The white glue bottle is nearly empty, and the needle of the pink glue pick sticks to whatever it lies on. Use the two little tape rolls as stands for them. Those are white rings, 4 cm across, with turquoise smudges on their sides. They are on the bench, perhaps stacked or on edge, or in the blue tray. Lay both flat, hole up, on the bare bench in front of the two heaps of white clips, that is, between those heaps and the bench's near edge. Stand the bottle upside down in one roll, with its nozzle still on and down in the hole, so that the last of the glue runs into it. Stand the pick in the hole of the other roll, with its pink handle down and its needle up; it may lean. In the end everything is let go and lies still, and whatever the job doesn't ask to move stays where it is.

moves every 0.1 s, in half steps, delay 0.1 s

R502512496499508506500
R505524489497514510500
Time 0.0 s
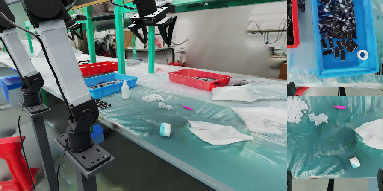C519 R509507398529589534573502431098 L410504491533588534573500431098

R508546480494526519500
R512564475492536527500
R515572470491542533500
R517574468491546533500
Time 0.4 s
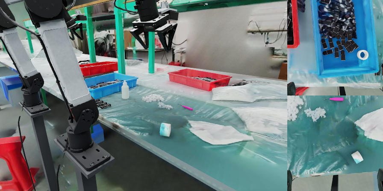C519 R510513396524593529565506424098 L410504491533588534573500431098

R514572468491546533500
R511572468491548533500
R511570468491548533491
R511572468491548533491
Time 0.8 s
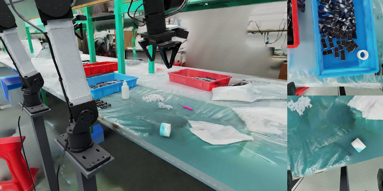C519 R512524391514597519546511412096 L410504491533588534573500431098

R510572469491548533488
R508570470491546533493
R508570470491546533489
R506570471493546535493
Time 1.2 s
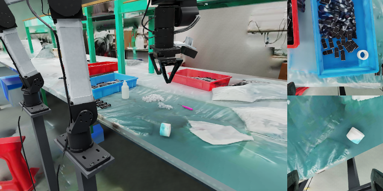C519 R514534386502599512523511403082 L410504491533588534573500431098

R504572470493548535492
R502572472493548535500
R500572473493546535500
R498568477493542535500
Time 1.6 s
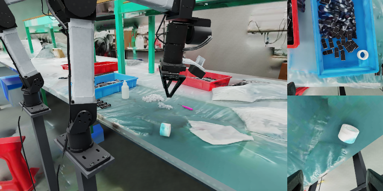C519 R517545382490599509499509400072 L410504491533588534573500431098

R495552482495534528500
R489544488496528522500
R485538493498522518500
R484536494497518517500
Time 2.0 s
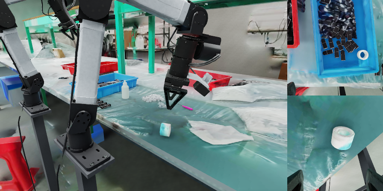C519 R518553379480598508482505402072 L410504491533588534573500431098

R484534494497516517500
R485530493499514516500
R485526493499514516500
R485526493499512516500
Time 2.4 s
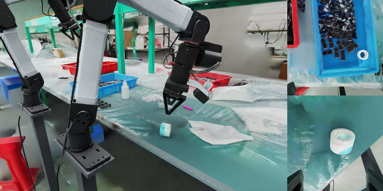C519 R518557379478597509477503403072 L410504491533588534573500431098

R484526494499512516500
R481524494498510514500
R481518494498508514500
R482512495499508513500
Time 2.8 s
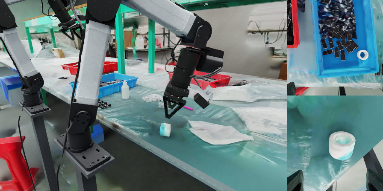C519 R518560379476597509474502404072 L410504491533588534573500431098

R482508495498506511500
R482508495498506511500
R482506495498506511500
R481506494498504511500
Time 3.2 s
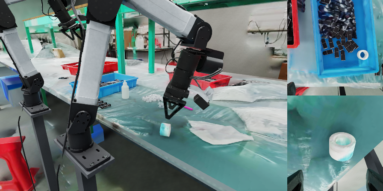C519 R518560379476597509473502404072 L410504491533588534573500431098

R481506494498504511500
R481506494498504511500
R481506494498504511500
R481506494498504511500
R481506494498504511500
R482506495500504510500
R483504497500502510500
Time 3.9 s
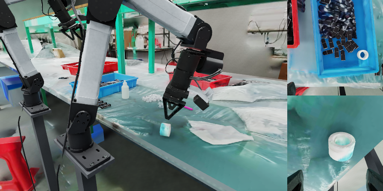C519 R518561378474596509472501404072 L410504491533588534573500431098

R488500496500502507500
R492498499
R492498499
R492498499
R492498499
R492498499
R492498499
R493498500
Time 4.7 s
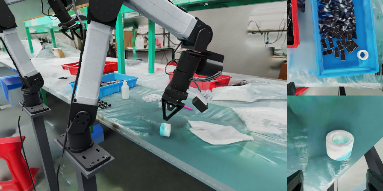C519 R517561378473596509471501404072 L410504491533588534573500431098

R494498499
hold
hold
hold
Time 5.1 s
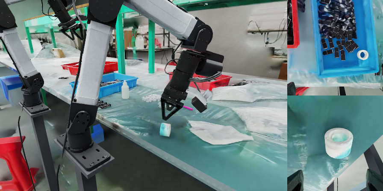C519 R516561378472595509471501404072 L410504491533588534573500431098

R498520494
R496540491500504500500
R500536493
R509538499501504494500
R515536504501502492500
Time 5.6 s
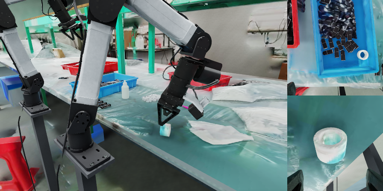C519 R513565376468594509469499405072 L410504491533588534573500431098

R512540504501502492500
R512530504501500492500
R515524504501500492500
R516522506501500492500
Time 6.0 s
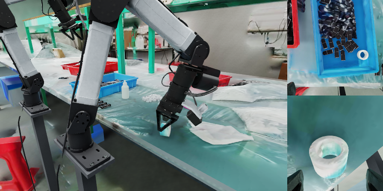C519 R513570376469595509468499405072 L410504491533588534573500431098

R513522505501500494500
R511524505
R509524506
R509522506501500494500
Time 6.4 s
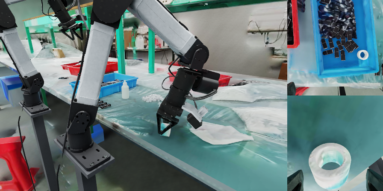C519 R513574376470595509468499405072 L410504491533588534573500431098

R509518506501500494500
R512512506501500494500
R512508506501498494500
R509504506501498494500
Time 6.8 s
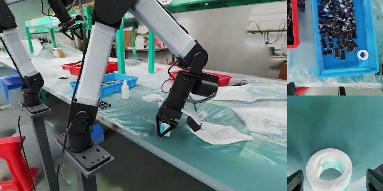C519 R513575376470595509467499405072 L410504491533588534573500431098

R509504506
R508504504
R509502506
R509502506
R509502506
R508502504
R508502504
R508502504
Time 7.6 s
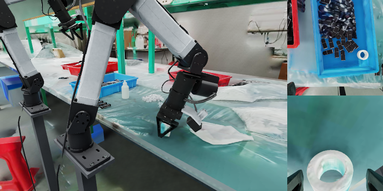C519 R513576376471595510467499405072 L410504491533588534573500431098

R507502503
R507502503
R505502504
R505502504
R505502504
R505502504
R505502504
R505502504
R504502502
hold
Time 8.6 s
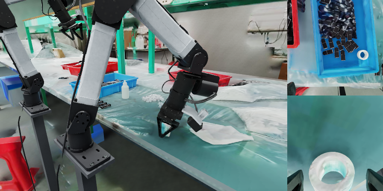C519 R514576377472595510467500405072 L410504491533588534573500431098

hold
hold
hold
R500500500500500500495
R500500500500500500495
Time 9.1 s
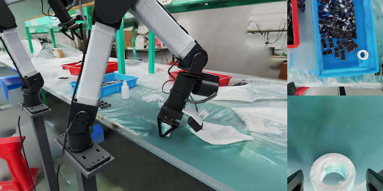C519 R514576377472596510467500405071 L410504491533588534573500431098

R500500500500500500491
R500500500500500500491
R500500500500500500491
R500500500500500500491
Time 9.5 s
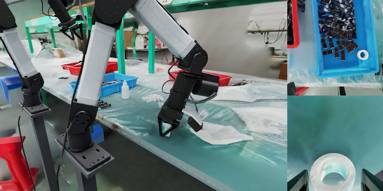C519 R514576377472596510467500405059 L410504491533588534573500431098

R500500500500500500491
R500500500500500500491
R500500500500500500491
R500500500500500500491
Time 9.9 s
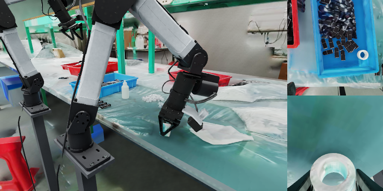C519 R514576377472596510467500405046 L410504491533588534573500431098

R500500500500500500491
R500500500500500500491
R500500500500500500495
R500500500500500500495
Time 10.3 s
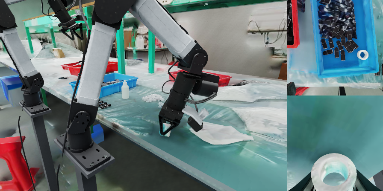C519 R514576377472596510467500405041 L410504491533588534573500431098

R500474500500500497495
R500448500498498494506
R496430515495498479500
R495416531491498463500
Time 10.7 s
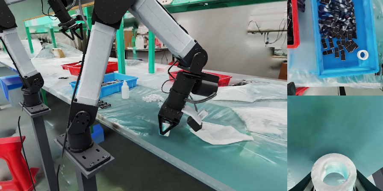C519 R513575377472595510468500405041 L410504491533588534573500431098

R492428545487498450500
R488452545485500447500
R493476542482504447500
R504484541482506444500
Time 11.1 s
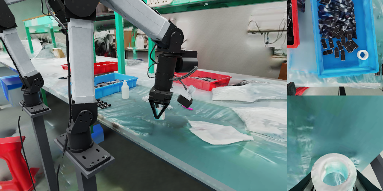C519 R508565386494600503475501403041 L410504491533588534573500431098

R514482544483508438500
R518480546486510434500
R519478548489510432500
R521476547490512431500
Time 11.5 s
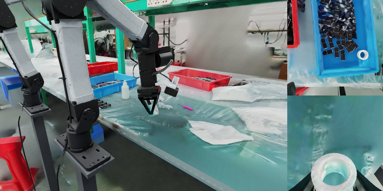C519 R504566395518598494479498402041 L410504491533588534573500431098

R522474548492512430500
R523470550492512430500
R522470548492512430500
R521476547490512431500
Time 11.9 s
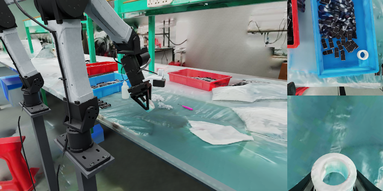C519 R501565404544589489481498402038 L410504491533588534573500431098

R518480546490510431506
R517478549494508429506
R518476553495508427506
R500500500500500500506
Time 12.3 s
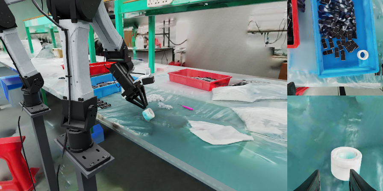C519 R499568409563575483481493402034 L410504491533588534573500431098

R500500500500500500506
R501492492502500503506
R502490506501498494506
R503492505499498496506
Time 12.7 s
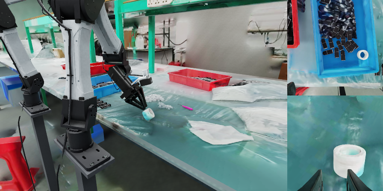C519 R498569410565574482481493402028 L410504491533588534573500431098

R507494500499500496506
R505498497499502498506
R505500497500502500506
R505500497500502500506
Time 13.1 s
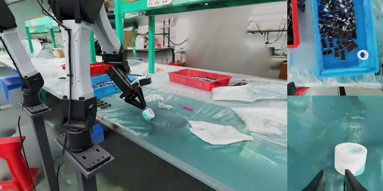C519 R498570410564574482481493402023 L410504491533588534573500431098

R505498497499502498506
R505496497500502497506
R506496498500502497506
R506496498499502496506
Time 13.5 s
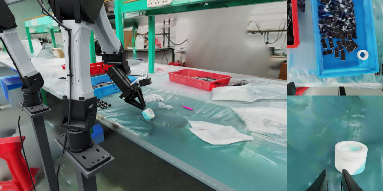C519 R497570410563575482481493402017 L410504491533588534573500431098

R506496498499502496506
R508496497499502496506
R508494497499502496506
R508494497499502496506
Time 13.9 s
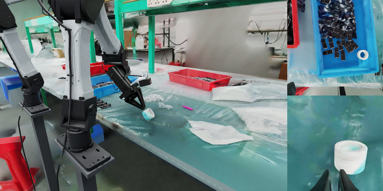C519 R497570410563575482481493402012 L410504491533588534573500431098

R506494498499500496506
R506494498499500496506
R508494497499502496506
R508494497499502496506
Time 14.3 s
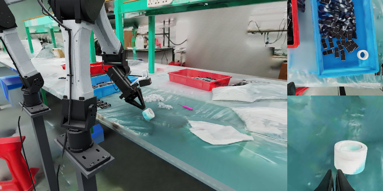C519 R497570410563575482481493402006 L410504491533588534573500431098

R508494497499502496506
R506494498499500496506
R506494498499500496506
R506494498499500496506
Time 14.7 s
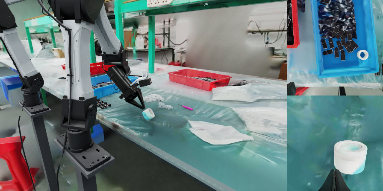C519 R497570410563575482481493402001 L410504491533588534573500431098

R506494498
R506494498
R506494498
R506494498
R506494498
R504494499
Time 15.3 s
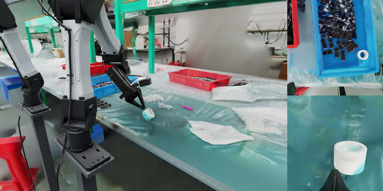C519 R497570410564575482481492402000 L410504491533588534573500431098

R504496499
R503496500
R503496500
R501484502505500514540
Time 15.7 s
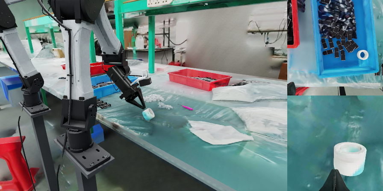C519 R498570410564574482481492402000 L410504491533588534573500431098

R498470501510500528540
R498462501513500540540
R496456505519498548533
R495468503518494551524
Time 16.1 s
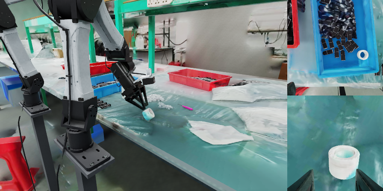C519 R499567408556581482478493403056 L410504491533588534573500431098

R492482496518492553508
R491490494517490552500
R491490501519488548500
R491488509520488542500
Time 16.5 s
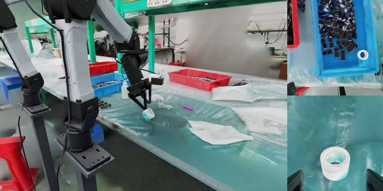C519 R501565404534593486477494403072 L410504491533588534573500431098

R494486512521488537500
R495484513521488534500
R498484511520490532500
R498484514518490526500
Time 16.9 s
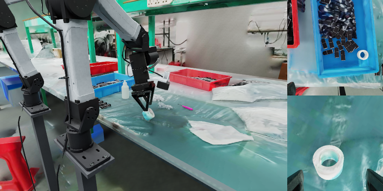C519 R501565402518598492479496402072 L410504491533588534573500431098

R495486518515490518500
R492488520512490514500
R493490522510492508500
R498488521509494506500
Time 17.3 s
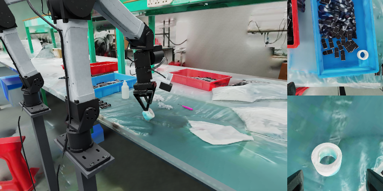C519 R501565401512599495481497402072 L410504491533588534573500431098

R499490520508496504500
R501490519508496504500
R501490519510496503500
R501490519510496503500
R501490519510496503500
R501490519510496503500
R501490519510498503500
R503490518508498501500
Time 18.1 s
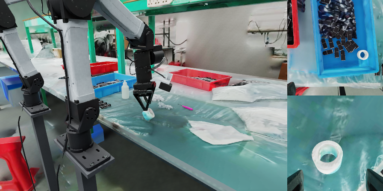C519 R500564402511599496483498401072 L410504491533588534573500431098

R502492513506498501500
R501494509
R503494508
R503494508
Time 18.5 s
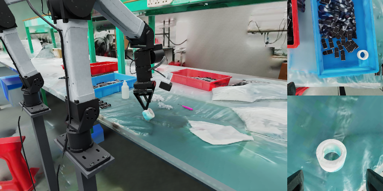C519 R501564403511599497483499401072 L410504491533588534573500431098

R502496506
R502496506
R502496506
R502496506
R502496506
R502496506
R503496505
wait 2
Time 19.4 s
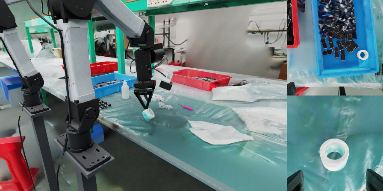C519 R501563404511599499484501401072 L410504491533588534573500431098

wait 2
R502518499
R504534499500502503500
R504546499
R503552498
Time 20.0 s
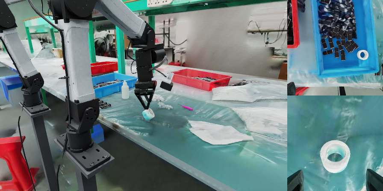C519 R502566404510599499483501401072 L410504491533588534573500431098

R499546496
R499532498
R499528498
R499528498
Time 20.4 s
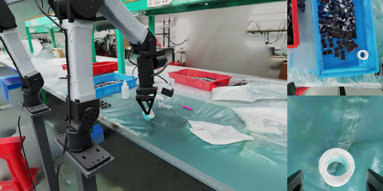C519 R502570404510600499483501401072 L410504491533588534573500431098

R497532495
R495534493
R497532492498502501500
R497528495
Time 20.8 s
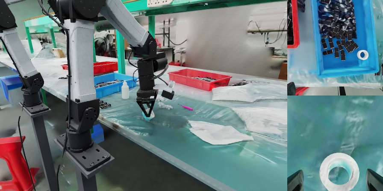C519 R503573405510599499483501401072 L410504491533588534573500431098

R497522495
R495518493
R494516492
R491516491
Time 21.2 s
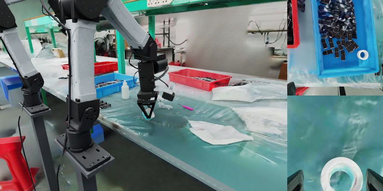C519 R504574405510599500483501402072 L410504491533588534573500431098

R490516490
R490514490
R490514490
R490514490
R491514491
R491514491
R491514491
R491514491
R491514491
R493512493
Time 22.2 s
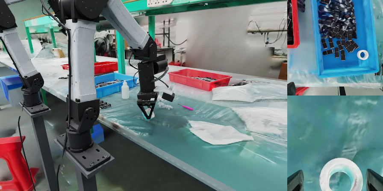C519 R503575405510599499483501402072 L410504491533588534573500431098

R497508495
hold
hold
hold
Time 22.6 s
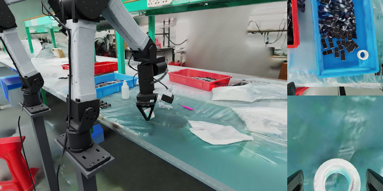C519 R503576404510600499483500402072 L410504491533588534573500431098

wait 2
R499500498500500500494
R499498498500500500494
R500498500500500500488
R500498500500500500488
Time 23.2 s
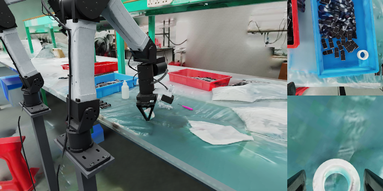C519 R502576404509600499483500402063 L410504491533588534573500431098

R500498500500500500488
R500498500500500500488
R500498500500500500488
R500498500500500500488
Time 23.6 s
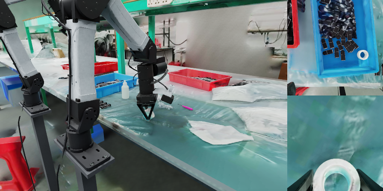C519 R502576404509600499483500402046 L410504491533588534573500431098

R500498500500500500488
R500498500500500500488
R500498500500500500494
R500498500500500500494
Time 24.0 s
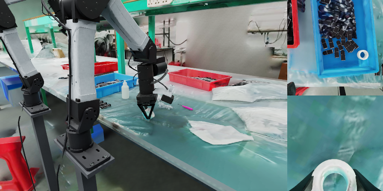C519 R502576404509600499483500402040 L410504491533588534573500431098

R500472500498502494494
R500446500498502490504
R501426509495502472500
R509410523493502456500
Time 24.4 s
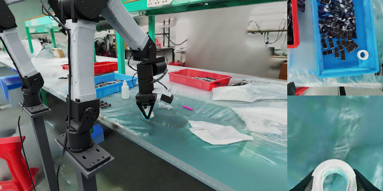C519 R502573403511599496482498402040 L410504491533588534573500431098

R509424533492502444500
R512444531490506441500
R517462527489510439500
R521468529491512435500
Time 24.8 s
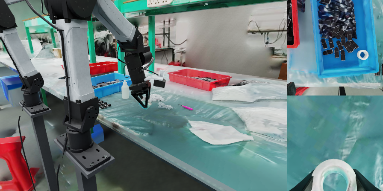C519 R500566408531595493485498401040 L410504491533588534573500431098

R524476530493512434500
R523486533492512433500
R524496530492512433500
R522502528493510431500
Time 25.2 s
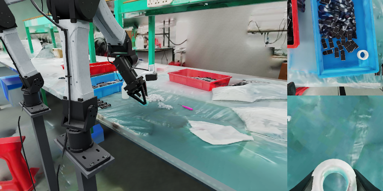C519 R499565413555582487484496401040 L410504491533588534573500431098

R524508520497510441500
R524508513502508450500
R521508505503506459500
R517506503503504466500
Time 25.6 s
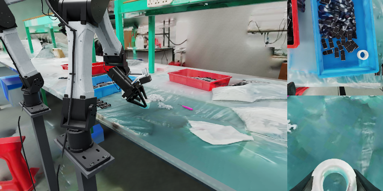C519 R500570416572567482480495402040 L410504491533588534573500431098

R511506505502502472500
R511504505503500476500
R508506504501500477500
R507506503499500478500
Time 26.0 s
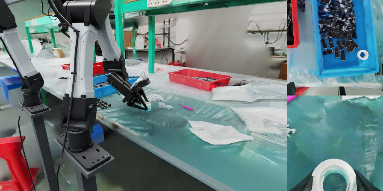C519 R502573416577561481478498402040 L410504491533588534573500431098

R505506504498500480500
R506500501500500483500
R506494501500500486500
R506490501501498487500
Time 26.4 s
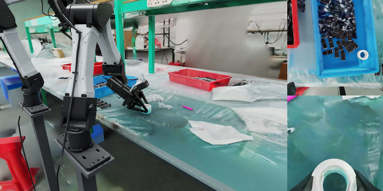C519 R502575417580557480477498403040 L410504491533588534573500431098

R506490501499498488500
R504492502499498491500
R503492500499498491500
R503490500499498491500
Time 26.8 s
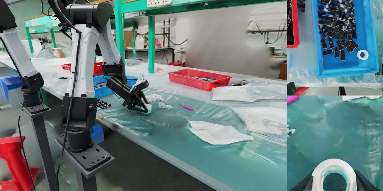C519 R502575417580557481477499403040 L410504491533588534573500431098

R503490500499498491500
R503490500498498490500
R503490500499498491500
R503490500499498491500
R503490500499498491500
R503492500499498491500
R503492500499498491500
R503492500497498492500
R502494499497498492500
R502494499497498492500
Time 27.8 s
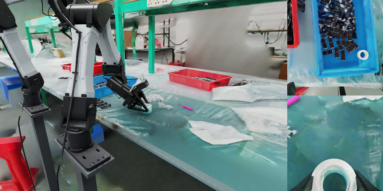C519 R502575417581556481477500403040 L410504491533588534573500431098

R502494499498498494500
R502494499498498494500
R502496499498500494500
R502494499498500494500
R502494499498498494500
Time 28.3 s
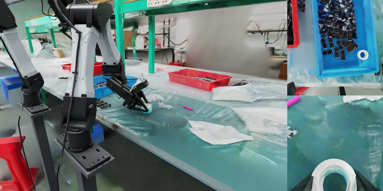C519 R502574417581555481477500403040 L410504491533588534573500431098

R502494499497498495500
R502494499497498495500
R502494499497498495500
R502498499497498495500 L505510497501508502500
R502502499497498495500 L509520496500516503500
R502506499497498495500 L519538492501532504500
R502510499 L525546490501542504500
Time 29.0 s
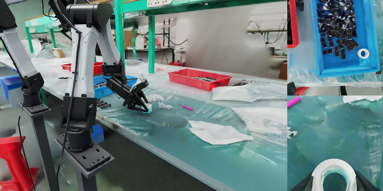C519 R502575417581555481477500403040 L410507491532589532571500429098

R502510499 L531550485502550503500
R502508499 L536548485504556502500
R500504500 L538546485506558501500
L538546485506558501500
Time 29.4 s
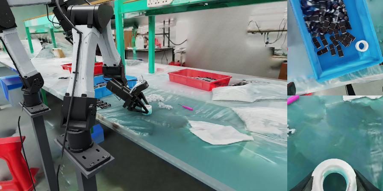C519 R502576417582555481477500403040 L414517489534591522551502414098

R502502499498498497532 L538548485504558502500
R502500499498498497532 L538550485502558503500
R491476501498496497520 L538554485502560503488
R479452505496494498500 L538558485501560504488
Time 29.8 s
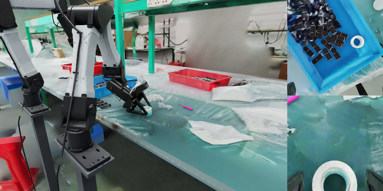C519 R502576417582555481478500403071 L418525487536592513526504404093

R482424498493480505500 L537558484500558503485
R492398496496468508500 L537558484500558503491
R501416494497474507500 L527540486500542500495
R511442485492466513500 L526540484498544501492
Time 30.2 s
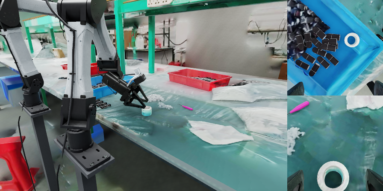C519 R500563416583555491489501401071 L422534485535594504500504400078

R522468479484460519500 L527544483498546501492
R533472470483450522500 L532556480496552505487
R537460484491444521500 L533564477495556506491
R537460496492438520500 L531564478496556505495
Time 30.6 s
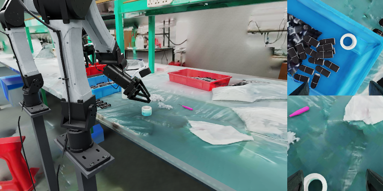C519 R504559409579561497502492400071 L425540484532595498482504402065

R537466501491432521500 L530562476496556505500
R534470500489430522500 L529564475496556505500
R533470501491428521500 L529566475496556505500
R528470505492426520500 L524576476495554506500
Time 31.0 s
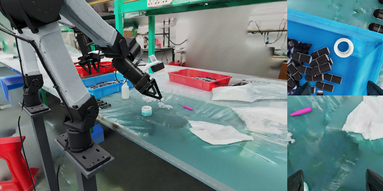C519 R513554401569571512528488405071 L431551482526596489453503412063

R527466508497424520500 L520584476495552506500
R518464522502438513500 L512566479495538503500
R521452522505436511500 L504540485496524501500
R523450518504434512500 L500514490497514500500
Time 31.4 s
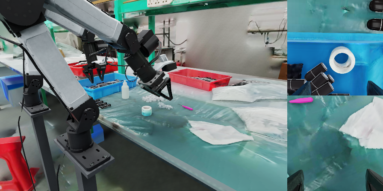C519 R517553398556580523552488415071 L434561480521596484436501423063

R534446503503434515500 L499506491496508501500
R536448499502430516500 L496506488494504502500
R524456503502430516500 L495506486492504503500
R516460506503434515500 L495506486492502503500
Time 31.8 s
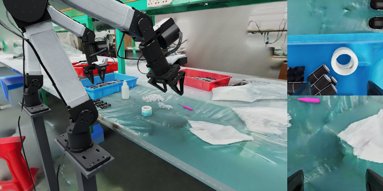C519 R525547393544585530568491427071 L434561480522596485435503424063

R506464508505440511500 L495506486492502503500
R499470513507454507500 L495506486492502503500
R498472514508462504500 L495506486492502503500
R502472513510468503500 L495506486492502503500
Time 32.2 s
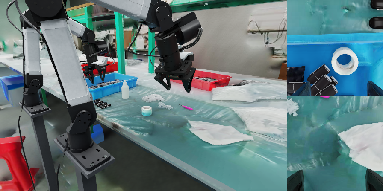C519 R528545391528589536583496445071 L434561480522596485435503424063

R510470510510472503500 L495506486492502503500
R513470508510474503500 L495506486492502503500
R511470509510476503500 L495506486492502503500
R510472508510476503500 L494504487492502503500
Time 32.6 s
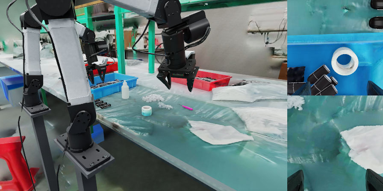C519 R530543390522590537588498452071 L434562480522596484434503425063

R507472510511478502500 L495502489494502502500
R504476512512482499500 L497500492
R502478516512488499500 L498500494
R502480516512490496500 L499500496
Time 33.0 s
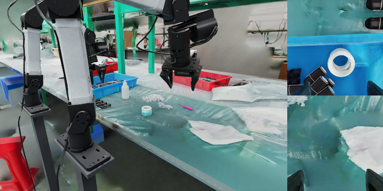C519 R531542389517591537591500458071 L434562479521596482434501425063

R505478518512492496500 L499500496
R505478518514494495500 L499500496
R507478517514494495500 L499500496
R508478519514494495500 L499500496
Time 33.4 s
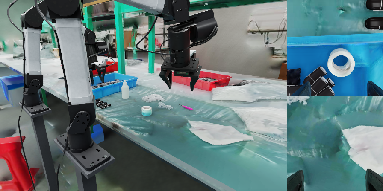C519 R530542389516591537592500460071 L434562479521596482434500425063

R507478517514494495500 L499500496
R507478517512496496500
R507478517512496496500
R507478517512496496500
R508478519514496495500
R510478518514496495500
R509480516512496496500
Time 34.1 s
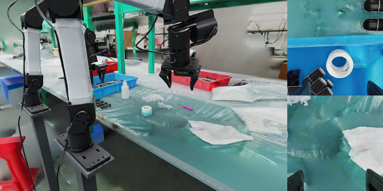C519 R530542389516591539592501460071 L434562479521596481434500425063

R509482513509496496500
R508484511509496496500
R505486511509496496500
R505488511508498497500
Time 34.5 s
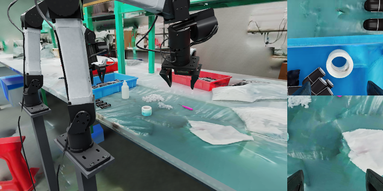C519 R531541389516590539592501461071 L434562479521596481434500425063

R505488511508498497500
R505488511508498497500
R505488511508498497500
R505488511508498497500
R505488511508498497500
R505488511508498497500
R506490508508498497500
R506492505
R505494504
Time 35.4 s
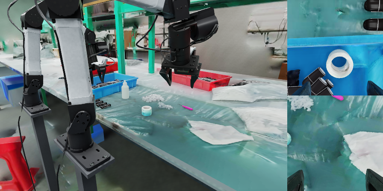C519 R531541390516590542592502461071 L434562479521596481434500425063

R506494501
R506496501
R506496501 L500520497
R506496501 L504538495
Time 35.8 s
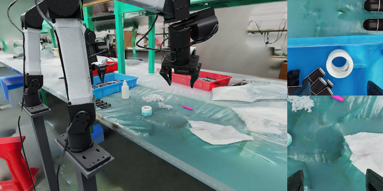C519 R531540391516589542592502461071 L434562479521596481433500425063

R506496501 L507550493
R506496501 L513548498
R506496501 L518536505507498495500
R503496500 L517520510507496495500
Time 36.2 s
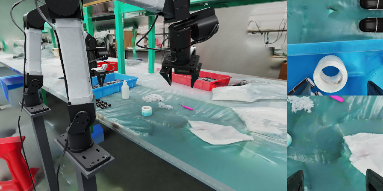C519 R531540391516589543592502461071 L433570475518596479433496426063

L515516511507496495500
L512516511505496497500
L510520508
L509520506
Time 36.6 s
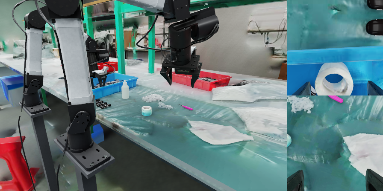C519 R531540391516589543592502461071 L434573476519596480433498426063

L509520506
L509518506
L509514506
L507508507
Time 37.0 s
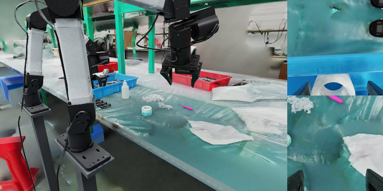C519 R531540391516589543592502462071 L434576475519596480433498426063

L506502508
L506500508
L506500508
L506500508
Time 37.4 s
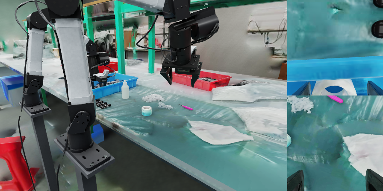C519 R531540391517589543592501462071 L435576475520596480433498426063

L505500507
L505500507
L505500507
L505500507
L505500507
L505500507
L502500506
L501500504
hold
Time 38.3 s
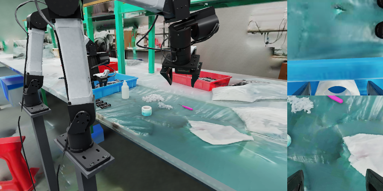C519 R531540391517589543592501462071 L435576476521596481434499425063

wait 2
L500500503502500499494
L500500503502500499494
L498500501500500500488
L498500501501500502488
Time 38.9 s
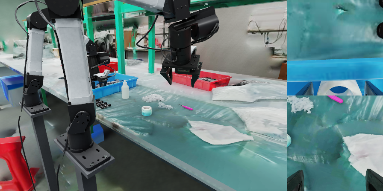C519 R531540391517589543592501462071 L436576476521596481434500425053

L497500500501500502488
L497500500501500502488
L497500500500500500488
L497500500500500500488
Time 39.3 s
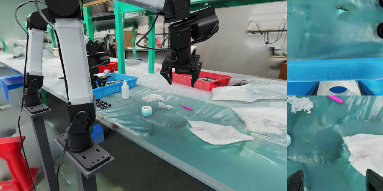C519 R531540391517589543592501462071 L436576476521596481434500425041

L497500500500500500494
L497500500500500500494
L497476500500502500494
L497452500500502500504
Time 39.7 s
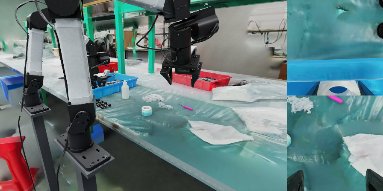C519 R531540391517589543592501462071 L436576476521596481434500425040

L499408498
L504366502502504499500
L512338496505508497500
L510336483502512499500
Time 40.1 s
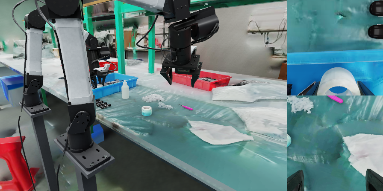C519 R531540391517589543592501462071 L437566477521596481434500425040

L521362453498516504500
L532384431495520506500
L542422421495518506500
L547456425496512508500
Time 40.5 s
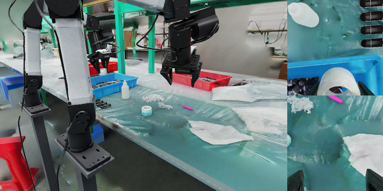C519 R531540391517589543592501462071 L445544472523596482427504432040

L548482432494508509500
L553492440496504508500
L560490446498504504500
L565486447500504500500
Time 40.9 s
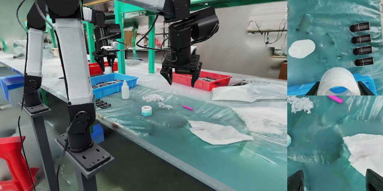C519 R531540391517589543592501462071 L454541460517596478421500438040

L545488466
L545490466503502500500
L550492463503502500500
L565492454502504499500
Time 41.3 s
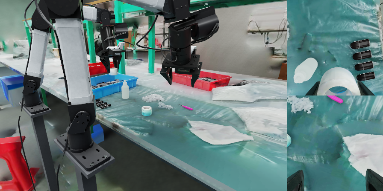C519 R531540391517589543592501462071 L463541452516596477419499441040

L548494464
L545504463500504500500
L546514465500506500500
L559520459502508499500
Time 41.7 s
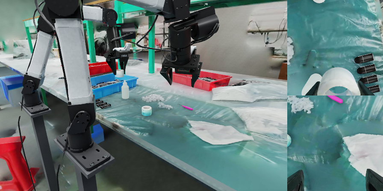C519 R531540391517589543592501462071 L470542445515596476417499445040

L554544459502510499500
L547558467502510496500
L539566480501508494500
L532578490501508494500
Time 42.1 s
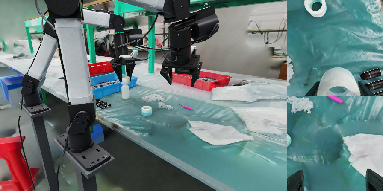C519 R531540391517589543592501462071 L477550438512596475413498450040

L528586495501508494500
L525584494501510494500
L525560497501508492500
L523548498501508492500
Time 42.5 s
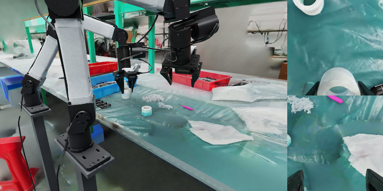C519 R531540391517589543592501462071 L479565437510596474413496452040

L520540498501508492500
L516540498501506492500
L510540498501506494500
L508534497500506497500
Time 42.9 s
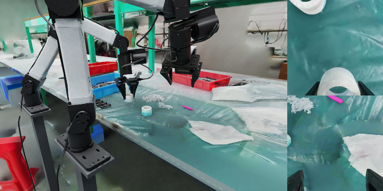C519 R531540391517589543592501462071 L480570437511596475412498453040

L513526498501506494500
L510524498502506496500
L508522497500506497500
L506524498
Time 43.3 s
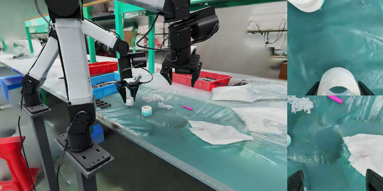C519 R531540391517589543592501462071 L481574437512596475412499453040

L503524498
L503518498
L503512498
L504508499
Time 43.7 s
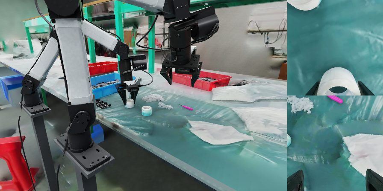C519 R531540391517589543592501462071 L481576437512596475411499454040

L503506498
L502506499
L502506499
L500506497
L500506497
L500506497
L500506497
L500506497
L500506497
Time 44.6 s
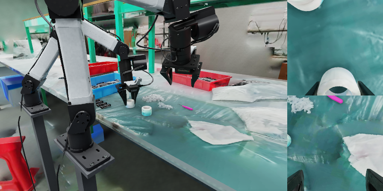C519 R531540391517589543592501462071 L481576437513596475411500454040

L500504497
hold
hold
hold
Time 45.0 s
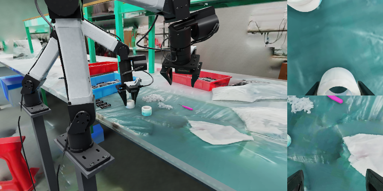C519 R531540391517589543592501462071 L481577437512596475411500455040

L500502500500500500532
L500502500500500500532
L500500500500500500520
hold
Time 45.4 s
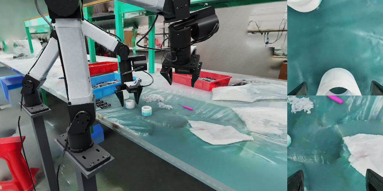C519 R531540391517589543592501462071 L481577436512596475410500455071

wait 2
L498474504500492497500
L497448507500484493500
L495426511501470484500
L499402516503458476500
L507396520504450468500
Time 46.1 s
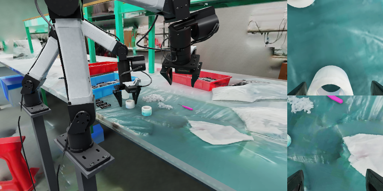C519 R531540391517589543592501462071 L478576436513596475413498450071

L514404524506446464500
L514426524507442465500
L514438527506442467500
L517440525506440464500
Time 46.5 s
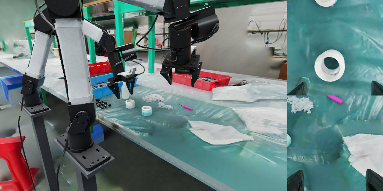C519 R531540391517589543592501462071 L476566438528594482427509432071

L520436525507440461500
L521432527506440459500
L524430527507440458500
L524430530507440458500
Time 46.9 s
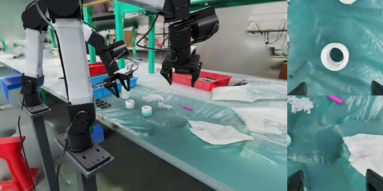C519 R531540391517589543592501462071 L474564439540591494448517417071

L521432529507438458500
L517432532506438457500
L516430533506438457500
L517430535505438455500
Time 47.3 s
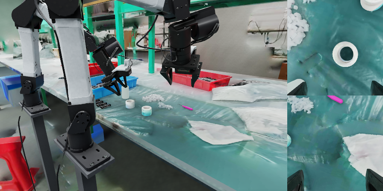C519 R531540391517589543592501462071 L473561440550586508472525407071

L517428535505436455500
L513430535505436455500
L510430535507436454500
L506430537507436454500
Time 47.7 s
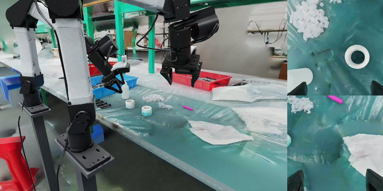C519 R531540391517589543592501462071 L473557442556579524498530405071

L505430538507436454500
L505428538507434454500
L500430539507434454500
L498432538507434454500
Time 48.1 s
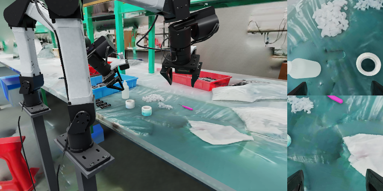C519 R531540391517589543592501462071 L472554444557571541526532409071

L498434538507434454500
L496438539507434454500
L496442539508434455500
L495446538507436458500
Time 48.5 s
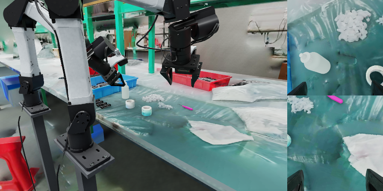C519 R531540391517589543592501462071 L471550447554562557553528420071

L494448536508436460500
L491452536508436460500
L489454537511436460500
L486464539511436460500
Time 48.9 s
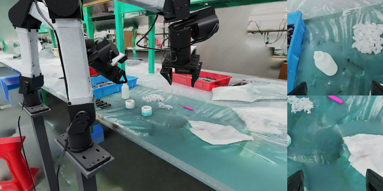C519 R531540391517589543592501462071 L471548450543553573578520440071

L484470540512438462500
L486480539513448466500
L486482536512458472500
L489482532513468476500
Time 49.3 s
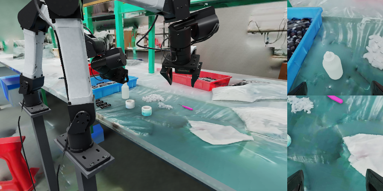C519 R531540391517589543592501462071 L471550453531549582590512459071

L495478528512474479500
L498478528511478480500
L501480529512478482500
L500480532513478484500
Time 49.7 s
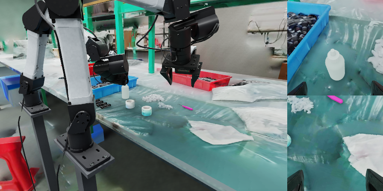C519 R531540391517589543592501462071 L470552454526547585594507468071

L502476528512482486500
L499472523512488489500
L498468521512492489500
L499466520510492490500
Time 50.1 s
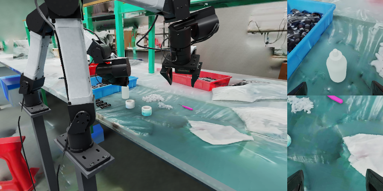C519 R531540391517589543592501462071 L470554455522546586596504473071

L499466520511494492500
L499466520511494492500
L501466519511494492500
L500466517511494492500
L500466517511494492500
L500466517511494492500
L500466517511494492500
L501466519511494492500
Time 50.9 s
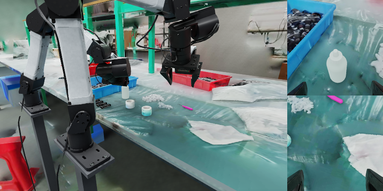C519 R531540391517589543592501462071 L470553456522545587596504474071

L500470517510494493500
L501474512508496494500
L500480507507498495500
L502482506505498497500
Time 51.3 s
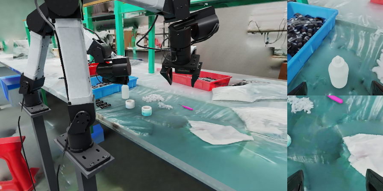C519 R531540391517589543592501462071 L470552457521543588597503475071

L501482504
L501484504
L501484504
L501484504
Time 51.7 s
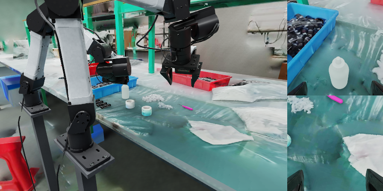C519 R531540391517589543592501462071 L470551457521542588597503476071

L502484503
L503484505
L503484505
L501486504
L501486504
L501486504
L503502515
L507518524
L509536533
L506550537
L510558535
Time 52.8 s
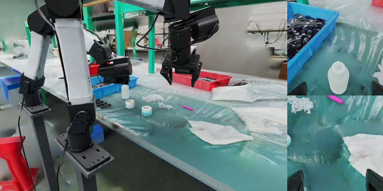C519 R531540391517589543592501462071 L471554462520541589597501477071

L513560532
L515554528
L514548524
L513540518
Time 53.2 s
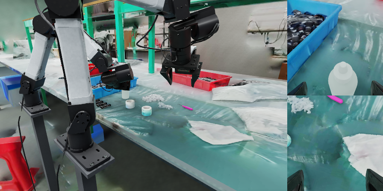C519 R531540391517589543592501462071 L471562467519540589597503478071

L508530511
L507528510
L504528509
L502530510
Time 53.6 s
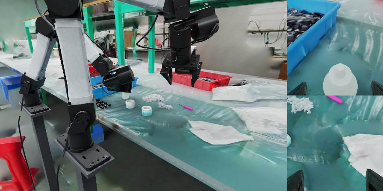C519 R531540391517589543592501462071 L473564468520540590597501477071

L501532512
L501532509
L501532509
L502528506
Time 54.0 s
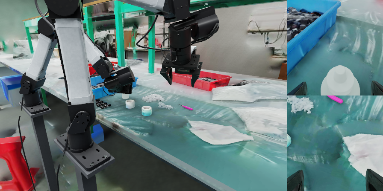C519 R531540391517589543592501462071 L473567470520539590597502478071

L500524503
L500520500
L497520500
L497520500
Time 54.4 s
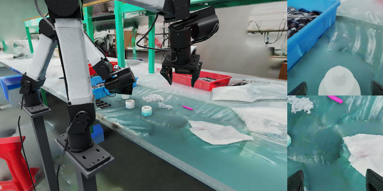C519 R531540391517589543592501462071 L473568471520539590597501478071

L497520500495504503500
L497520500495504503500
L497518500495502503500
L497518500
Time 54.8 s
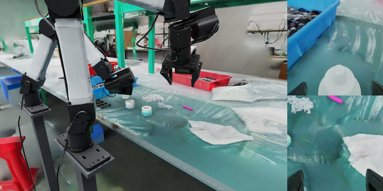C519 R531540391517589543592501462071 L473568471520539590597501477071

L497516500
L497516500
L497516500
L497516500
L497516500
L497516500
L497514500
L497510500
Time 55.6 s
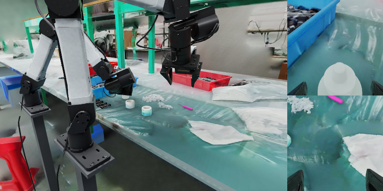C519 R531540391517589543592501462071 L473569471520540589597502477071

L500504500
hold
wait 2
L500502500500502500495
L500502500500502500495
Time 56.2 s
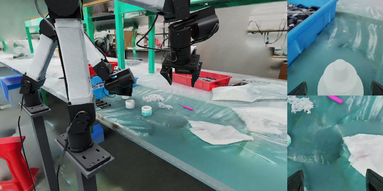C519 R531540391517589543592501462071 L473570471521541589597502477070

L500502500500500500492
L502498499502500499492
L503498500502500499492
L503498500502500499492
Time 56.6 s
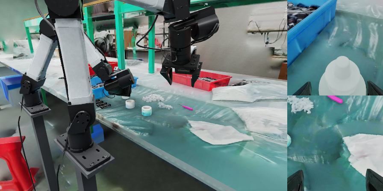C519 R531540391517589543592501462071 L473570471521541589597503476060

L503496500502500499492
L503496500502500499492
L502496499502500499492
L502496499502500499492
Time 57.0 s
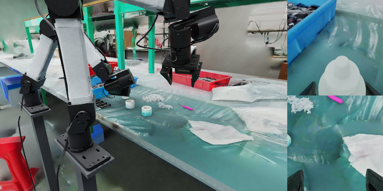C519 R531540391517589543592501462071 L473571471521541589597502476049

L503496500502500499492
L502496499502500499492
L502496499502500499492
L500496500500500500492
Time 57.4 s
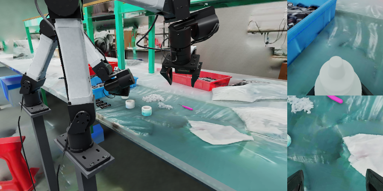C519 R531540391517589543592501462071 L473570471521541589597502476038

L500496500500500500495
L500496500500500500495
L500476500493500500506
L500456500484498502500
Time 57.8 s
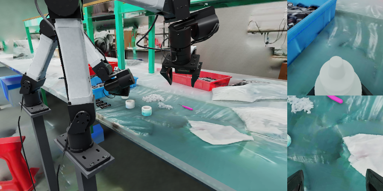C519 R531540391517589543592501462071 L473570471521541589597502476038

L505440497470496502500
L507424493457494501500
L511426488452492497500
L505440482447492498500
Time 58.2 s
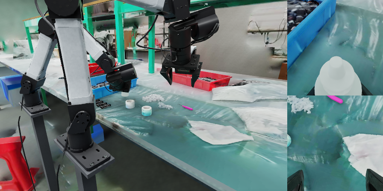C519 R531540391517589543592501462071 L474566471517554582597503478038

L497464478445492502500
L494478475445492505500
L498480472445492505500
L502484472443492503500
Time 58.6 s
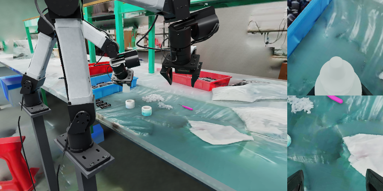C519 R531540391517589543592501462071 L475562470513574566598499482038

L504492470443494506500
L503504469443494509500
L501512467443494509500
L502512464443494509500
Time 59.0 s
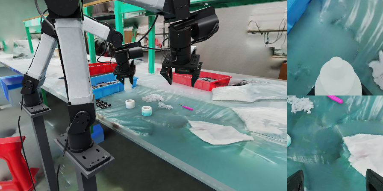C519 R531540391517589543592501462071 L478561468510590542599495487038

L502508464443494509500
L505504465443494506500
L503506466443494506500
L502508464441494507500
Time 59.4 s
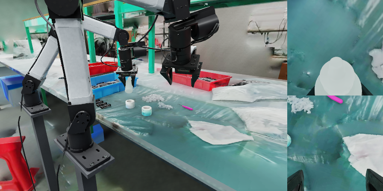C519 R531540391517589543592501462071 L479563466506598520600495492038

L502512464441494507500
L502514464441496507500
L497520465443498506500
L497520468447498505500
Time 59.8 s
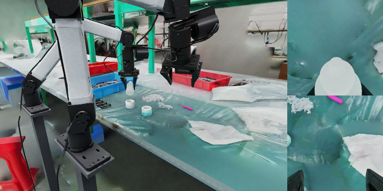C519 R531540391517589543592501462071 L480567464503600494600497498038

L496516471456498504500
L499510474462500502500
L500504476470500499500
L502500479473500500500
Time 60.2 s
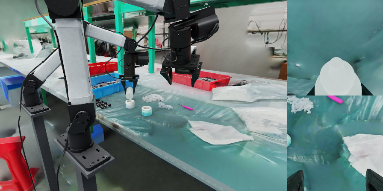C519 R531540391517589543592501462071 L480573463500597475600500501038

L502500482476500500500
L501504484477500502500
L498506484477500502500
L497498485481500501500
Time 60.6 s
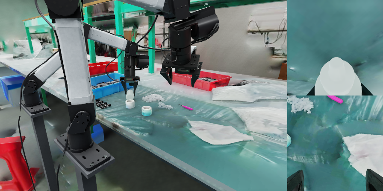C519 R531540391517589543592501462071 L480576462501594466600500502038

L498492487486500500500
L501484487490500500500
L501484487493500500500
L501486487493500500500
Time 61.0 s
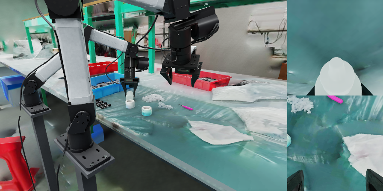C519 R531540391517589543592501462071 L480577462501593462600500502038

L498488487493500500500
L498488487493500500500
L498488487494500502500
L499488488494500502500
L499488488494500502500
L499488488
L499488488
L499490488
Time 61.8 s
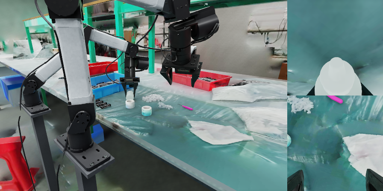C519 R531540391517589543592501462071 L480576462501592462600500502038

L498490490
L498492490
L498492490
L499494491
L499494491
L499492491
L499494491
L499494491
L499494491
L499494491
L499494491
L499494491
L499494491
L499494491
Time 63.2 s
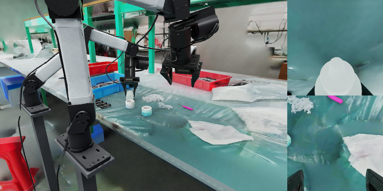C519 R531540391517589543592501462071 L480576461500592461600501502038

L500494493
L501496494
L500496497
L500498497
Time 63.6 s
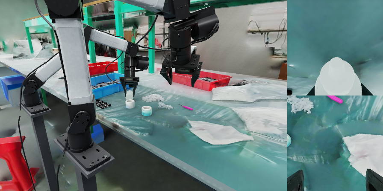C519 R531540391517589543592501462071 L479575461500591460600501502038

L500502497
L500508497
L502510499
L500514497
L502514496
L500514497
L500514497500502500540
L499514496500502500540
L499514496500502500526
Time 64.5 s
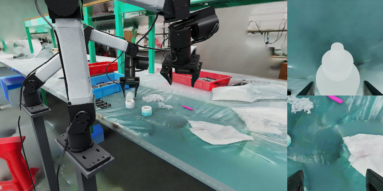C519 R531540391517589543592501462071 L480576461501591460600500502076

L498514497
L498512497
L498512497
L498510497
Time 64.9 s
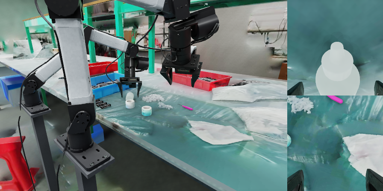C519 R531540391517589543592501462071 L480576461501591460600500502079

L499510498
L498502497508500501500
L498492497517500500500
L499480498533500501500
L501458502546500499500
L510442503555500495500
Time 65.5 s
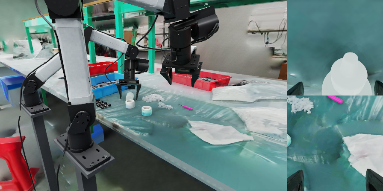C519 R531540391517589543592501462071 L478578459496594466600505501079

L511438509560498492500
L510454518563496492500
L504474524564494494500
L506482525564494494500
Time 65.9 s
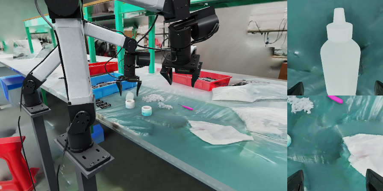C519 R531540391517589543592501462071 L479573457496599487600504500079

L507480524564494494500
L513470525566494490500
L513464525567494487500
L511462526567494487500
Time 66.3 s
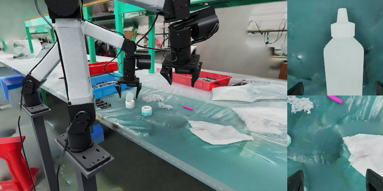C519 R531540391517589543592501462071 L478575456493599513600507500079

L510460528567494487500
L511460529567494487500
L510460528567494487500
L508468526561494489500
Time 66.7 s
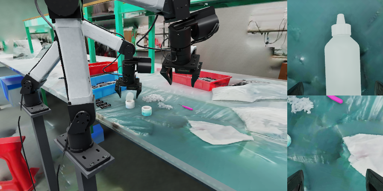C519 R531540391517589543592501462071 L479574456494592539600507501079

L506482525555494491500
L501498526541496493500
L498512526528496495500
L498516521519496496500
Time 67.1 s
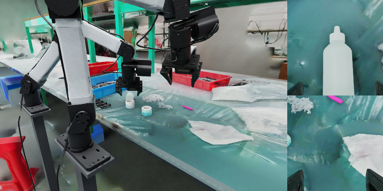C519 R531540391517589543592501462071 L479572457496583556600503503079

L503516518517498496500
L503514515514498495500
L500516514513500498500
L501516512513500498500
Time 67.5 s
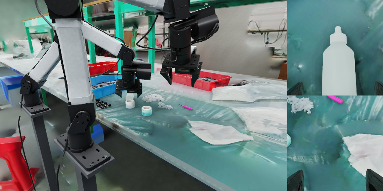C519 R531540391517589543592501462071 L480574458496582557600502503079

L501514512513500498500
L499510513513500498500
L499506513513498498500
L499502513512500499500
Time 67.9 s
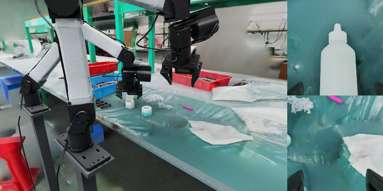C519 R531540391517589543592501462071 L480576458496582558600502503079

L499500513510500498500
L499498513510500498500
L500498510510500498500
L500498510512500499500
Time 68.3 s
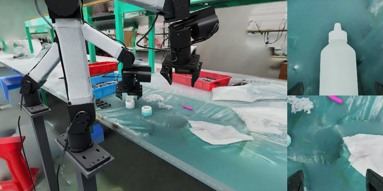C519 R531540391517589543592501462071 L480577458496582558600502503079

L500498510512500499500
L500498510512500499500
L500496510510500498500
L498496511510500498500
L498498511510500498500
L499498508509500499500
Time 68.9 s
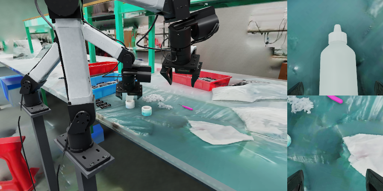C519 R531540391517589543592501462071 L480577458496581559600502503079

L500496507509500499500
L501496509508500497500
L500496510508498497500
L500496510508498497500
L500496507508500497500
L500496507509500499500
L500496507509500499500
L499496508509500499500
L499496508507500500500
L499496508506500498500
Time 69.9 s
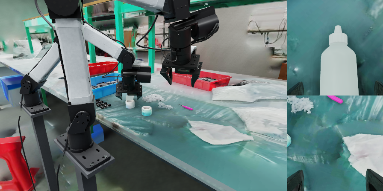C519 R531540391517589543592501462071 L480577459496580559600502504079

L500496507506500498500
L499496506506500498500
L499496506506500498495
L500496507506500498495
L500496507506500498492
L499496506506500498492
L499496506506500498492
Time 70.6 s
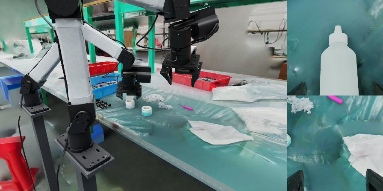C519 R531540391517589543592501462072 L480577459496580559600502504069

L499496506506500498492
L499496506506500498492
L499496506506500498492
L499496506506500498492
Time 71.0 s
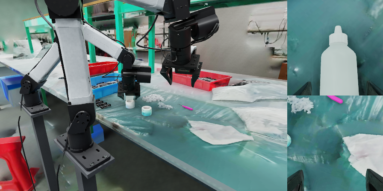C519 R531540391517589543592501462072 L479577459496580560600502504059

L501496504506500498492
L502494503503500498492
L502494503503500498492
L501496502502500499492
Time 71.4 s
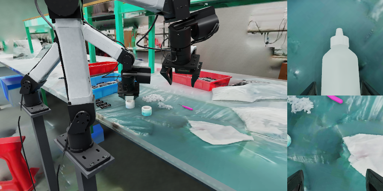C519 R531540391517589543592501462072 L479577460496579561600502504046

L501496502502500499492
L501496502502500499492
L501496502502500499492
L500496500502500499492
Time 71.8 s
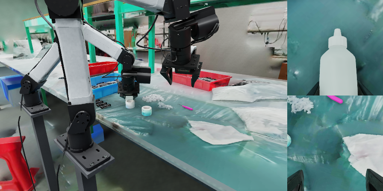C519 R531540391517589543592501462072 L479577460496579561600502504038

L500496500502500499495
L501496502502500499495
L500470500496498498506
L500444500490498497500
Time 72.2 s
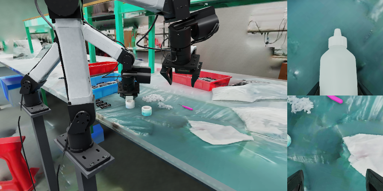C519 R531540391517589543592501462072 L479577460496579561600502504038

L500420493474496491500
L506402484458496486500
L506394481447496481500
L505398479443496479500
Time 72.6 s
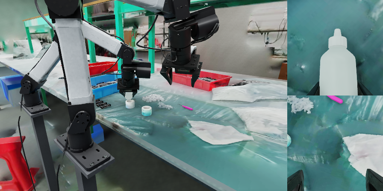C519 R531540391517589543592501462072 L479570459497586550600500506038

L501414470439498479500
L498428462439500482500
L500434458436500482500
L504430458436500479500
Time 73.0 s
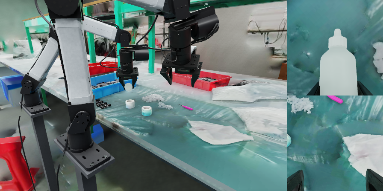C519 R531540391517589543592501462072 L479562457501597526599496511038

L507424458437500476500
L507420458437500473500
L509416457436500472500
L511416456436500472500
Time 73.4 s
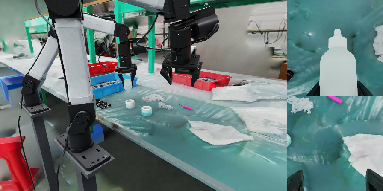C519 R531540391517589543592501462072 L478558454506600502598494516038

L512416455436500472500
L512416455438500471500
L511416453437498469500
L511412453437498469500
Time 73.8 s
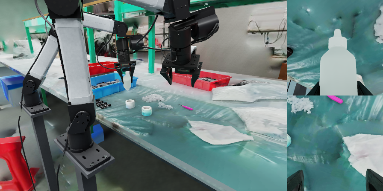C519 R531540391517589543592501462072 L478553451514595472597493523038

L510416451435498467500
L506422449435498470500
L506434447433500471500
L514438446434500468500
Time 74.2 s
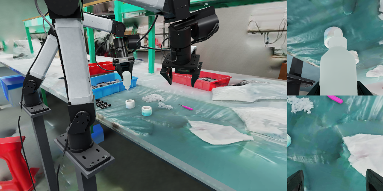C519 R531540391517589543592501462072 L478549447521585451595493529038

L519456450447502474500
L519468455461504479500
L521476463472506481500
L519488467477506484500
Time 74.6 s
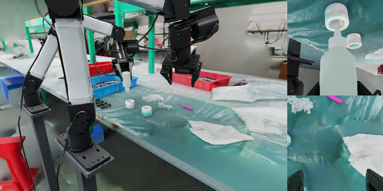C519 R531540391517589543592501462072 L479548443526572436595494531038

L515496472480506489500
L514500475481506491500
L513502474483506493500
L513500474483506493500
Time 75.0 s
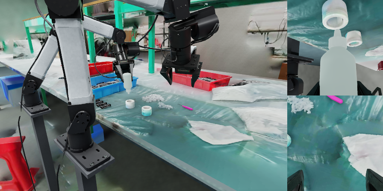C519 R531540391517589543592501462072 L480550441526569433595494531038

L510498473483506493500
L510496476484504494500
L509492479484504494500
L508488480485504493500
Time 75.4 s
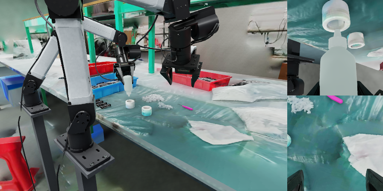C519 R531540391517589543592501462072 L480552440524568431595495529038

L509484481485502493500
L509480481486502490500
L509480481486502490500
L509480481487502492500
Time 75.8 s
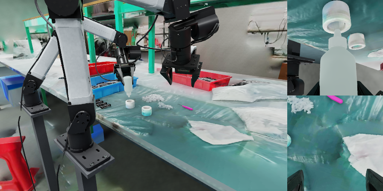C519 R531540391517589543592501462072 L480553440524568431596496529038

L507480483487502492500
L507480483487502492500
L507480483487502492500
L507480483487502492500
L507480483487502492500
L507480483487502492500
L506482484488502494500
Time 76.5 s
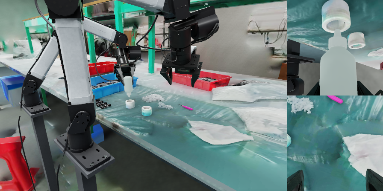C519 R531540391517589543592501462072 L480553439525567430596495529038

L506484488491502494500
L503488493492502496500
L502492496
L503494498
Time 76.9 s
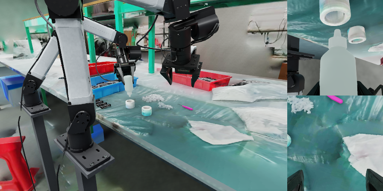C519 R531540391517589543592501462072 L481551438525564427596494528038

L502494499
L502496499
L502496499
L502496499
L502496499
L502496499
hold
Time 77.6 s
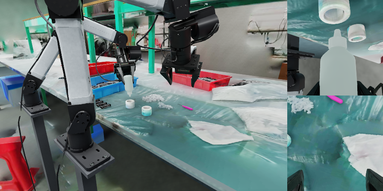C519 R531540391517589543592501462072 L481551438526563427596494528038

hold
hold
L501496502
L502496503
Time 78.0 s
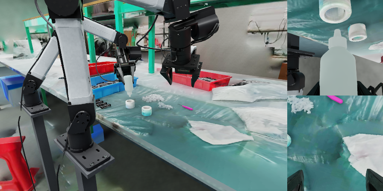C519 R531540391517589543592501462072 L481551437525562426596494528038

L502496503
hold
hold
hold
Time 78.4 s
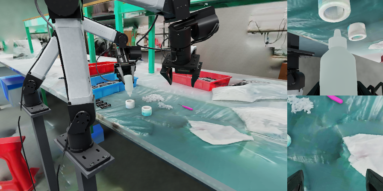C519 R531540391517589543592501462072 L481551437525562426596494528038

L500506500
L500514497
L500520497501500502500
L500526500
L499530498499500506500
L498534497499500506500
L498526497
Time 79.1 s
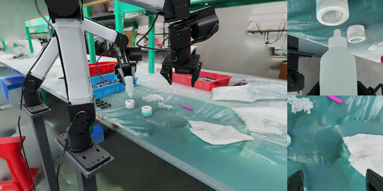C519 R531540391517589543592501462072 L482553437525562426596494528038

L498524497
L498524497501502504500
L498522497
L497526495
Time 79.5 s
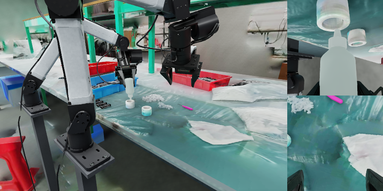C519 R531540391517589543592501462072 L482555438524562426596496528038

L498522497501500504500
L498514497
L498514497
L498514497
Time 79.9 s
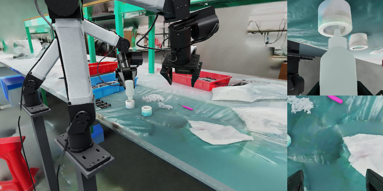C519 R531540391517589543592501462072 L482557437523562425596497528038

L496514498
L496514498
L496512498
L496512498
L496512498
L496512498
L496512498
L496512498
L495512496
L495512496
L496510498
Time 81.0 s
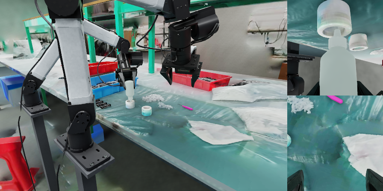C519 R531540391517589543592501462072 L482558437523562425596497527038

L497506500
L498506501
L498506501
L497506500
L497506500
L498506501
L497506500
L497506500
L497506500
L497506500
L496506501
L497504500
L498504501
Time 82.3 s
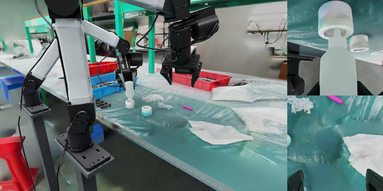C519 R531540391517589543592501462072 L482558437523562425596497527038

hold
L500500500
L500500500500498500500
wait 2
L500502500500500503500
L500506500
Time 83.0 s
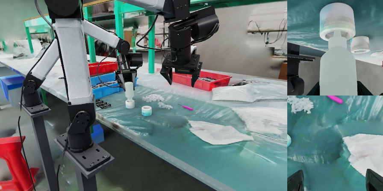C519 R531540391517589543592501462072 L482559437523562425596498528038

L500512500498500504500
L500516500499500506500
L500518500499500506500
L500516500499500506500
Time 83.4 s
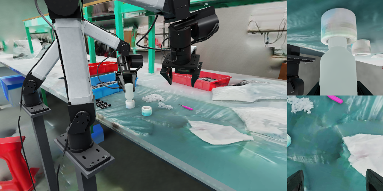C519 R531540391517589543592501462072 L481561437521562425596500528038

L500514500499500506500
L500514500
L500510500
hold
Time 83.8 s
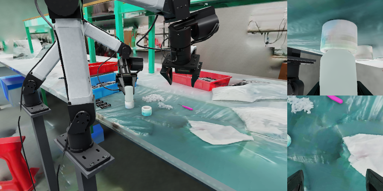C519 R531540391517589543592501462072 L481564437520562424596502528038

hold
hold
R504506512494492499500 L500502500500500503540
R509514523490484500500 L500502500500500503540
R516524540483472497500 L494482516501502502538
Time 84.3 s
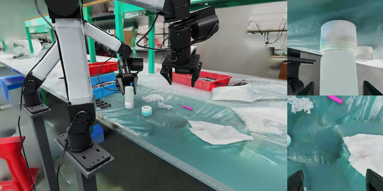C519 R531540391516589543593501462072 L481564437520562424596503528065

R522534555476462497500 L490460534504502499516
R520538557473458497500 L478444552514508495508
R521536551473458497500 L464440567524514493500
R515530536478466496500 L456448565525516494500
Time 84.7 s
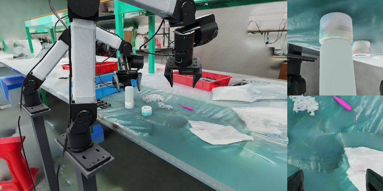C519 R534544401510592537598498480072 L481560439520563425597501526091

R516530537475464496494 L445452561533522491500
R516534543473460497494 L435454558541528488500
R519540555470454496488 L430454557547532484500
R518546556469452497488 L428450561552534480500
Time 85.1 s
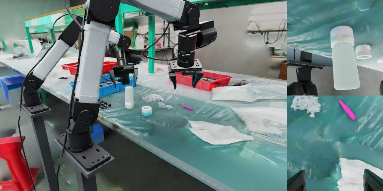C519 R539549411506596529600494502062 L474556449515574434599494515091

R515548553466452497488 L425458560552534480500
R516546550466452497488 L427468559553534482500
R515546548466450497488 L429476559555534484500
R512548545464450498488 L434476563555536481500
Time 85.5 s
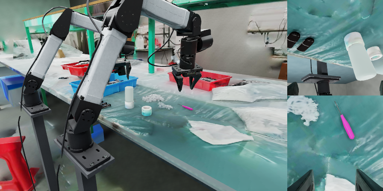C519 R542554421504598519597492523046 L466552454512584447599486500091

R511552544463450499491 L440474567557536477500
R510554542462450502495 L442474570557536477500
R509564537462452502500 L445474571557534477500
R509574530462454502500 L449474570557534477500
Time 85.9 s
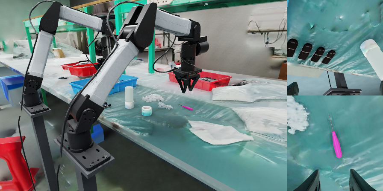C519 R547560433505600508588492547035 L456550461512592464596480481091

R499564508469466505500 L464476557546526482500
R491544491475478506500 L465476559548526481500
R487522478480488507500 L463476563549528480500
R490508482488492504500 L450474567555532478500
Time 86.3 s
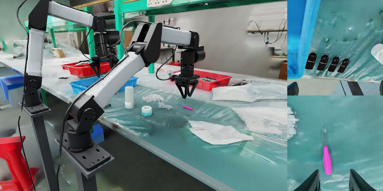C519 R548567437505600498580498560034 L448548466516597481590478464091

R492510486490494502500 L449466573559532476500
R491516487489496505500 L453464575562534476500
R491516487489496505500 L457466574562534476500
R491516487489496505500 L458468576563536478500
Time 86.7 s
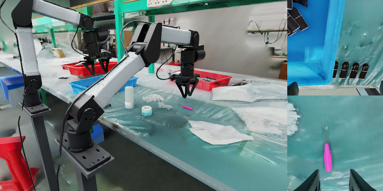C519 R549566437505600497579498561034 L439546473523597498582479447091

R492518489491496504500 L457468574563536478500
R490520490491498504500 L475468562549526483500
R492520489491498504500 L480466558547524484500
R492520489491498504500 L486466556546524485500
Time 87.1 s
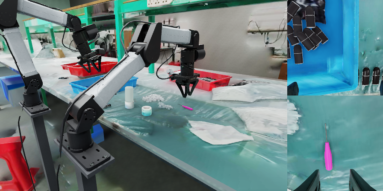C519 R549566437505600497579498561034 L432545478531594511574484434091

R491520487491498504500 L476470553546522485500
R490520490491498504500 L483468546538516488500
R490518490491498504500 L491466543535514487500
R493516490491498504500 L494468541534514489500
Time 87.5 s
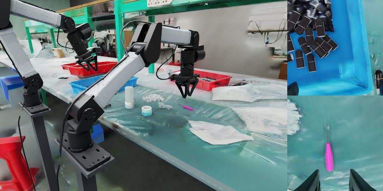C519 R548567437505600497579498561034 L428544482537591521566490426091

R493516490491498504500 L489472537531512488500
R493514490491498504500 L488470535531512488500
R492518489491498504500 L493468535531512488500
R492520489491498504500 L494468533530512486500
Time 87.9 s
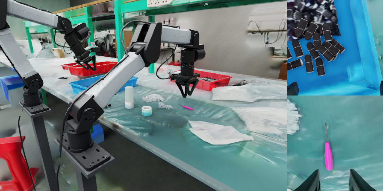C519 R549566437505600497579498561034 L426544485539589525563494423091

R492520489491498504500 L495468531528510488500
R492522489491498504500 L500470527524508488500
R492520489491498504500 L503470522520506491500
R492522489491498504500 L507472520518504490500
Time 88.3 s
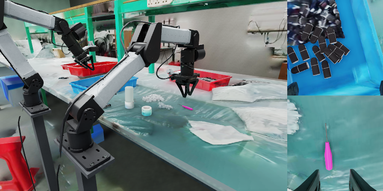C519 R549566437505600497579498561034 L424543486542586528560497420091

R492520489491498504500 L504472519516502491500
R492520489491498504500 L504474519516502491500
R492520489491498504500 L504474519516500491500
R492520489491498504500 L504474519516500491500
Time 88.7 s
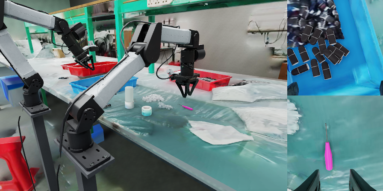C519 R548566437505600497579498561034 L424543487543586528559497420091

R492520489491498504500 L504474519516500491500
R492520489491498504500 L503474518516500491500
R491518491492498506500 L503474518516500491500
R493516493493498505500 L503472518516500491500
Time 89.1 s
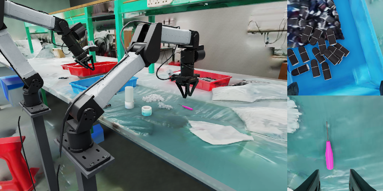C519 R549567436505600496579499561034 L424543487543586528559497420091

R494510495495498503500 L504472519516500491500
R496504498 L504472519514500492500
R496502498 L504472519514500492500
R496502498 L504472519515500494500
L504472519515500494500
L504472519514500492500
L504472519514500492500
L504472519515500494500
L504472519515500494500
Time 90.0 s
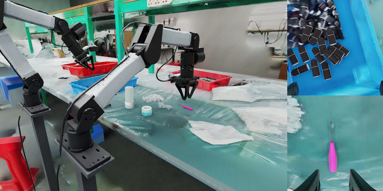C519 R548569435503600493579501562034 L424543487543586528559497420091

L504472519514500492500
L504472519514500492500
L504472519515500494500
L504472519515500494500
L504472519514500492500
R499512498 L504472519514500492500
R500526497 L504472519515500494500
R502532499 L504472519515500494500
R511522505507500495500 L504472519514500492500
R517510510509500491500 L504472519514500492500
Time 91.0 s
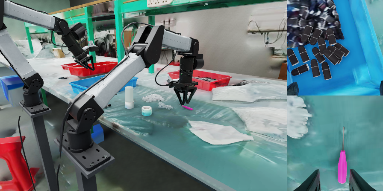C519 R545576433499599489578508562034 L424543487543586528559497420091

R521494512510500490500 L504472519515500494500
R521486512510500490500 L504472519515500494500
R520486511510500490500 L504472519514500492500
R517492507509500491500 L504472519515500494500
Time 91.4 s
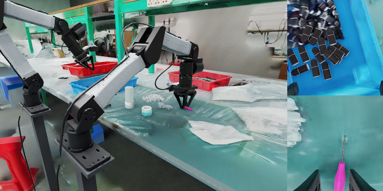C519 R546579434499599490578507562034 L424543487543586528559497420091

R516492506509500491500 L504472519514500492500
R515494507507500493500 L504472519514500492500
R515494507507500493500 L504472519515500494500
R515494507505502494500 L504472519515500494500
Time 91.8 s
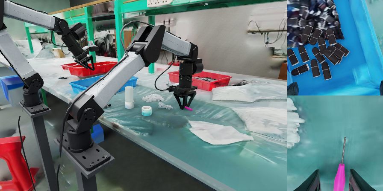C519 R546580434501600490577506563034 L424543487543586528559497420091

R515494507505502494500 L504472519514500492500
R515494507507502495500 L504472519514500492500
R515494507507502495500 L504472519515500494500
R515494507507502495500 L504472519515500494500
R513494508505502494500 L504472519514500492500
R513494508505502494500 L504472519514500492500
R513494508507502495500 L504472519515500494500
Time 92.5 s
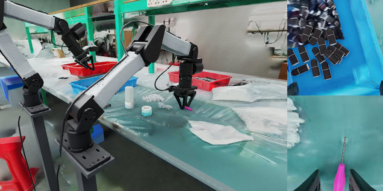C519 R546580434501600491577505563034 L424543487543586528559497420091

R512494506507502495500 L504472519515500494500
R511494505505502497500 L504472519514500492500
R508494504 L504472519514500492500
R508494504 L504472519515500494500
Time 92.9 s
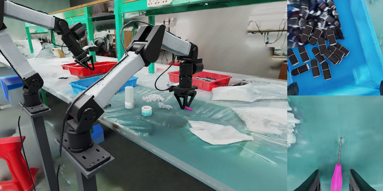C519 R546580434502600491577504563034 L424543487543586528559497420091

R508492504 L504472519515500494500
R508494504 L504472519516500491500
R508494504 L504472519516500491500
R508494504 L504472519515500494500
R508494504 L504472519515500494500
R508494504 L504472519514500492500
R508494504 L504472519514500492500
R507494503 L504472519515500494500
R504494499 L504472519515500494500
R503494500 L504472519514500492500
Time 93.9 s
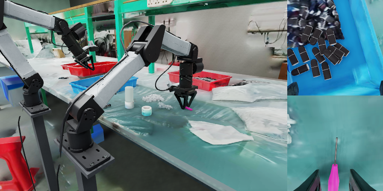C519 R547580435503600492577503563034 L424543487543586528559497420092

R502494499 L504472519514500492500
R502494499 L504472519515500494500
R502494499502500499495 L504472519515500494500
R502494499502500499495 L504472519514500492500
R502494499500502500493 L504472519514500492500
R500494497500502500493 L504472519515500494500
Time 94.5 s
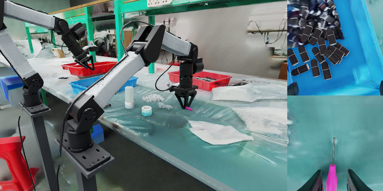C519 R548580435503600493578502563028 L424543487543586528559497420092

R499492496500500500493 L504472519515500494500
R499492496500500500493 L504472519514500492500
R499492496500502500493 L504472519514500492500
R499492496501500502493 L504472519515500494500
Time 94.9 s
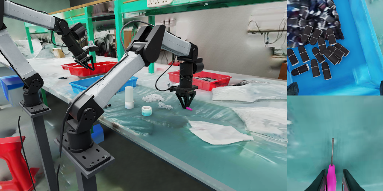C519 R548580435504600493578501563017 L424543487543586528559497420092

R498492494500502503493 L504472519515500494500
R497492495500502503494 L504472519514500492500
R497492495500500503495 L504472519514500492500
R498492497501500502495 L504472519515500494500
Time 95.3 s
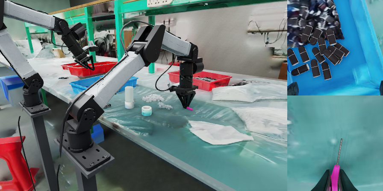C519 R548580435504600493578501563011 L424543487543586528559497420092

R498492497500502500495 L504472519515500494500
R498492497500500500495 L504472519514500492500
R498466497502502503506 L504472519514500492500
R498440497506502505500 L504472519515500494500
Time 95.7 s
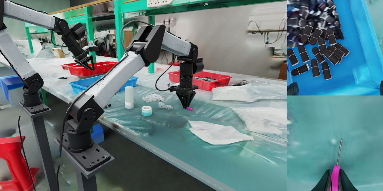C519 R548580435504600493578502563011 L424543487543586528559497420092

R484422492521506512500 L504472519515500494500
R472416485534510517500 L504472519514500492500
R454426476543512523500 L504472519514500492500
R455430485552514522500 L504472519515500494500
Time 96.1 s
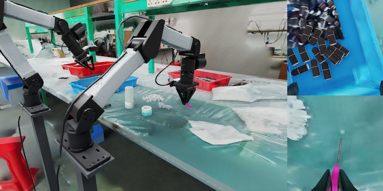C519 R545573432496600500580503560011 L424543487543586528559497420092

R458442500558512520500 L504472519515500494500
R459454507561512521500 L504472519516500491500
R458460510561510521500 L504472519514500492500
R458460510563512519500 L504472519515500494500
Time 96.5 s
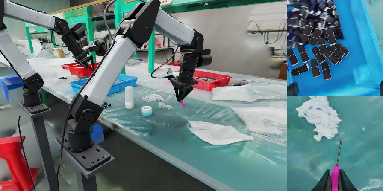C519 R537568426484596523585501553011 L424543487543586528559497420092

R461456510564512518500 L504472519515500494500
R461452510564512518500 L504472519514500492500
R464450511563512517500 L504472519514500492500
R463452509563512517500 L504472519515500494500
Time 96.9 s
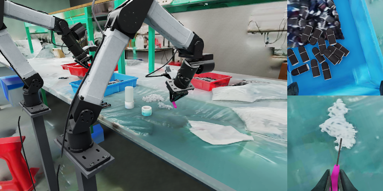C519 R529566423475585547589501545011 L424543487543586528559497420092

R460452506564512518500 L504472519515500494500
R459452504564512518500 L504472519516500491500
R460452502564512518500 L504472519514500492500
R462450502562510515500 L504472519515500494500
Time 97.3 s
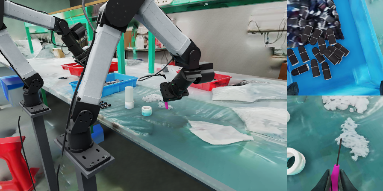C519 R521565420471567568593502538011 L424543487543586528559497420092

R476452507550508509500 L504472519515500494500
R482458510542506504500 L504472519514500492500
R484464509536504502500 L504472519514500492500
R483470504531504503500 L504472519515500494500
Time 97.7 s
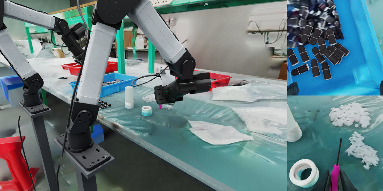C519 R514563419470549582594502533011 L424543487543586528559497420092

R487474502527504503500 L504472519515500494500
R490474502524504503500 L504472519514500492500
R490476502521504502500 L504472519514500492500
R488476501521504502500 L504472519515500494500
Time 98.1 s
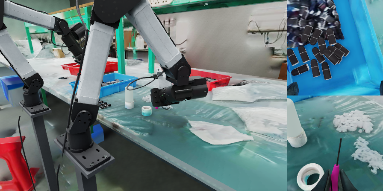C519 R512564418470543585595501532011 L424543487543586528559497420092

R490476500520504503500 L504472519515500494500
R497476502517504503500 L504472519514500492500
R501474504514502502500 L504472519514500492500
R503474505511502502500 L504472519515500494500
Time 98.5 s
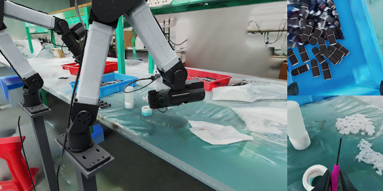C519 R510564418471538588595501531011 L424543487543586528559497420092

R502476503511502502500 L504472519515500494500
R502476503508502501500 L504472519514500492500
R502478503508502501500 L504472519514500492500
R502478503508502501500 L504472519515500494500
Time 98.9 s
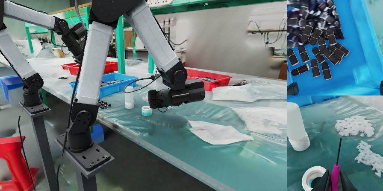C519 R510563418471537588595500531011 L424543487543586528559497420092

R502478503508502501500 L504472519515500494500
R500478503508502501500 L504472519514500492500
R500478503507502503500 L504472519514500492500
R500478503507502503500 L504472519515500494500
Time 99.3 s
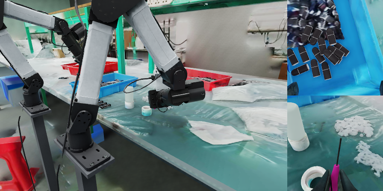C519 R510563418472537588595500531011 L424543487543586528559497420092

R501478502507500503500 L504472519515500494500
R501480502507500503500 L504472519514500492500
R501480502507500503500 L504472519514500492500
R502480503508502501500 L504472519515500494500
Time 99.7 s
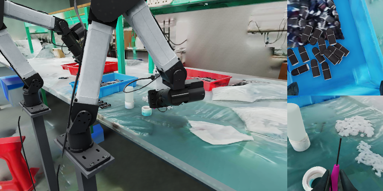C519 R510563418471537588595501531011 L424543487543586528559497420092

R503480505508502501500 L504472519515500494500
R505480504508502501500 L504472519515500494500
R502480503508500501500 L504472519514500492500
R501480502507500503500 L504472519514500492500
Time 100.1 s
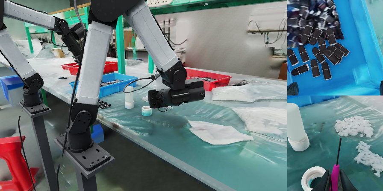C519 R510563418472537588595500531011 L424543487543586528559497419092

R501480502507500503500 L503474518514500492500
R502480503507500503500 L503474518514500492500
R502480503508502501500 L503474518514500492500
R504480502508502501500 L503476518513500494500
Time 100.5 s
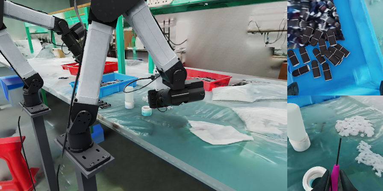C519 R510563418471537588595501531011 L424543487543585529559498419092

R502480503508500501500 L502478516513500494500
R502480503508500501500 L503478515513500494500
R502480503507500503500 L503478515513500494500
R489478508507500503500 L503478515511500495500
R479478512507502503500 L503480515511500495500
R472478515508502501500 L503478515511500495500
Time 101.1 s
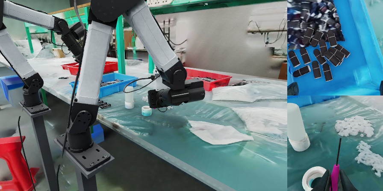C519 R509563418472537589595501530011 L424542487544585529559498419092

R479476515508500501500 L503480515511500495500
R487478516508500501500 L503480515511500495500
R490482514508500501500 L503480515511498495500
R483484514507500503500 L503480515511500495500
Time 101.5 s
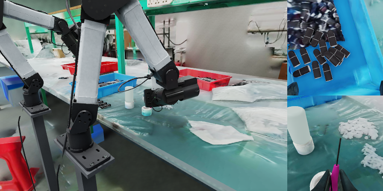C519 R506563419472537589596500530011 L424542487544585529559498419092

R483484514508500501500 L503480515511500495500
R483482514507500500500 L503480515511498495500
R486484512507500500500 L503480515511500495500
R491482511507500500500 L503480515511498495500
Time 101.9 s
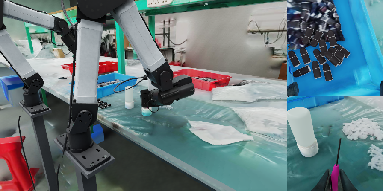C519 R502563420472536589596501529011 L424542487544585529559498419092

R497482510506500501500 L503480515511498495500
R500484507 L503480515511500495500
R500484507 L502480513511500495500
R500484507 L503480515511500495500
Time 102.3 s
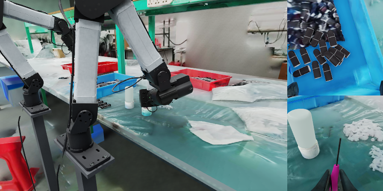C519 R502563420473536589596502529011 L424542487544585529559498419092

R500484507 L503480515511498495500
R500484507506498498500 L503480515511498495500
R500484507506498498500 L503480515511500495500
R499484506506498498500 L503478515511500495500
R499484506 L503480515511500495500
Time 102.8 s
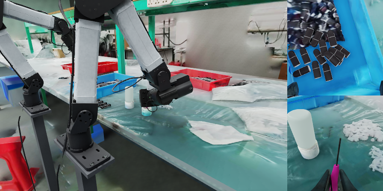C519 R502563420473536589596501529011 L424542487544585529559498419092

R499484506 L503480515511500495500
R499486506 L503480515511498495500
R499486506 L503480515511498495500
R499486506 L503480515511498495500
R498486504 L503480515511500495500
R498486504 L503480515511500495500
R498486504 L502480513511500495500
R499486506 L501482512509500496500
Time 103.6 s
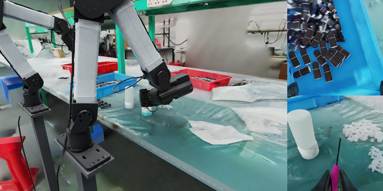C519 R502563420473536589596501529011 L425542487544585530559498419092

R498486504 L501482512509498496500
R498486504 L501484512509498496500
R498488504 L501484512509498496500
R498488504 L499484513509498496500
R498490504 L499484513509498496500
R498490504 L500486510508498497500
R498490504 L500486510508498497500
R499492508 L498486511508498497500
R496494512 L498486511508498497500
R497500510 L500486510508498497500
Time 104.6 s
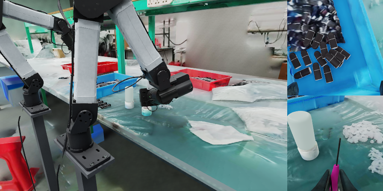C519 R502562421473535589596500529011 L425541488545584531559498419092

R496508505 L500486510508498497500
R498510501 L498486511508498497500
R498514501 L498486511508498497500
R498520501 L500486510508498497500
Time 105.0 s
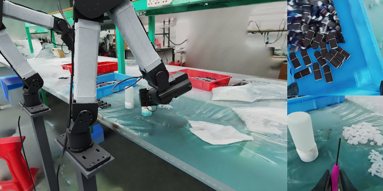C519 R502562422473535590596499529011 L425541488545584531559498419092

R497522500 L500486510508498497500
R496526501500500507500 L500486510508498497500
R497526500 L498486511508498497500
R497524500 L498486511508498497500
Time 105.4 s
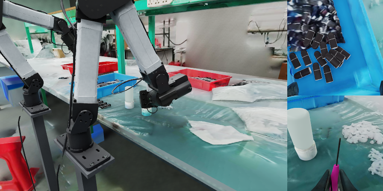C519 R502565422473534590596499529011 L425541488545584531559498419092

R496524498 L500488510508498497500
R496524498 L500490510506500498500
R496524498 L500490510506500498500
R496524498 L499490508506500498500
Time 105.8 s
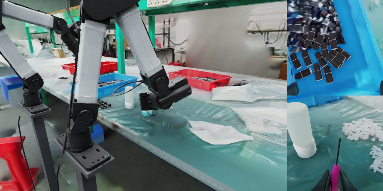C519 R502567422473534590596499529011 L425541488545584531559499419092

R497520500 L499490508506500498500
R497520500 L499490508506498498500
R497520500 L499490508506498498500
R496518498 L499490508506498498500
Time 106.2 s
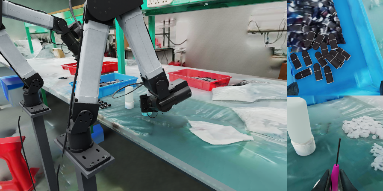C519 R502569422473534590596499529011 L425541488545584531559499419092

R494514499 L499492508
R494512499 L499492508
R494510499 L500492507
R493510497 L500494507
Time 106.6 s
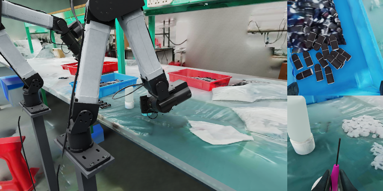C519 R503569422473534590596498529011 L425540488545583533559500419092

R493510497 L499496506
R493510497 L499496506
R493510497 L499496506
R493510497 L499496506
R494510499 L499496506
R497506500 L499496506
L500498503
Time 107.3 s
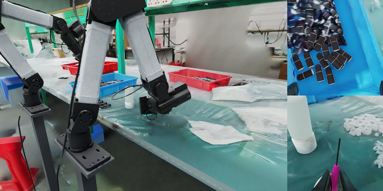C519 R502571422472534590596501529011 L425540489545583534559500419092

hold
hold
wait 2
R500502500500500500540
R500502500500500500540
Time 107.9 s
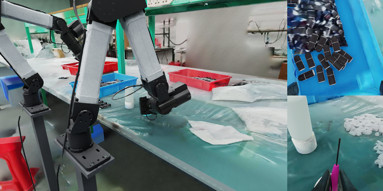C519 R502570422472534590596501529027 L425540489546582534559500420092

R500500500500500500529
R500500500500500500507
hold
hold
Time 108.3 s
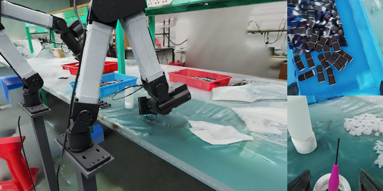C519 R502571422472533590596501529056 L425540489546582534559501420092

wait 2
R506490484
R509478467
R517456444
R524432429
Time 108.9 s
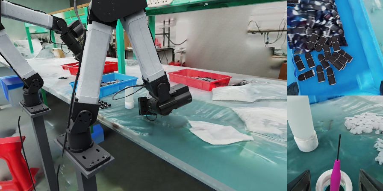C519 R503570418473534590596502528056 L425540489545582534559500420092

R514406434502496496500
R494392443502492499500
R478380459501490502500
R476374466500492503500
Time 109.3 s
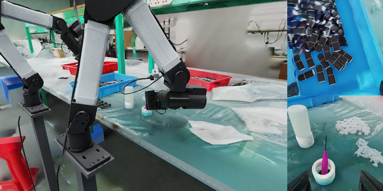C519 R509559410475534591596499527056 L425540489545582534559500420092

R476406476498494504500
R476442483496496505500
R476474490496496508500
R484486492496496505500
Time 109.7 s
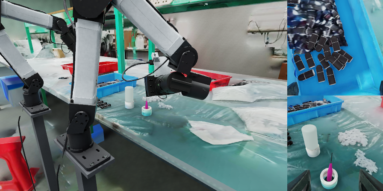C519 R508546407472532591596499529056 L425540489545582534559500420092

R490488492
R494488495
R495490493
R497490495
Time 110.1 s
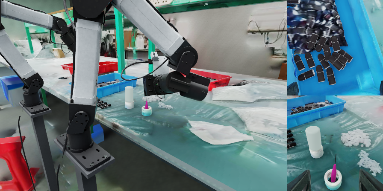C519 R507546407471532590595500530056 L425540489545582534559500420092

R497490495
R498490494
R498490494
R498490494
R498490494
R498490494
R497492495
R497496495
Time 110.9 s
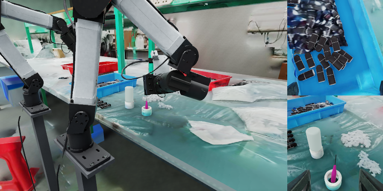C519 R507545407471532590595500530056 L425540489545582534559500420092

R498498497
hold
hold
hold
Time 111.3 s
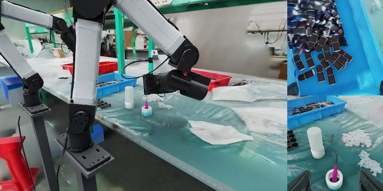C519 R506545407471532590595501531056 L425540489545582534559500420092

hold
hold
hold
hold
hold
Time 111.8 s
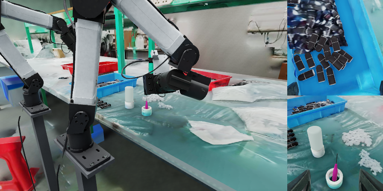C519 R506545407471533590595501531056 L425540489545582534559500420092

hold
hold
hold
hold
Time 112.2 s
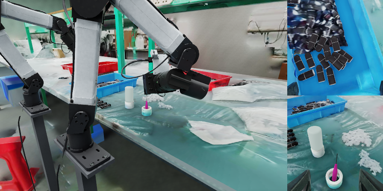C519 R506545407471533590595501531056 L425540489545582534559500420092

hold
hold
hold
hold
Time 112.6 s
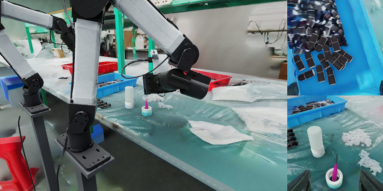C519 R506545407471533590595501531056 L425540489545582534559500420092

done
